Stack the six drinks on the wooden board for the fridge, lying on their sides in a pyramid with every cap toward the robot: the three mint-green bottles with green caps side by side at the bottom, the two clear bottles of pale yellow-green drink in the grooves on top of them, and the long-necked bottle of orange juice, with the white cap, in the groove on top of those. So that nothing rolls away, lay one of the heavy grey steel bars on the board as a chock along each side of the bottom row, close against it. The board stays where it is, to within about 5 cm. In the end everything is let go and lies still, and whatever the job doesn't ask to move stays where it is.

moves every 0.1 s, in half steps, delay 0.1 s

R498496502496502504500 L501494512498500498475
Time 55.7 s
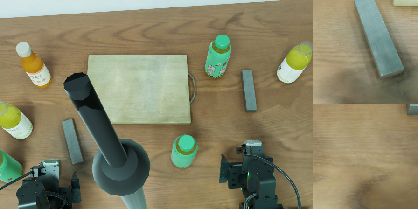C567 R567750317494562578600501507091 L444745302495563578600504503090

R494492501489506507500 L502488526496498498475
R490486503479514516500 L502490546492494495488
R485468511476522526500 L499490560489488493500
R486450519471530534500 L494492570483478493500
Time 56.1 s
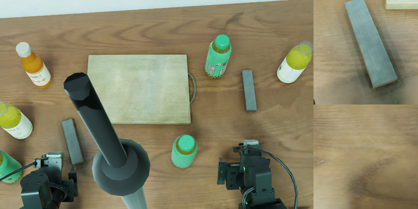C567 R566754315494572569600504505091 L445745307499566575600502500066

R482448523467534539500 L494488576479472492500
R474452522464536543500 L495482580479466492500
R472458520462536547500 L495480580480460494500
R472460520460538547500 L494484574484460497500
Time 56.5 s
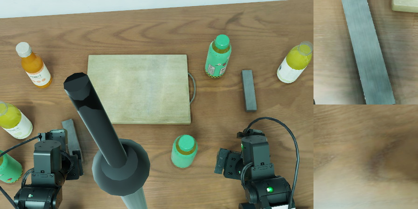C567 R564751316491587549597518486091 L447748318495579560600499510066

R470460524460536547500 L494484572488460497500
R468458525460534547500 L493492558494466498500
R468460527460534547500 L494494550498472498500
R467460529460534547500 L495490536504482500500
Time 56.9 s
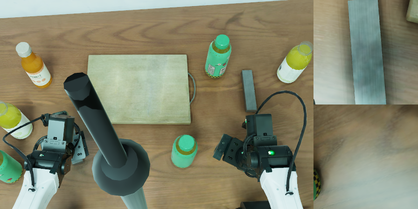C567 R560749315480595523587528460091 L447752326487588546597501526066

R467460531462534545500 L496480530508488501500
R467458531460534545500 L498472526512494501500
R469460532460534545500 L498472526512496503500
R469460536458534543500 L498474524510498503500
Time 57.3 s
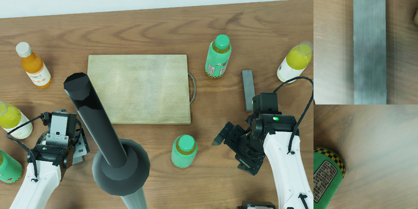C567 R557747316465593503574530439091 L446753327485589543595501531066

R469460538458532543500 L498474524510498503500
R469460540458532541500 L498480520508498501500
R470460542458534541500 L499488510
R470462542461534539500 L500496504
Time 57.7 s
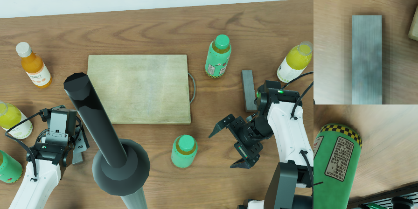C567 R552743317443580481555519418091 L446750329484587547595500532066

R470464544463532535500
R471470540467530531500
R473474538472526528500
R475480532480522522500
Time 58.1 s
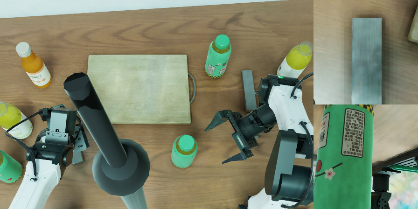C567 R547740320428563471541504409091 L446750330484587547595500532066

R477486530487520517500
R484488525493514511500
R490490521498510506500
R495492518500506504500
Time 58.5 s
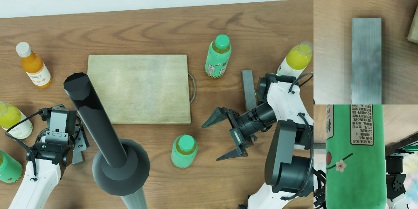C567 R545739321422556472534499406091 L446750330484587547595500532066

R497492518
R499492516
R499492516
R499494514
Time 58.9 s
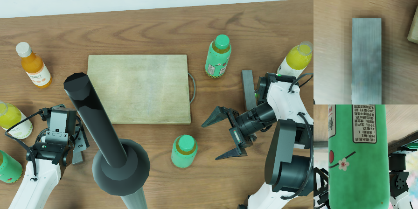C567 R544739322421554472532498405091 L446750330484587547595500532066

R499496510
R500498506
hold
hold
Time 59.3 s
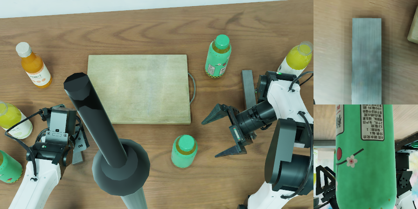C567 R544738323420554474531499405091 L446750330484587547595500532066

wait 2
L498528504
L497558510
L494594501494502501500
L489624483486502503500
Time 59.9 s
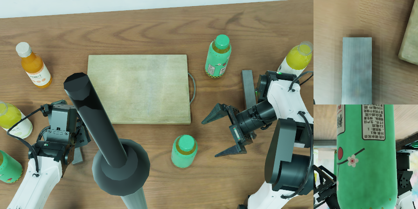C567 R544738324420554474531499405091 L447752335485584553595497532066

L488612477486502503500
L488592475486504503500
L492560473488504501500
L494538471488504501500
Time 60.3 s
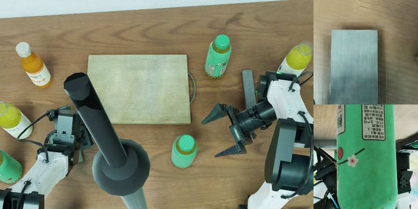C567 R544738324420554474531499405091 L446766337484584551595499532066

L496526472490504501500
L496522474492502501500
L496522474492502501500
L496522474492502499500
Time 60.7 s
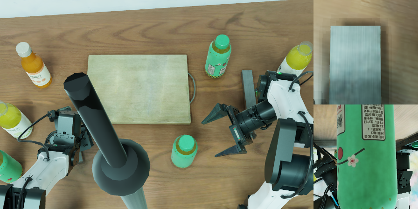C567 R544738324420554474531499405091 L446767336484585550595499532066

L496518480492502499460
L497510488496502500460
L500506494498502500460
L500504494498502500468
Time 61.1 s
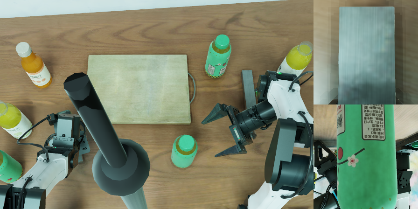C567 R544738324420554474531499405091 L445769334484586548595500531033

L500504494498502500468
L500504494498500500468
L500504494
L499504494
L498466526510500501490
L497430556522500500490
L499392590528500500490
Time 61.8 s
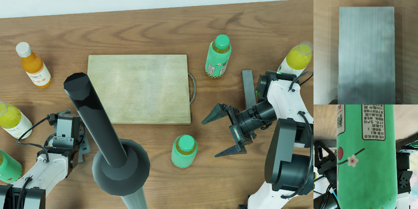C567 R544738324420554474531499405091 L445769334484586548595500531033

L500356626538500499490
L510340669542504497490
L520338690542508497490
L541370686532516499490
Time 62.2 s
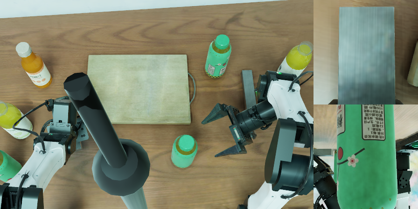C567 R544738324420554474531499405091 L446759345487585552596498528033

L556394675526522498490
L567410664524526500490
L579410655526530500490
L578406645528532502490
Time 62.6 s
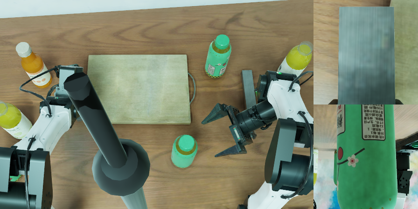C567 R544738324420554474531499405091 L452755366493584553598498518033

L573404636528530502490
L553432609528522502490
L537460585526516500490
L523480562522508500490
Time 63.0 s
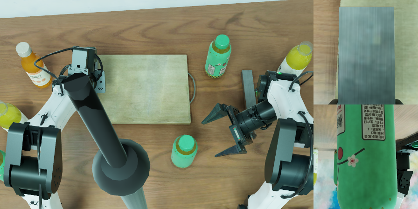C567 R544738324420554474531499405091 L460756379499584555600499503033

L518486552520504498490
L516476546522502498490
L515470541522500498490
L512482519510500499490
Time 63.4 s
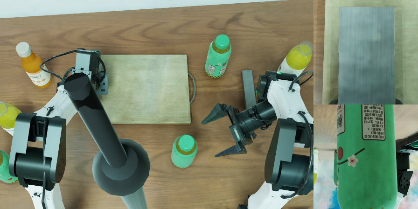C567 R544738324420554474531499405091 L461763381500583555600500500033

L510494503500500500490
L509510489492500499490
L506526474486500501490
L507512483490500499519
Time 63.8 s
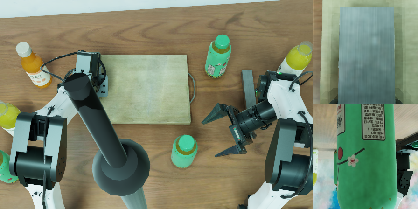C567 R544738324420554474531499405091 L461765380500584554600500500033

L509500489492500499519
L510492495496500500517
L509482507502498498500
L507456511
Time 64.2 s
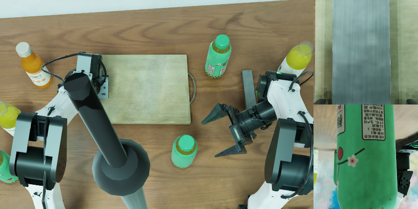C567 R544738324420554474531499405091 L461766378501586551600500498050

L507430515506496499500
L506404521510496499500
L507376531516496497500
L507376535518496497500
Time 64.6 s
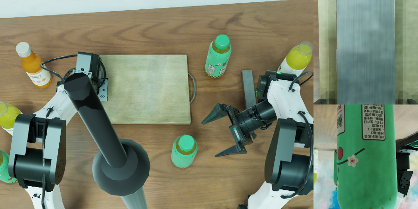C567 R544738324420554474531499405091 L461765374500589545600501498050

L505392531516496497500
L506422527514496499500
L508440527512496499500
L507444531514496497500
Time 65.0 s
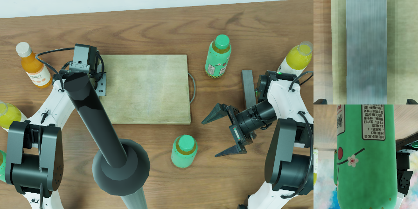C567 R544738324420554474531499405091 L461756374500590544600501499050

L507444533516496497500
L509446531516498497500
L510446529516498497500
L506454525514496497500
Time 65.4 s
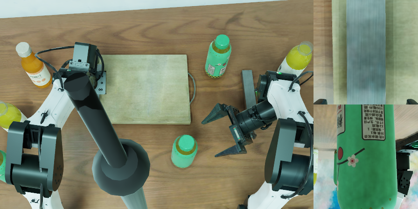C567 R544738324420554474531499405091 L461754375500589545600501499051

L505466516510496499500
L503482508506498499500
L502494502
hold
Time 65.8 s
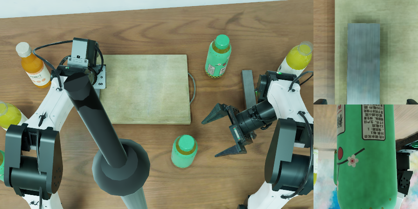C567 R544738324420554474531499405091 L461749378500587550600500500051

hold
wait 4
L500504498
R482512495 L495484494498504506540
R465524489 L489464491495510510540
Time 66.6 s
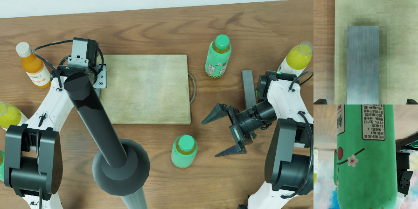C567 R544738324420554474531500405091 L461749378500587550600500500061

R438540477 L478460472487520517519
R421544463492504503500 L469458463482528525500
R419536461490506505500 L458470444471538532500
R425526464490508505500 L447478435467542537500
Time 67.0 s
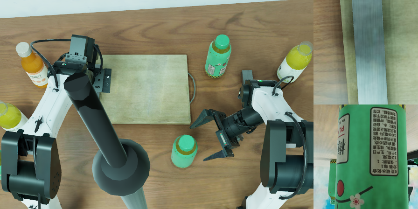C567 R536747322422557474534503406091 L459745370497592540599507490089

R440516469488510505500 L441482433464546541500
R452510470488510505500 L439482433464548543500
R472500476488508505500 L439486435462550543500
R484492479490506505500 L439490435460550543500
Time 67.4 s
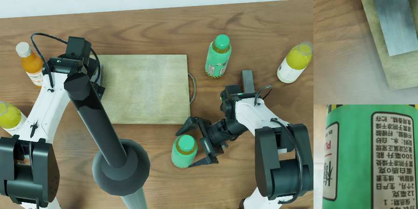C567 R527752319422557473533501406091 L452743356485597519592521466090

R491490485496504504500 L441492435458550543500
R491492487 L441492433456548543500
R493492485 L442492429454548544500
R493492485 L442496423450550544500
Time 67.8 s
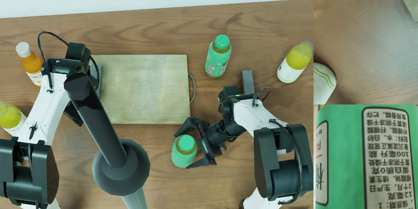C567 R526752319422556473531498405091 L444741345468595504576528441090

R495492490500502504460 L445500415446550546500
R496496496500500504460 L445500413446550546500
R498498498500500502460 L441494413446550546500
R498498498500500502460 L437488411446548546500
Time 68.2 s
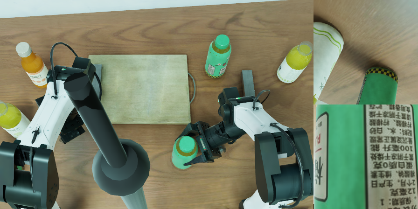C567 R526751318421555474530499405064 L436740332448585491553525419090

R498498498500500502460 L437486413448546544500
R498498498500500502460 L439488417450544542500
R487474511506498502490 L444490427455540538500
R478448524514496505490 L447492437459534535500
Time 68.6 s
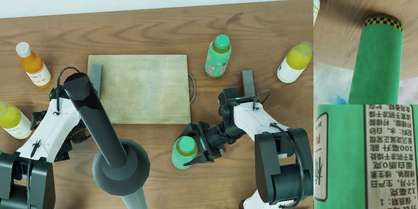C567 R525751318421555474531499405064 L427738318429569487530514406090

R463426539526490502490 L456496454466528527500
R451406560538488501490 L461500467470522522500
R440404575551480492490 L474502480479516516500
R439414577554478482490 L483502487483510511500
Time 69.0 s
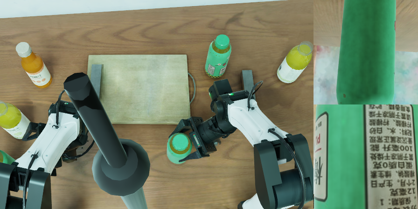C567 R520745320425561474539508408064 L422737311420559489517504401090

R439430581558474473490 L489502491485506507500
R443440588563474467490 L491504491488502505500
R446460594563474463490 L491506489490502503500
R452478598564474459490 L493506489490502503500
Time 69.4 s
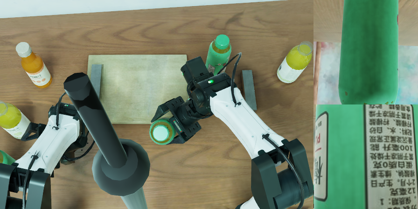C567 R510735330438576482556526421064 L421737311418556490514503401090

R456490601564474457490 L495506492490502503500
R457492605568472455490 L494502496494500501500
R455490613572472456490 L496504496
R454490619574470456490 L496504496
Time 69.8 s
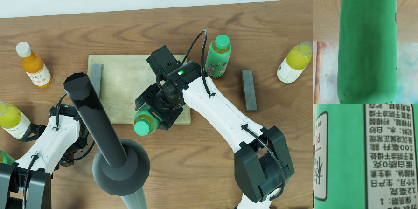C567 R501737340458591495574531440064 L420737310417555490513501401090

R453492627574470454490 L498504496
R453494633576470454490
R448490638578472454490
R448482642580474454490
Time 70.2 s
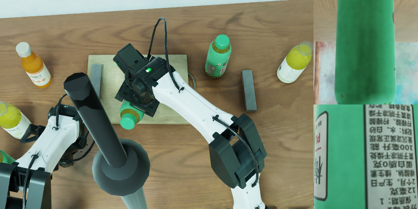C567 R492741353477596515589527464064 L420737310417555489513499401090

R448476640578476456490
R450472638576478458490
R457470627569482462490
R462468617567484463490
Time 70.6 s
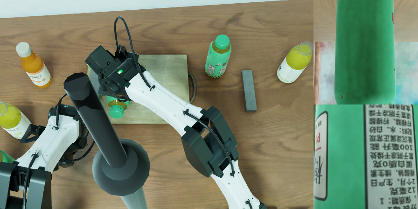C567 R481747368489591539598517487064 L420738310417555489513499401090

R478478593555490470490
R490490573546496478490
R501496556535502485490
R508504547529506488490
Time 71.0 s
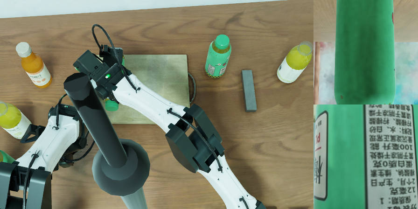C567 R475752377493584553600509499064 L420738310417555489513499401090

R517514536521506488490
R517516532519508488490
R522520522513506487490
R525522516509506485490
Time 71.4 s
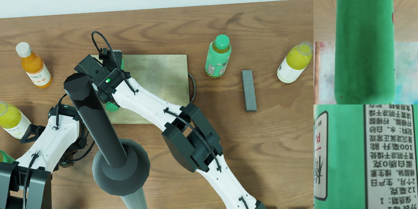C567 R475757378494583555600507500064 L420738310417555489513499401090

R525522512505506484490
R523522510503504484490
R523502514507504487520
R525490516509504489520
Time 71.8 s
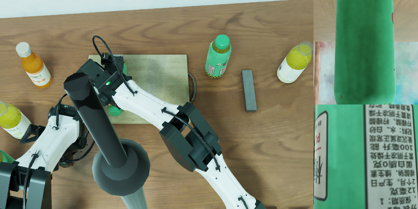C567 R477762376497585553600504500065 L420738310417555489513499401090

R521482518509506489517
R518474520511506491500
R512446527514506495500
R505418531518506499500
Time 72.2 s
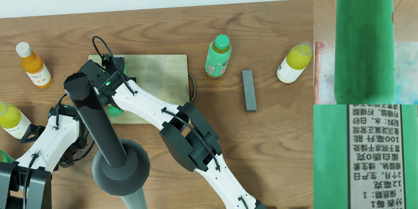C567 R478762375499586551600501500082 L420738310417555489513499401090

R500390530518504501500
R494370528518502503500
R494382522516502503500
R493406517514500501500
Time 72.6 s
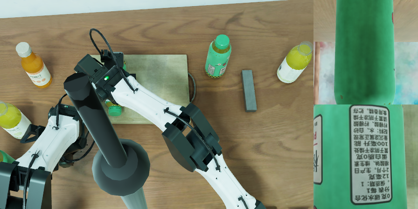C567 R479755374500587550600499501082 L420738310417555489513499401090

R495434516512500501500
R497452518512502501500
R499462518512502501500
R500464520512502501500
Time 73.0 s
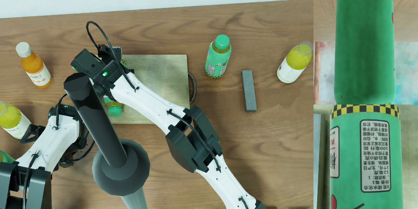C567 R478749374500587550600500501082 L420738310417555489513499401090

R500464520512502501500
R500464520512502499500
R503468518512502499500
R505478514510502497500
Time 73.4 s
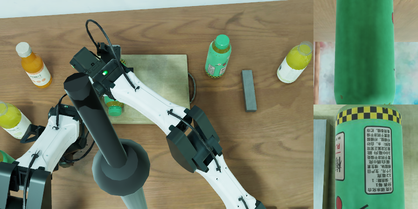C567 R477747375498586551600501501082 L420738310417555489513499401090

R507490509506502497500
R503492506
R502494504
R500494502
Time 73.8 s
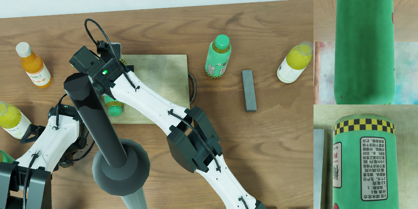C567 R478745376501584554600499501082 L420738310417555489513499401090

R498496502
R498496502
R498496502
R498496500
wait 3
R507476487500496502508 L482512499
R514454473500494504508 L464524497
R537458441494484500500 L438536495
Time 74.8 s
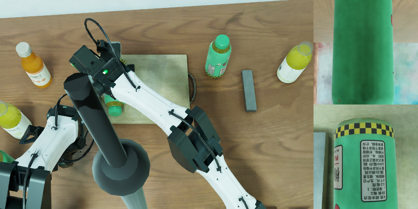C567 R478743376499583555600500501088 L418740309418556488515500401090

R553482414487476491500 L424536494496506504500
R572512384477464484500 L422528492492508505500
R579530368473454482500 L431522490488512505500
R586534359475444484500 L444512493488512505500
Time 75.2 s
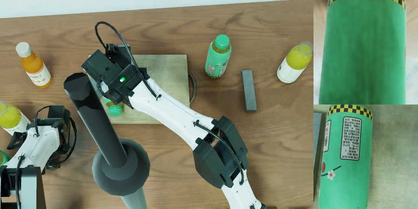C567 R488733364494584554599500511089 L407749308419557487519504402090

R586530357481438490500 L456506494488512505500
R584536352486430495500 L474494498490512505500
R585546348490426497500 L488488501492510503500
R580560352492428497500 L494482505496508504500
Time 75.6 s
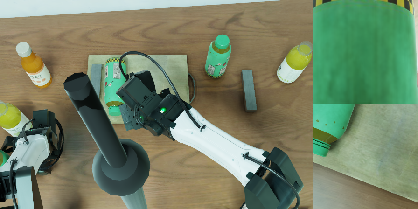C567 R501731346483586548594499535089 L401753307419557487516500401090

R576566358496430498500 L495484508500504504500
R562568377498440498500 L495484510504504504500
R551566390498446498500 L495484510504502504500
R535562413496458496500 L495484508504502504460
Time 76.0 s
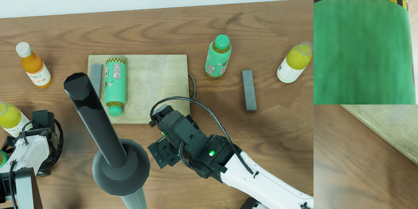C567 R515734325464582544578500563089 L400753306419557487514497401090

R528562426493466493500 L496490506504500504460
R516556451489478493500 L498492504502500502460
R509552467487484491500 L498492504502500502460
R506550474485490491500 L498492504502500502460
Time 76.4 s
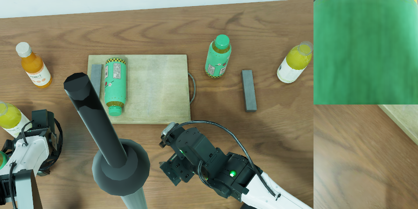C567 R520736316455579542567498574089 L400752307418556488513498401065

R506550476485492491500 L498492504502500502460
R508550479485494491500 L497466516510498505490
R508548481487496491500 L498440528517498507490
R505538484489496491500 L508420543530492504490
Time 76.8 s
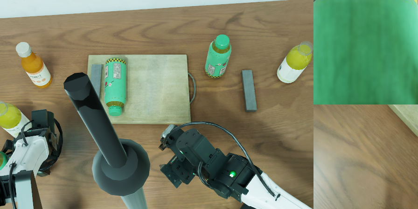C567 R520738314455580539565499576089 L400751307419557487513497401064

R503526490493498493500 L517410556540488501490
R500514494494498496500 L553416565549482486490
R502508496 L584424573558476473490
R500504498 L615434584567470461490
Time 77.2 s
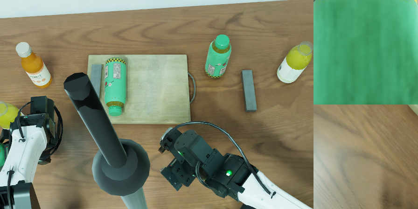C567 R520741313456583536564500577089 L405738312422562489518505402064

L631444589572464454490
L643460590567458447490
L649472587561456443490
L655480587557454441490
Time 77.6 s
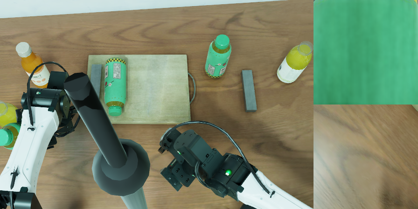C567 R520742313457583535564500577089 L425728324439579502534529410064

L659480587553454438490
L661484590549452436490
L663488592548452434490
L663496592544452433490
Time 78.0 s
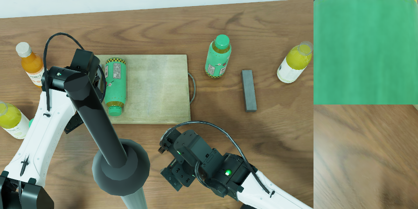C567 R520742313457583535564500577089 L448724338461591516558538428064

L664500598544452433490
L660506600542452433490
L658510599542450431490
L647520596538450433490
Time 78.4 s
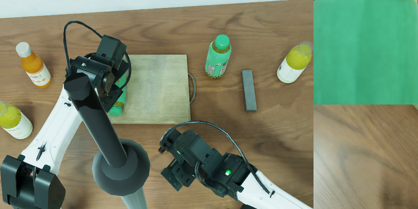C567 R520742313457583535564500577089 L471725355484593534581532451064

L637528596536450435490
L617544588531454440490
L600560579525456444490
L574580554516460453490
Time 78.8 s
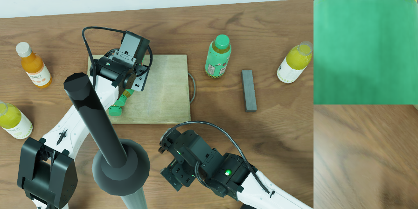C567 R520742313457583535564500577089 L491730373500584555596515478064

L557596541511462461490
L538596521504472472490
L527590510502482480490
L518574503501490488490
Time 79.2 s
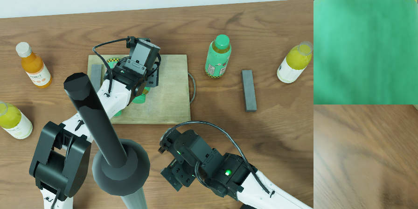C567 R520742313457583535564500577089 L498744380504579561600499495064

L518562503501494492490
L516550501500496494490
L518542501500498494490
L515544489494500498490
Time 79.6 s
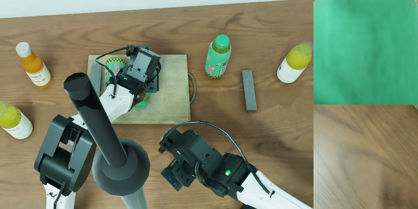C567 R520742313457583535564500577089 L498753380503579561600498498064

L512548479488502499490
L508552471484502501490
L509554469482502501490
L514532477488502497520
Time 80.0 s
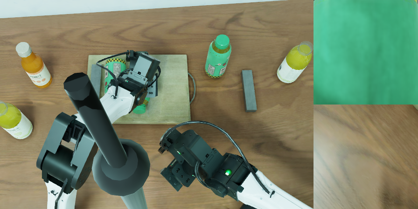C567 R520742313457583535564500577089 L496759377501582557600500498064

L517510485492502495520
L519502490495502494517
L518494497499502492500
L520468502501502490500
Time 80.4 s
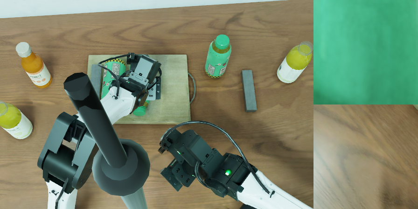C567 R520742313457583535564500577089 L496760376500584555600501498083

L524442504503502490500
L519416508505500490500
L515398511509498491500
L507422507505498492500
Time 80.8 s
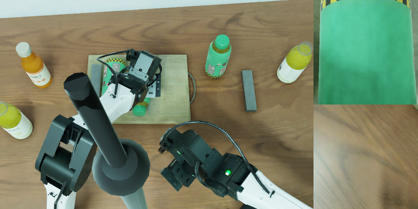C567 R520742313457583535564500577090 L496753376499584554600502498083

L502450502500496496500
L504480498
L508492501
L510494503499500494500
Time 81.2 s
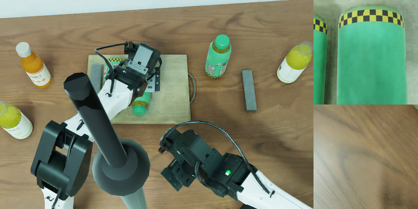C567 R520742313457583535564500577090 L495746375498584555600503499083

L512494503499500494500
L512496503499500492500
L512496503501500492500
L512500503499500494500
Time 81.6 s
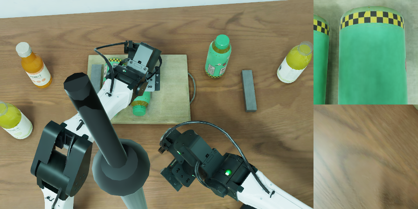C567 R520742313457583535564500577090 L495745376497584555600503499083

L512500501499500494500
L510502501
L506510497
L504510496
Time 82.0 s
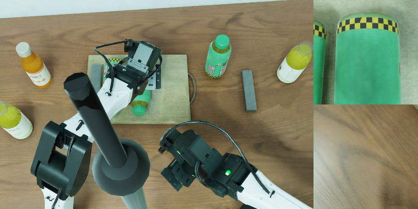C567 R520742313457583535564500577090 L496744376499583555600501500083

L502508498
L500508498
L500508498
L500508498
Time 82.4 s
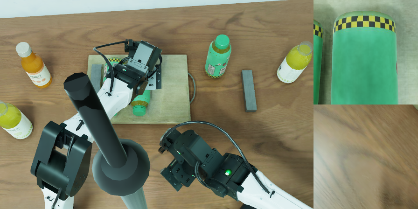C567 R520742313457583535564500577090 L497744376500584555600500500083

L500508498
L498508498
L500508498
L500508498
L498506498
L500506500
L500506500
L500504500
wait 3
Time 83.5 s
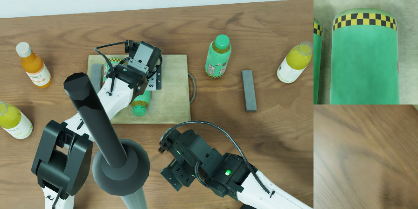C567 R520742313457583535564500577090 L497745376500584554600500500083

L484474497500504504507
L473452492497508508507
R503492514501498492500 L443442483491518515500
R505486531499494484500 L421434479486526521500
R515482563498486472500 L406436470480536528500
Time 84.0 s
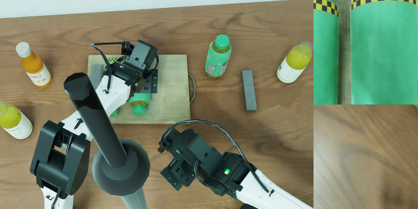C567 R520741313459585534563500578090 L490745371494589545600508496089

R525482586499480462500 L406438470477544532500
R530486603500468452500 L412448471477550534500
R531486609500458446500 L416456473475554536500
R533490609503452442500 L418462475473556538500
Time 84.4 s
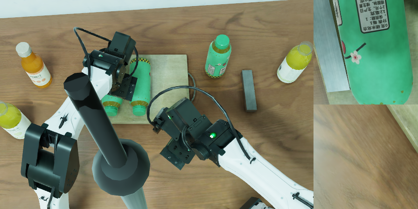C567 R523738326476593526555491583090 L473742364484595527594523475089

R537492607505450440500 L415466479470556542500
R542494602505448438500 L413476481466556543500
R544494598503448436500 L411488481462554545500
R546496596501450434500 L411498481458554547500
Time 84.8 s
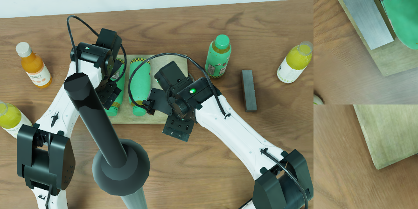C567 R526736342498598521528480594090 L461738357472595513579531447089

R546496596501450434500 L411500481456552547500
R548494598502452432500 L411496481454552546500
R552492599500454430500 L409492480454550548500
R554492603498456430500 L407488480452548548500
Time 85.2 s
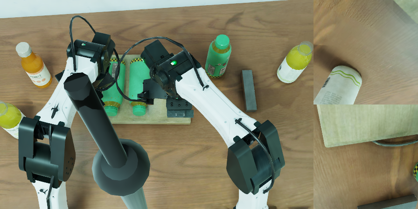C567 R529735357523595523496477597090 L448739352453588499557529423089

R556492605498458428500 L406486476450544548500
R558492605496462427500 L406490472448540548500
R558490603496466427500 L408494468448536546500
R557494593495472433500 L416498471450532542500
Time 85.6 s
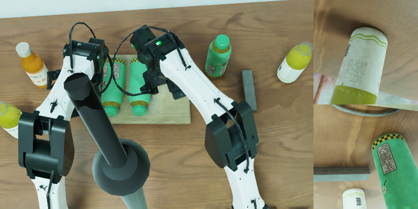C567 R533733373546584530469484594090 L435737349435575491535519408089

R556496581495476439500 L426498476455528538500
R553500561496484450500 L437500481463522531500
R550502548495488459500 L447502484470516526500
R542502530496494470500 L463502487478512518500
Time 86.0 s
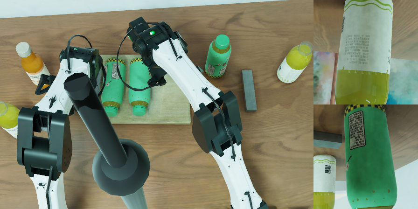C567 R537733384561571535455494589090 L426738345422561486522505403089

R535502517496498480500 L475502492487508513500
R527504508497500486500 L484500495491506509500
R525506508497500488500 L488502495494504505500
R524508506497502490500 L488502495494504505500
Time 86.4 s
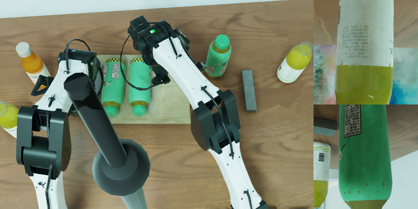C567 R539733386565567537452498588090 L423737345419557485519501402089

R524508506497502490500 L489504493494502505500
R520510506499502492500 L490502495496502504500
R514508503499500494500 L494502498
R506506499
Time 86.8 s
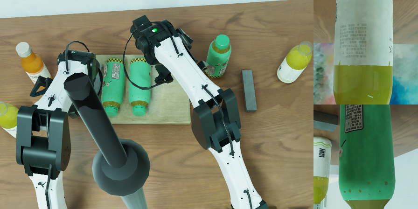C567 R541733387567565536453499588090 L422738344418555485518500402089

R502508496
R500504496
hold
hold
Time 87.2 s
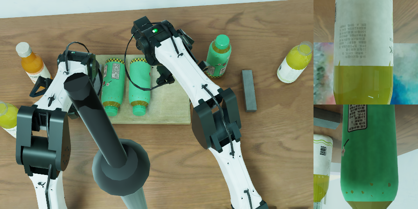C567 R542734387568564536453502588090 L422738344418555485517499402089

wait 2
R498496500
R498496500
R498496500
R498496500
R498496500
R515512509
R531526517
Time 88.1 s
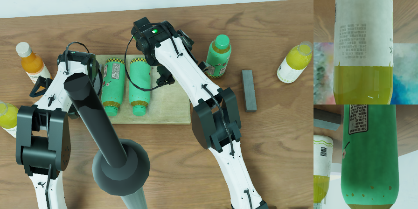C567 R542734387568564535453502588090 L422738344418555485517499402089

R556540523
R574538530
R574528530
R566524526
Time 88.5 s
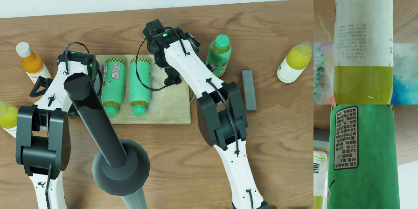C567 R550746393568564536454500589090 L422738344418555485517499402089

R549514518
R535506513
R519494508
R510484503
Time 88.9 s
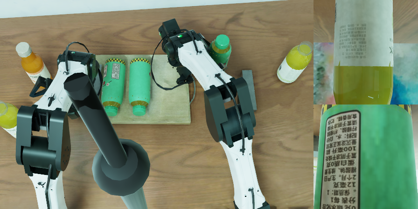C567 R558752396569563535454502589090 L422738344418555485517499402089

R502480500
R500480500
R500478502504500504500
R500478502506500504500
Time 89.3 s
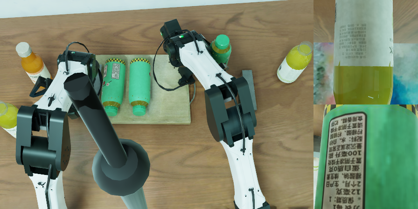C567 R558753396569564534453504588090 L422738344418555485517499402089

R500480502506500504460
R502486500502502504460
R502496500500502502460
R502496502502502500460
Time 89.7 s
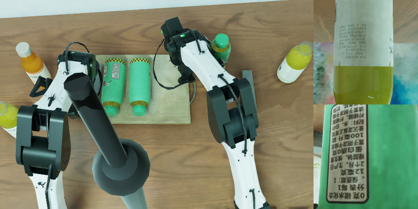C567 R558751396568564536452501588065 L422738344418555485517499402089

R502496502502502500460
R502496502502500500460
R502496502
R502496502
R497462508512504505490
R495426514521508510490
R491406517533516519490
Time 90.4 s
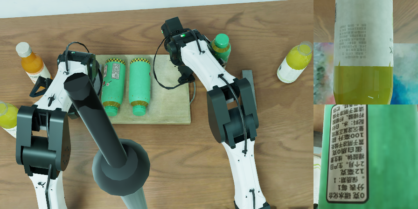C567 R558750396567565535453501588065 L422738344418555485517499402089

R488388523546520524490
R482388521555530535490
R479394512556536545490
R475404508556542553490
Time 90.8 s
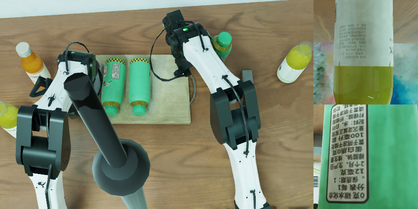C567 R556744396561571535463486592065 L422738344418555485517499402089

R471416506556546557490
R467428505553550559490
R465436505551552560490
R464444503549552562490
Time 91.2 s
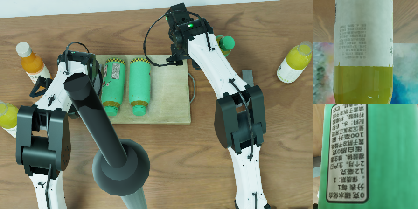C567 R552740394548580536491464593065 L422738344418555485517499402089

R464448501549554562490
R464456497547556562490
R462468493541556562490
R459478491537556561490
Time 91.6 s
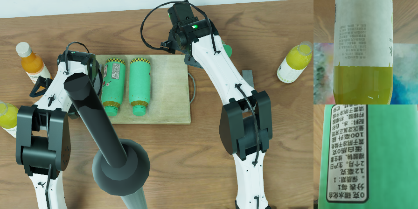C567 R546737393533585541527450582065 L422738344418555485517499402089

R453482490537556561490
R445480489537556561490
R441474489539556563490
R429470486539556565490
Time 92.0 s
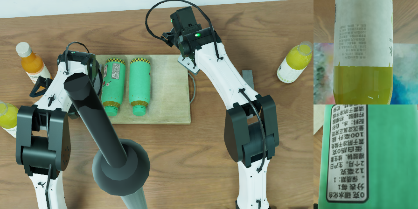C567 R542740392522586545562452562065 L422738344418555485517499402089

R419470481539554567490
R412474475537552567490
R410478470535552567490
R408482466531548565490
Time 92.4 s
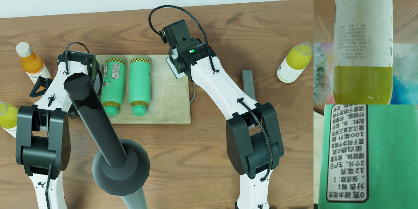C567 R532741388510583555588467535065 L422738344418555485517499402089

R405484464531546565490
R405490462529540561490
R407492458527538556490
R432508470521530542490
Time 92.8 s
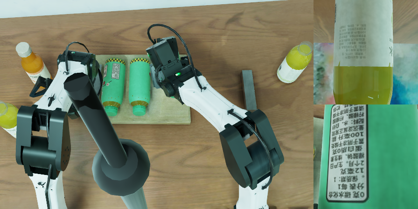C567 R519745383499578562598488516065 L422738344418555485517499402089

R457520484518524530490
R482524501516518519490
R493532507513514509490
R496536506508510503490
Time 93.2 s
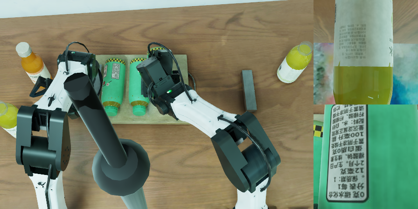C567 R511750378492573568600506505064 L422738344418555485517499402089

R494540505506506499490
R499548492499504494490
R504554480493500491490
R504562472487498489490
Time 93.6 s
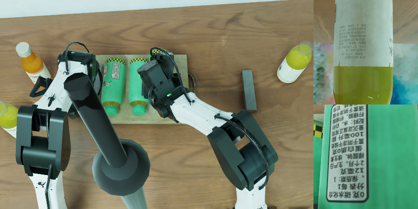C567 R512754379494572569600507502064 L422738344418555485517499402089

R505572466481496488490
R498550476487496491520
R489520487494496498520
R484500497502498500517
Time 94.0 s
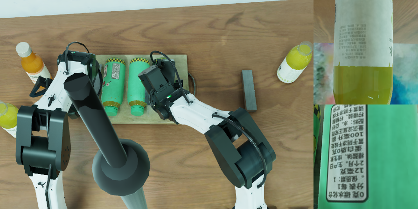C567 R514760375498577563600502502066 L422738344418555485517499402089

R480494500
R480470502504496502500
R477444506506498504500
R479416508510498505500
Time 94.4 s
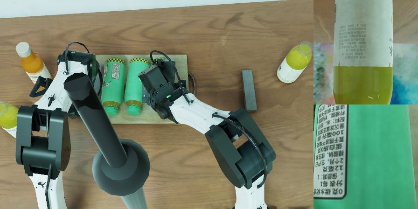C567 R515760374499578562600501502083 L422738344418555485517499402089

R483400513512500505500
R491422507506500500500
R498450504502502496500
R498478502
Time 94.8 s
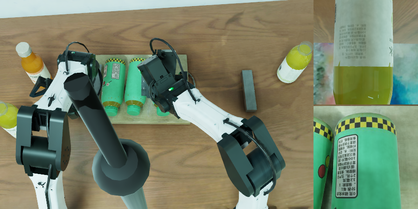C567 R515746375498577563600501501083 L422738344418555485517499402089

R492490503
R490492505
R487492507
R488492505
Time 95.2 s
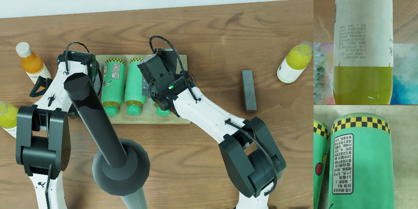C567 R515746374500578562600500501083 L422738344418555485517499402089

R488492505
R492494505
R492498503
R492502501
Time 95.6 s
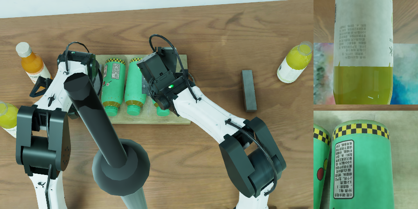C567 R515744375500577564600500500083 L422738344418555485517499402089

R492504499
R494506498
R496506500
R498506500
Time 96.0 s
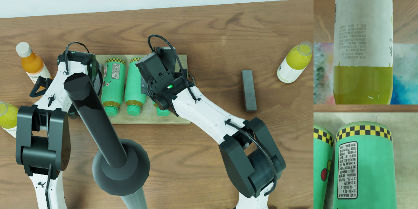C567 R515744375500577564600500501083 L422738344418555485517499402089

R500506500
R500506500
R500506500
R500506500
R520488504502500502483
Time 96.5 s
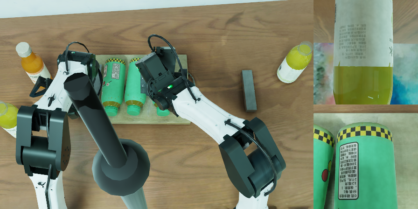C567 R514744375500577564600500501083 L422738344418555485517499402089

R539470509506500504483
R582474505496500504491
R623482498486500501500
R657500491470498498500
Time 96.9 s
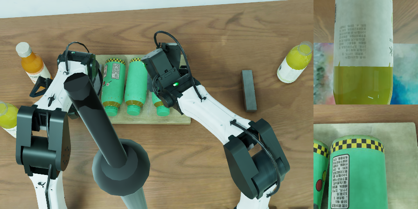C567 R520740378499576565600502499067 L422738344418555485517499402089

R666518482456494498500
R664524479450488500500
R653506489451486506500
R636498501459482509500
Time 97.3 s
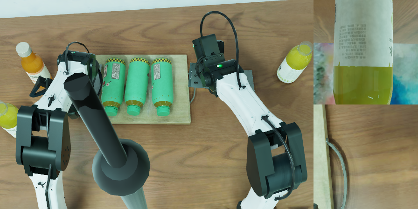C567 R551743375506590544600497492067 L422738344418555485517499402089

R631516499461480509500
R611532491465480507500
R597534490471480508500
R567536490477482506500
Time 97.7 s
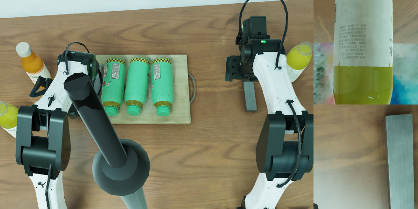C567 R575744375504597524600497494067 L422738344418555485517499402089

R549542488479484506500
R523532488485488507500
R509520491491490507500
R501506492495494508500
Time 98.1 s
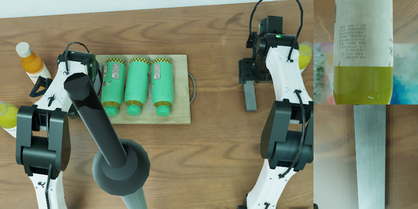C567 R583750374503599515600497499067 L422738344418555485517499402089

R501502492497496508500
R501504492497498508500
R501504492495498508500
R501504492496498506500
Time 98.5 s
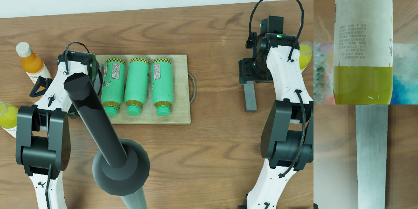C567 R583750374501599515600498501067 L422738344418555485517499402089

R500502498
hold
hold
hold
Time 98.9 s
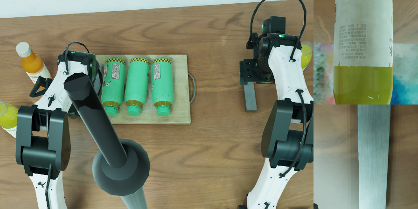C567 R582750374499599514600501502067 L422738344418555485517499402089

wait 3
R502530500
R504558502500502500500
R504592498498504500500
R501618482490506501500
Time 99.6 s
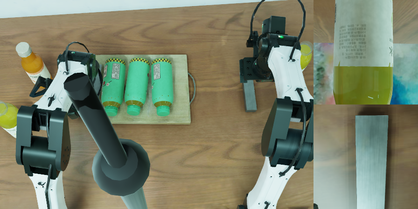C567 R583753377500598518600500502067 L422738344418555485517499402089

R498608476488506501500
R498588476490506501500
R498552480494506500500
R497530482496504500500
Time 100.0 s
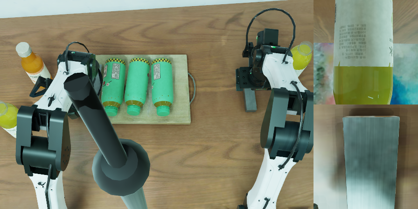C567 R583767377499599515600501501067 L422738344418555485517499402089

R497520482496504500500
R497518482
R498518480494504500500
R498518480494504500500
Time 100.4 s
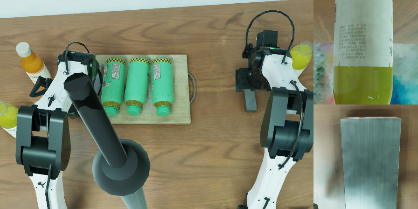C567 R583768377499599515600501500067 L422738344418555485517499402089

R499512484496502500460
R499506492498502500460
R498502498500500500460
R498500500500500500468
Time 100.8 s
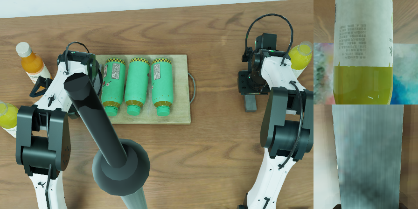C567 R583770374500599513600500499033 L422738344418555485517499402089

R498500498500500500468
R498500498500500500468
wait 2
R489464515508500499490
R481428533516500499490
R454402542522502500490
R423374552526500500490
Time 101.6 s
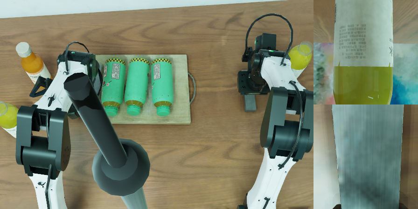C567 R583770374500599513600500497033 L422738344418555485517499402089

R379360554528496500490
R352352562532496503490
R340350567536500503490
R336356561536504505490
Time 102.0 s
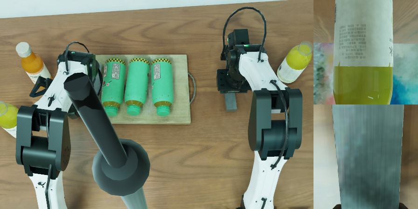C567 R563765374499600509600501502033 L422738344418555485517499402089

R347372554532506505490
R356386548530506506490
R380420546526508504490
R396456542520508504490
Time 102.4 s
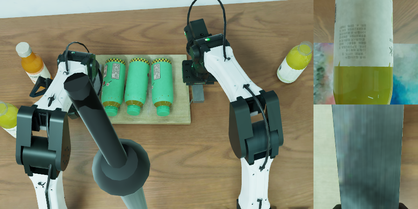C567 R537754377497599516600503504033 L422738344418555485517499402089

R415484533514508501490
R423492530512506501490
R437488533516504501490
R443486537518502503490
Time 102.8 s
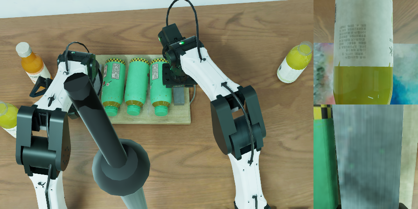C567 R525761376499599513600501501033 L422738344418555485517499402089

R451480540520500506490
R455478538519498508490
R460482527513496507490
R465490513507496507490
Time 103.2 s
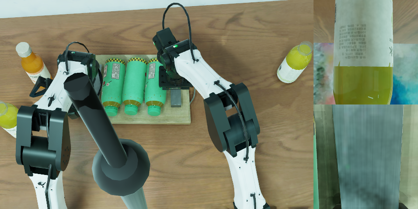C567 R524766377502599513600498499033 L422738344418555485517499402089

R467502505504496504490
R470512500500496502490
R474504500500496502514
R474496500500496502511
R474488504502496504509
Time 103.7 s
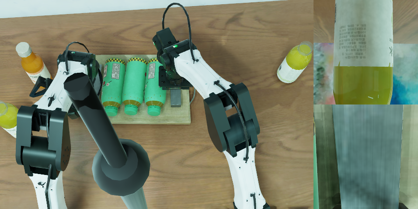C567 R524766377503599514600498498038 L422738344418555485517499402089

R467482507503494506500
R465456509505494508500
R465430511507494509500
R465408513507494509500
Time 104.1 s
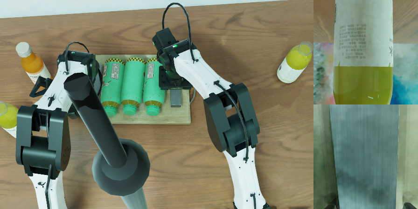C567 R525766377503599513600497498043 L422738344418555485517499402089

R468394517511496509500
R476396518511496509500
R485404517511496507500
R501422516512496519500
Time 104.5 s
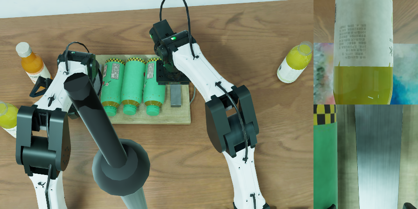C567 R522757376502599511600498499043 L422738344418555485517499402089

R517438515513496531500
R534468503507494539482
R551492492499494538482
R533494491498492528491
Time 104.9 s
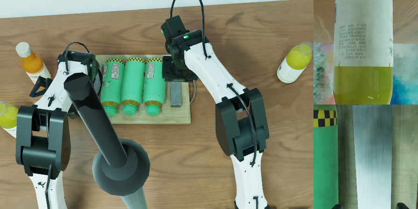C567 R526754377489598514599511497030 L422738344418555485517499402089

R505482492501490518500
R488464503507490513500
R485460507509490509500
R489460507511492507500
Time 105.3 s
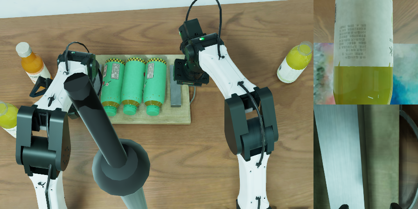C567 R530757376482598509598519496026 L422738344418555485517499402089

R491460507512492505500
R494464505510494503500
R496478504506496502500
R498494502
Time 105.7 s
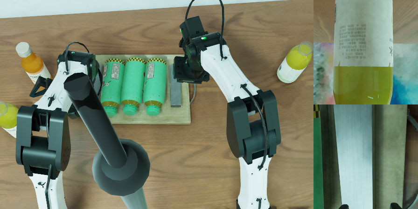C567 R529753376479597513598521499026 L422738344418555485517499402089

hold
hold
hold
R512512503500500500474 L480512498
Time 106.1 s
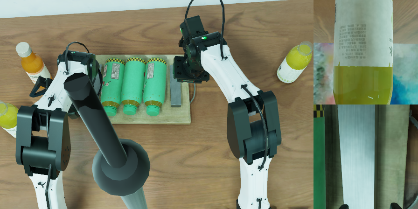C567 R529752376479597513598521500026 L422738344418555485517499402089

R524524502500500500474 L460524497
R526546498498500498493 L433536488
R527562492 L417542483490502503500
R523562494 L417538481488506505500
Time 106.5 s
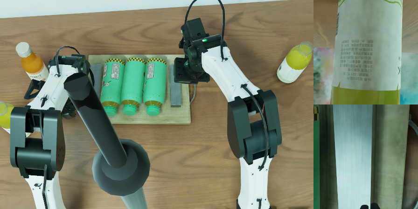C567 R530756377478596515598522502000 L415744344419557485521504402089

R519562494 L425534482484508505500
R515550491494502498500 L443522483484510505500
R515542491492502497500 L455514486484510505500
R515536489490502497500 L473504490486508503500
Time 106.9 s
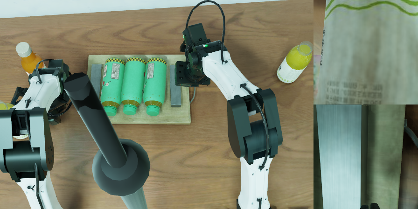C567 R530760377478596516597522503000 L404751342419557485521503402089

R515532493492504497500 L487496493488506503500
R515532493492504497500 L494494496492506503500
R515532491492504497500 L496494498496504504500
R513530493492502497500 L496494498496504504500
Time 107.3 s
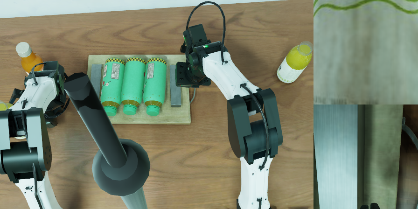C567 R531761377478596516598522503000 L401752341419557484519499402089

R506526495492502497500 L496494498496504506500
R496522496 L496494500498502504460
R488514497 L498496500498502504460
R480506500 L500498500500502502460
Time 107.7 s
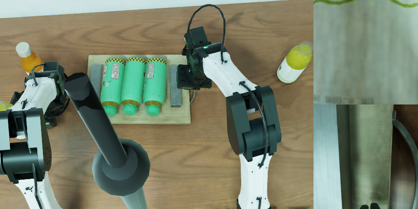C567 R532764376479597513598521501000 L401751341418556484518498402067

R470500502 L500498500500500502460
R466498503 L500498502500500502460
R455494504 L500498502500500502460
R453488508506498504500 L503468514510500503490
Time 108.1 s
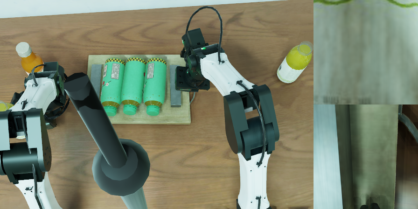C567 R531766375479597511598521500000 L401751341418556484517498402065

R451484514507498507500 L506438525520498502490
R447484516507496511500 L521414536532494497490
R435484515507494513500 L534390549547492492490
R425484512507492517500 L559388559564486481490
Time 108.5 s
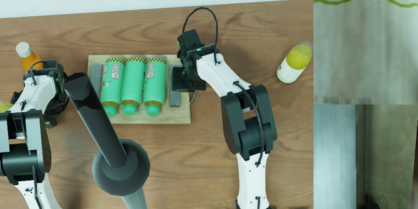C567 R528767375479597512598521500000 L403748341421559484519499402065

R421484510506492519500 L581398559569480470490
R417484505506490519500 L598416558572474458490
R415484503504490520500 L605430559574468450490
R413484503504488520500 L612440555573462446490
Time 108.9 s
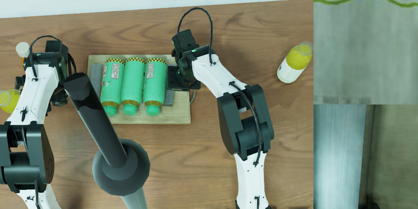C567 R524767377476596514597524501000 L414736348432573495529521407065

R404482502504486524500 L614444552571460444490
R408482498504486522500 L616446552569456442490
R412482497502486522500 L616448552567454441490
R469482491498494506500 L618450554565452439490
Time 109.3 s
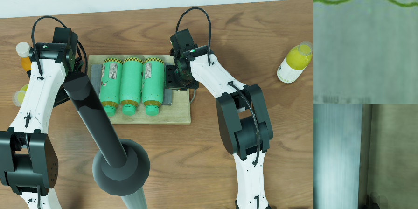C567 R522766378475596516597525502000 L431733355452587507552535422065

R525480490493502489500 L622450554563452437490
R526446498497502492500 L627450561564452435490
R523412518508502497500 L631448561562452433490
R525378532516500499500 L636450559560452431490
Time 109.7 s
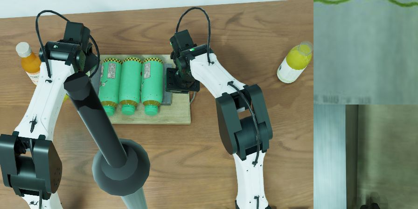C567 R524766373478597508598522500000 L447732363472593523576536446065

R533350533520498500500 L636454555554454428490
R547362538519478486540 L635466545546460430490
R555386543518460471540 L633472543542464431490
R567422542515446461540 L623476540538468435490
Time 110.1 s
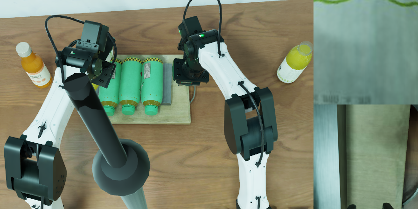C567 R530752375482598505598518503027 L467731373491589546593524472065

R577462537508440452540 L615476538535472439490
R588492527498436448540 L584492527526480452490
R592498526494434447523 L557510517517486463490
R592490526492432449507 L534522507508492475490
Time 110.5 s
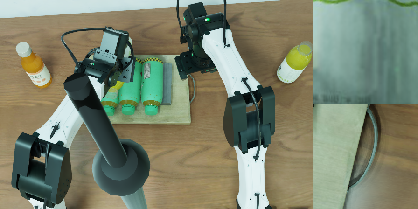C567 R541747378501600502595499531086 L482734379504580559599505487065

R592486524492432449500 L525524508506496480490
R593484522488430449500 L525518510507500485490
R593482518484430449500 L525516510505502486490
R595480520482432448500 L522524498497504492490
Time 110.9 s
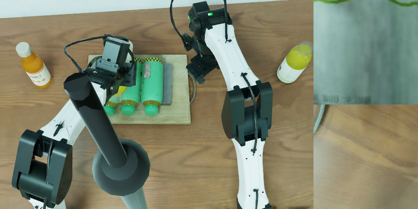C567 R554748379523597497578483560089 L482740379505579561600501491065

R597476520478434448500 L519534488489504493490
R601468520476436446500 L518538481486506495490
R602464525474436446500 L518540477482506495490
R604456527470438445500 L521520488489506493520
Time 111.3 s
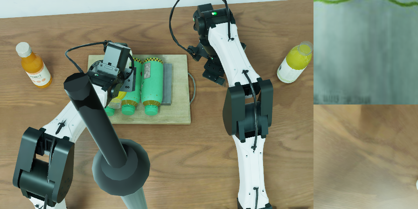C567 R566748380543590496554478581089 L481745377503582558600502491065

R608454529467442443500 L524498500497504490520
R608454533465446443500 L524490506499504490516
R605450539464452445500 L525482508501504490500
R593448540468458449500 L525456510503504488500
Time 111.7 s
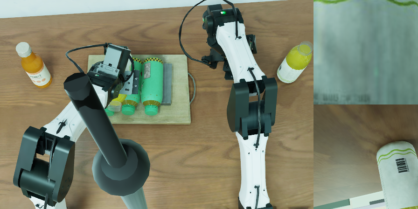C567 R583744383566575497521485597089 L481747375503584554600502491083

R583450539472464454500 L527432514507504489500
R568458532477472460500 L521408514507502489500
R554466529483480466500 L517392513509502491500
R534470521488486477500 L511410511505500492500
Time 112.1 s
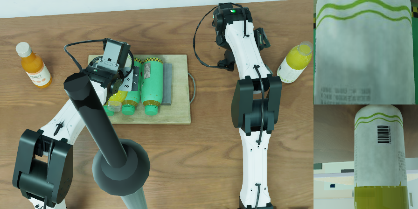C567 R595742387579561498504498600089 L481741375503584553600503491083

R521472516495492484500 L505436508502498494500
R511472513501494488500 L505466506
R507474513503496490500 L509480507
R505476510505496492500 L511482509502500494500
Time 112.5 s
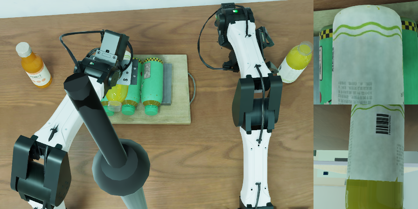C567 R598741388582557498500503600089 L481733375502584554600503491083

R505476510505498492500 L511482509502502494500
R503480508504498494500 L511488507500502494500
R503484506504500496500 L510498503
R502494502 L508504501
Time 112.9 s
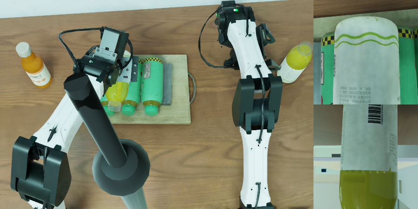C567 R599739390583555500499501600089 L481730376503583555600503492083

R500496502 L506508500
L506510499
R498506498 L504510500
R498506498 L502508500
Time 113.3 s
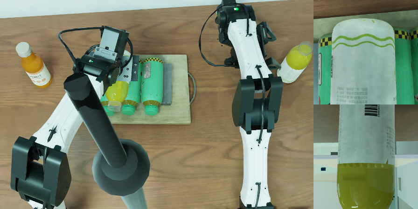C567 R599738390584554501499500600089 L482729376504583555600501491083

L500508500
L500508500
L500506500
L500504500
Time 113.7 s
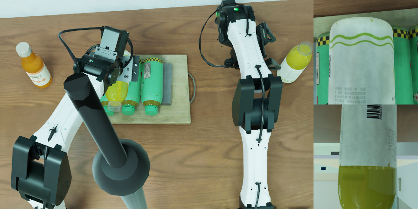C567 R599738390584554500499501600089 L482730376504584555600501491083

hold
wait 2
R518514499 L486482501503494492507
R536526501 L472464504503488486507
R565542495 L442464495498476474500
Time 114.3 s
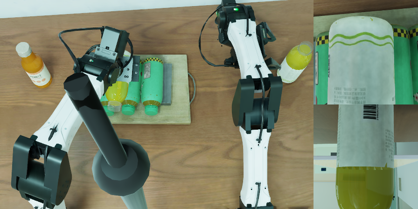C567 R599739391584555501499499600089 L482730376505584554600500492088

R585542487492498499500 L421466487495468463500
R584528483492498499500 L402472470492460453500
R574510482492496499500 L397478455489456445500
R553490488496494500500 L400494442481454440500
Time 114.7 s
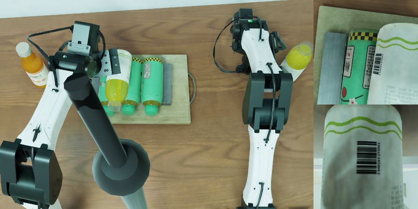C567 R611752391584555499502499600089 L469728377508585552599486508090

R541482491496494500500 L409504440479456438500
R523474490496494500500 L421512439477456438500
R511470491 L427512440477458438500
R503468492 L434510444477458438500
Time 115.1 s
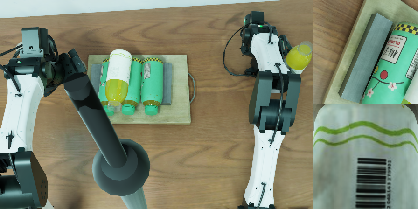C567 R618756391584554498501502600089 L447730369520588544582461542090

R502464494 L438510449477458436500
R502464496 L444514455475458436500
R502468498 L447522463473456436500
R502480498504500500460 L448520478473456438500
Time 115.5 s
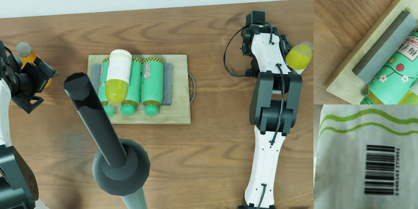C567 R618753390584554500499502600089 L434732360535586538553448567090

R502496496502500500460 L447506490477456440500
R502506496500500502460 L446496504479454440500
R502506498498500502460 L445494509479454442500
R502506498498500502460 L444494519479452444500
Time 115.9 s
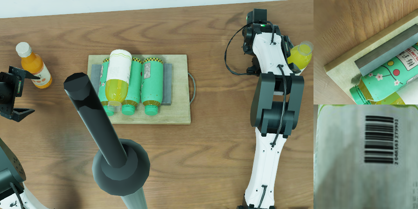C567 R618751391584554501499500600064 L422735357551579534517452586090

R502506498500500500460 L444494525477452444500
R496466504508502499490 L445496536477450444500
R491426509516504497490 L444496544474450446500
R469398507530510502490 L448496550472450448500
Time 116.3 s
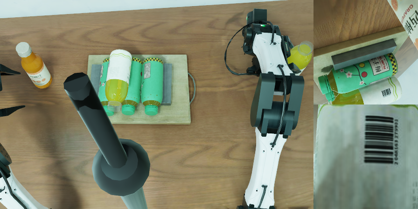C567 R618751390584555501499501600064 L411736362562569538483465592090

R451372512544516506490 L451496556472450450500
R420366515561526515490 L461498553476454454500
R390364523574530522490 L472500550477460458500
R362382521580536531490 L487500539481468464500
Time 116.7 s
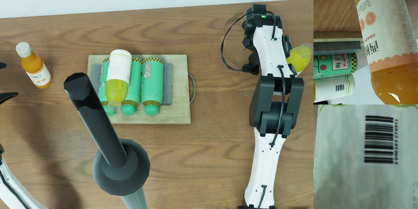C567 R611745386576564494509499600064 L403737370566561544456485589090

R352398514579540539490 L495502532484474471500
R353414510579546545490 L501500518490482477500
R355424508576550548490 L503498510493488485500
R353430504572552550490 L503498508499494490500
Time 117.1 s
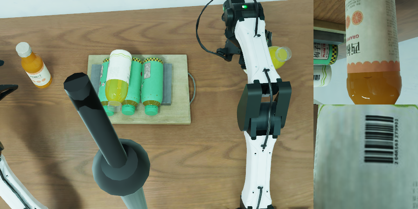C567 R589739385560580500530478593064 L401738374568557547445498583090

R349432504568554552490 L504498504499496492500
R343434501566554552490 L504498504500498494500
R340440495560554553490 L504498504
R338448493558556555490 L504500504
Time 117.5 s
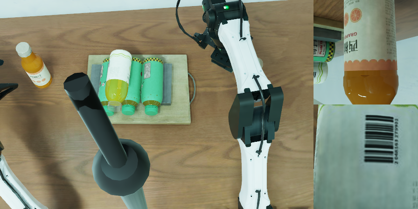C567 R566736384539592510558467575064 L401738375568556547443500582090

R336454490554556557490
R332452488553558559490
R331446486551558558490
R331440486551558560490
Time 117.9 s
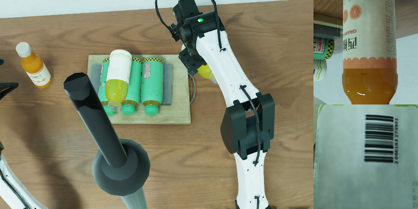C567 R541736383519595525581470550064 L402737375569554548442501582090

R335438486549558560490
R349440483546556556490
R363442483544556554490
R387444489542554548490
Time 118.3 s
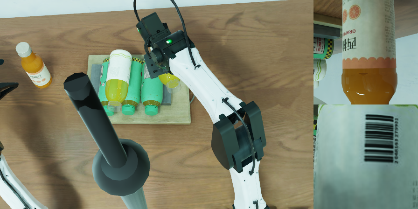C567 R514735380503591541596486525064 L402738375569554548442501582090

R410444495541552543490
R446460502535542533490
R469478507530532525490
R483486511523522514490
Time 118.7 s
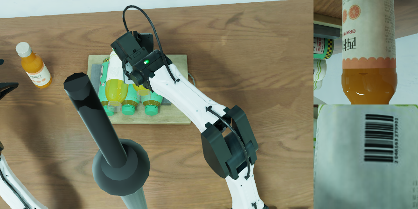C567 R500738378496586551600500507064 L402738375569554548442501582090

R483486511521516510490
R473476514521510508490
R467476509519508508490
R474488500510504501490
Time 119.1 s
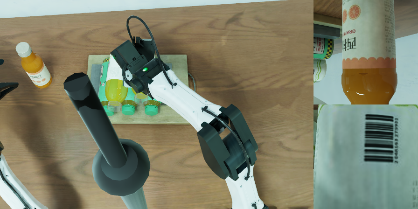C567 R499744378497584554600504499064 L402738375569554548442501582090

R485504493504504498490
R489516487498502496490
R491526483495500494490
R489512489498500496514
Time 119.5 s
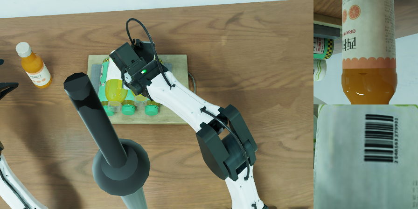C567 R499745377498584554600504498064 L402738375569554548442501582090

R493506489498500496509
R491500493500500496507
R482490497502500500500
R482476499504500502500
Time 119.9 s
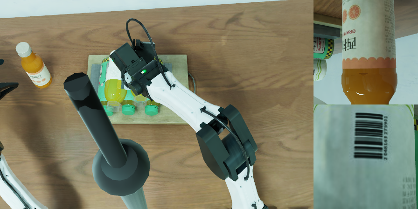C567 R500746377499585553600502498073 L402738375569554548442501582090

R480460500506500504500
R480452500506500504500
R482446503508500505500
R482444504508500505500
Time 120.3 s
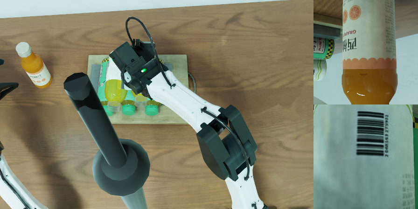C567 R500745376500586552600502498073 L402738375569554548442501582090

R482440504510500505500
R481436506510500505500
R483434507512500505500
R487422511514502505500
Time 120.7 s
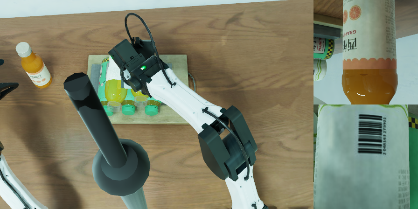C567 R500742375500586550600501498073 L402738375569554548442501582090

R493414513514504503500
R499422514512506499500
R501436514510506497500
R497456512510504499500
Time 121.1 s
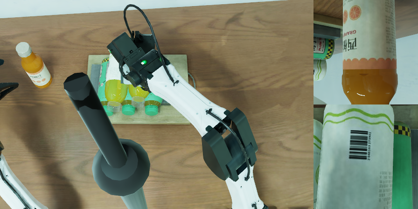C567 R501734375501586551600500498073 L402738375569554548442501582090

R489470511510502501500
R489478509508502501500
R487478509508502501500
R487478509508502503500
R487478509508502503500
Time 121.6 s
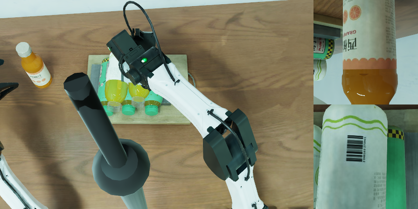C567 R501732376502586552600499497073 L402738375569554548442501582090

R490486505
R494494503
R496500502
R496502500
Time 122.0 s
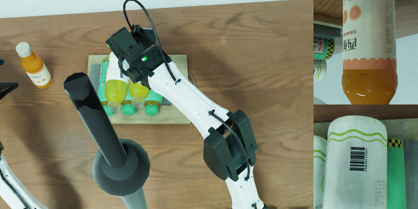C567 R501729377502584554600500496073 L402738375569554548442501582090

R496504500
R496506498
R496508498
R496508498
R496508498
R498508498
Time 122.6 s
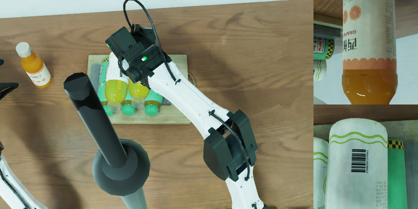C567 R501729377502584555600501495073 L402738375569554548442501582090

R498508500
R500508500
R500506500
hold
hold
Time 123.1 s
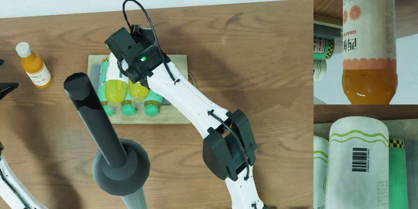C567 R501729377502584555600500495073 L402738375569554548442501582090

hold
R518480499504496500517 L513512511
R536458501506494502517 L528524522
R577460494510488501509 L553534535
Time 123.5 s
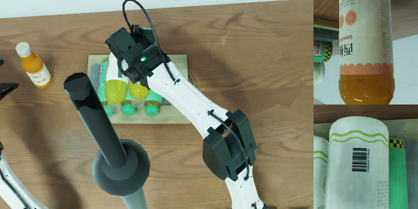C567 R501729377502584555600500496085 L401740376568555549442499582090

R611458489512484501500 L573530544
R652456482518480499500 L575514544
R664462479524474498500 L567496540
R659472469528470496500 L548480532
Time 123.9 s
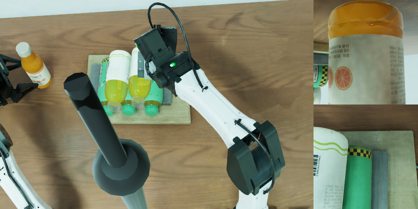C567 R518725377498579562600502501089 L412754383570555546444501583090

R647478464532468497500 L534472525
R624494460530470496500 L519464516
R604508458524472496500 L509458509506496502500
R573522462516476495500 L503452506508498503500
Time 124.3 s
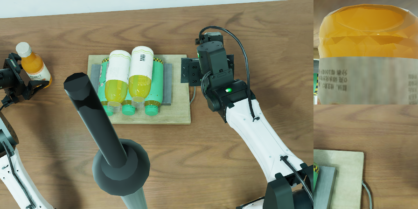C567 R543721375492564576600502508089 L417757386570555546443504582090

R553526466512478497500 L501450506508500505500
R526518474506482499500 L501450506508500505500
R510508479504486500500 L501450508510500505500
R499498486504488500500 L501456506508500505460
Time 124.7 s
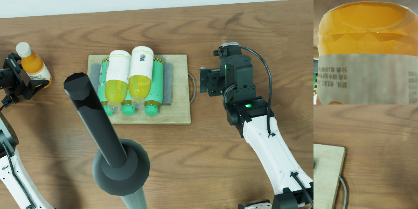C567 R552725372488561579599500515089 L417756386569555547442503582090

R501498486504492500500 L504472502504500502460
R505498486504494500500 L504492502500500500460
R507498487 L502496502502502498460
R505496490 L502496502502502498460
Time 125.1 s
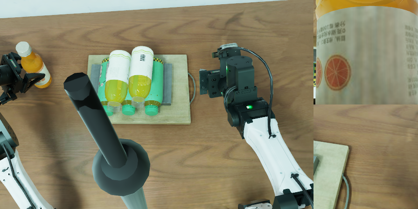C567 R552725371486560579598500518089 L417752387568555548442500581059

R500498494 L502494504502500498460
L502494504
L502496504
L507462507512504503490
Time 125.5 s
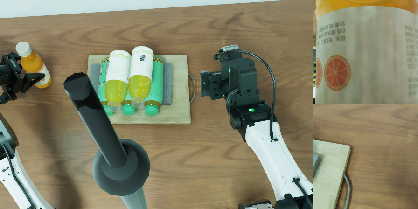C567 R552724370484559579598500520089 L417752387568555548442500581059

L513428513521508508490
L527410514529518516490
L537392513538526525490
L545388512547534538490
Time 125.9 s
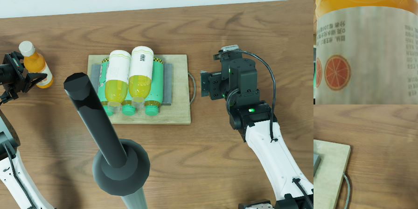C567 R552724370484559579598500520089 L420750386568557545445499584059

L549394508550540546490
L554408500548544552490
L556424497546546556490
L557440493543548558490
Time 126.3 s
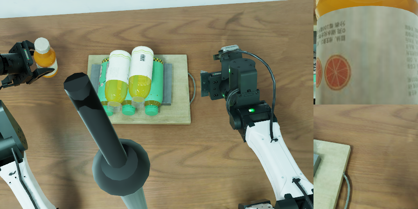C567 R552724370484559579598500520089 L430739387564564543466474590059

L555450489539548557490
L551458486537548557490
L547462486537548559490
L545462488537548559490
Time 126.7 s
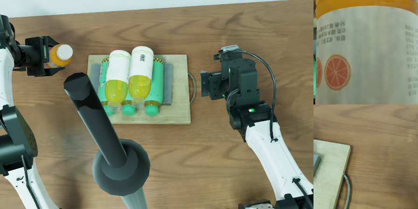C567 R552724370484559579598500520089 L441733386555574539499454589059

L543458494539550559490
L540454497539550559490
L538454499539550561490
L538452499541550562490
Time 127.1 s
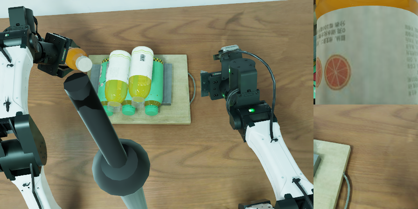C567 R552724370484559579598500520089 L451730384546581537530447579059

L538448501541550562490
L538446501541548562490
L538444503541548564490
L540444501541546564490
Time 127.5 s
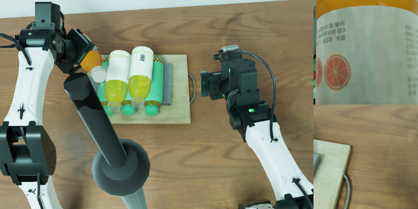C567 R552724370484559579598500520089 L463725383532586540567450555059

L542444501541546564490
L542448501541544564490
L544450500541542564490
L540458499537536561490
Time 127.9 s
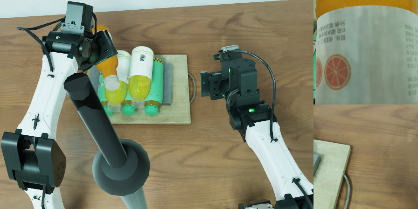C567 R552724370484559579598500520089 L474721381523586546587461530059

L538462499535532559490
L530470500534526555490
L522476502532524553490
L502496504527514542490
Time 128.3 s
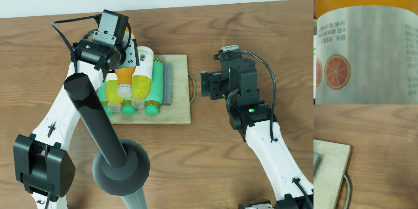C567 R552724370484559579598500520089 L488720379513584553599483501059

L485512511523506532490
L471522512518500524490
L467522513517496517490
L471510514515494513490
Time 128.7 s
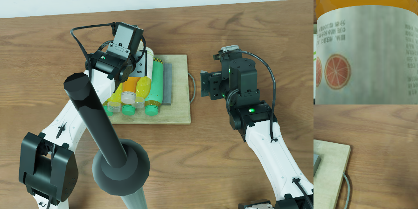C567 R552724370484559579598500520089 L491728378509582556600495493059

L473498514515494511490
L473496506511496511490
L472504498505496512490
L471510492499496514490
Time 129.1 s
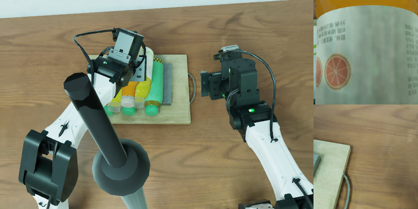C567 R552724370484559579598500520089 L491733378507582557600496493059

L473518490495496514490
L475510492497498512520
L478502498499498510520
L482494501503498508516
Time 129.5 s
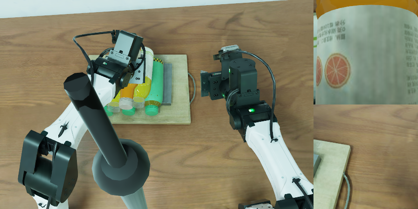C567 R552724370484559579598500520089 L489734376505584555600498494069

L483486507505498508500
L483462509507498507500
L485440511509498507500
L491416511510500505500
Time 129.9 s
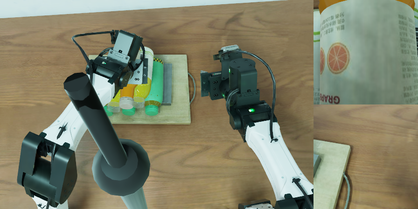C567 R552724370484559579598500520089 L489732375505584554600499494077

L495404510510502503500
L499428508506502504500
L503456506500504504500
L501486506500504506500
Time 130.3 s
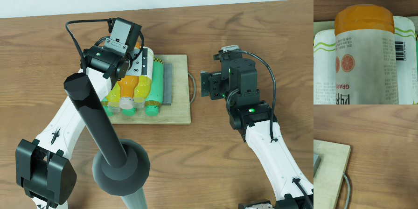C567 R552724370484559579598500520089 L489718375505583555600498493077

L497506512500502506500
L495520512497502508500
L493520511497500510500
L493520511499500510500
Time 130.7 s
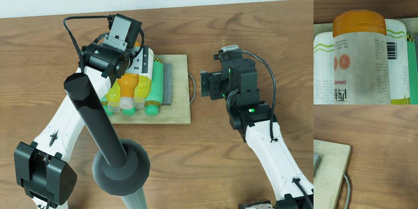C567 R552724370484559579598500520089 L490715374507583555600497492077

L493520513499500508500
L495522512497500508500
L493520511498500506500
L493510509
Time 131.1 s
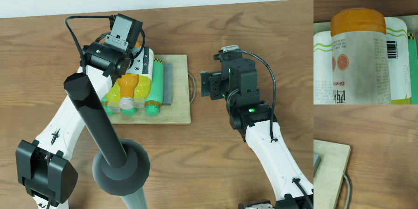C567 R552724370484559579598500520089 L490717375506584554600498491077

L492500505
L494494505
L494496503
L496496502
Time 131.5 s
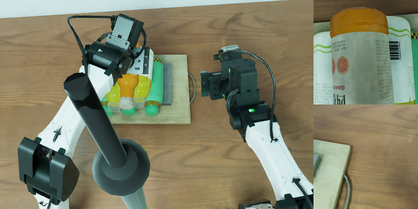C567 R552724370484559579598500520089 L490718375505584554600500491077

hold
hold
L489480485504498498513
L480462472508498497513
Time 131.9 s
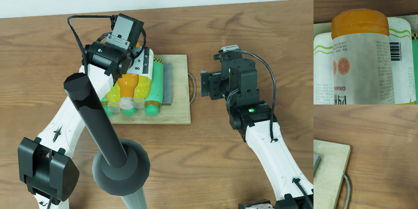C567 R552724370484559579598500520089 L490718375505584554600500491077

L461468441506498497506
L445478413504498494500
L429496388500498494500
L424514375499498494500
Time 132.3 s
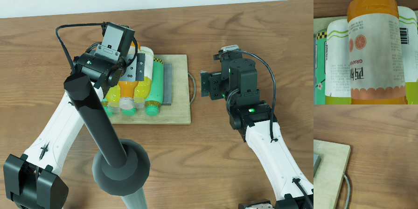C567 R552724370484559579598500520089 L484714367505582557600499492090

L425526365497500492500
L429530366497500490500
L436532374497502490500
L444536381497504490500
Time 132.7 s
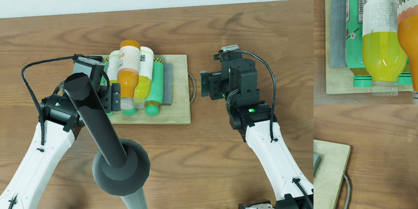C567 R552724370484559579598500520089 L470716347504581558600498496090

L454540398497506492500
L461540409495506492500
L472542423491506493500
L481544434488506495500
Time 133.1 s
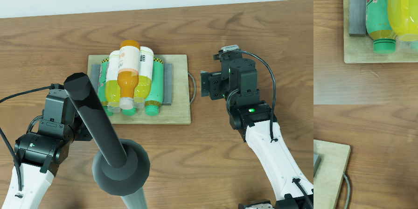C567 R552724370484559579598500520089 L460719332506580560600495497090

L496538455488508495500
L502530470490506495500
L506524480492506495500
L506524480492504495500
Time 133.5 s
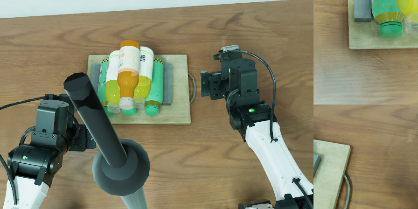C567 R552724370484559579598500520089 L458721328507581558600495496090

L506524480492504495500
L506524480492504495500
L503516486494502496500
L503508492
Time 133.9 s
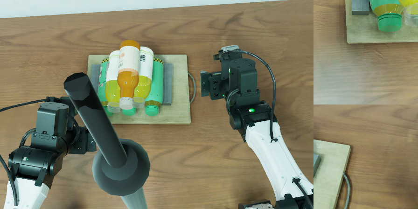C567 R552724370484559579598500520089 L458723326508582556600493495090

L502504496
L500504498
hold
hold
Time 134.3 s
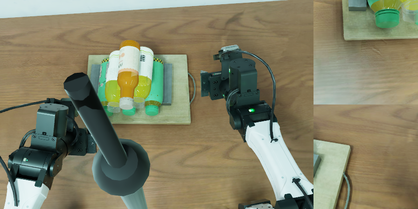C567 R552724370484559579598500520089 L459724325510583556600492494090

hold
hold
hold
hold
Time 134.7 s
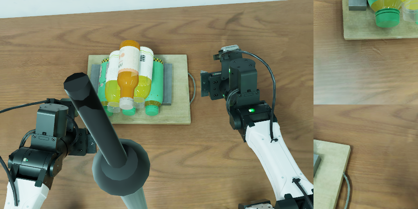C567 R552724370484559579598500520089 L459724325510583555600492494090

hold
hold
hold
hold
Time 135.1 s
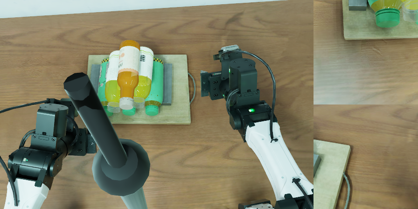C567 R552724370484559579598500520089 L459724325510583555600492494090

hold
hold
hold
hold
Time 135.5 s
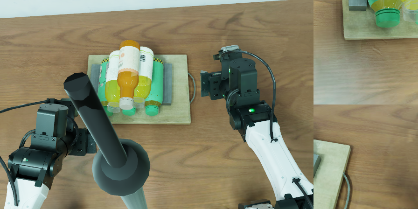C567 R552724370484559579598500520089 L459724325510583555600492494090

done
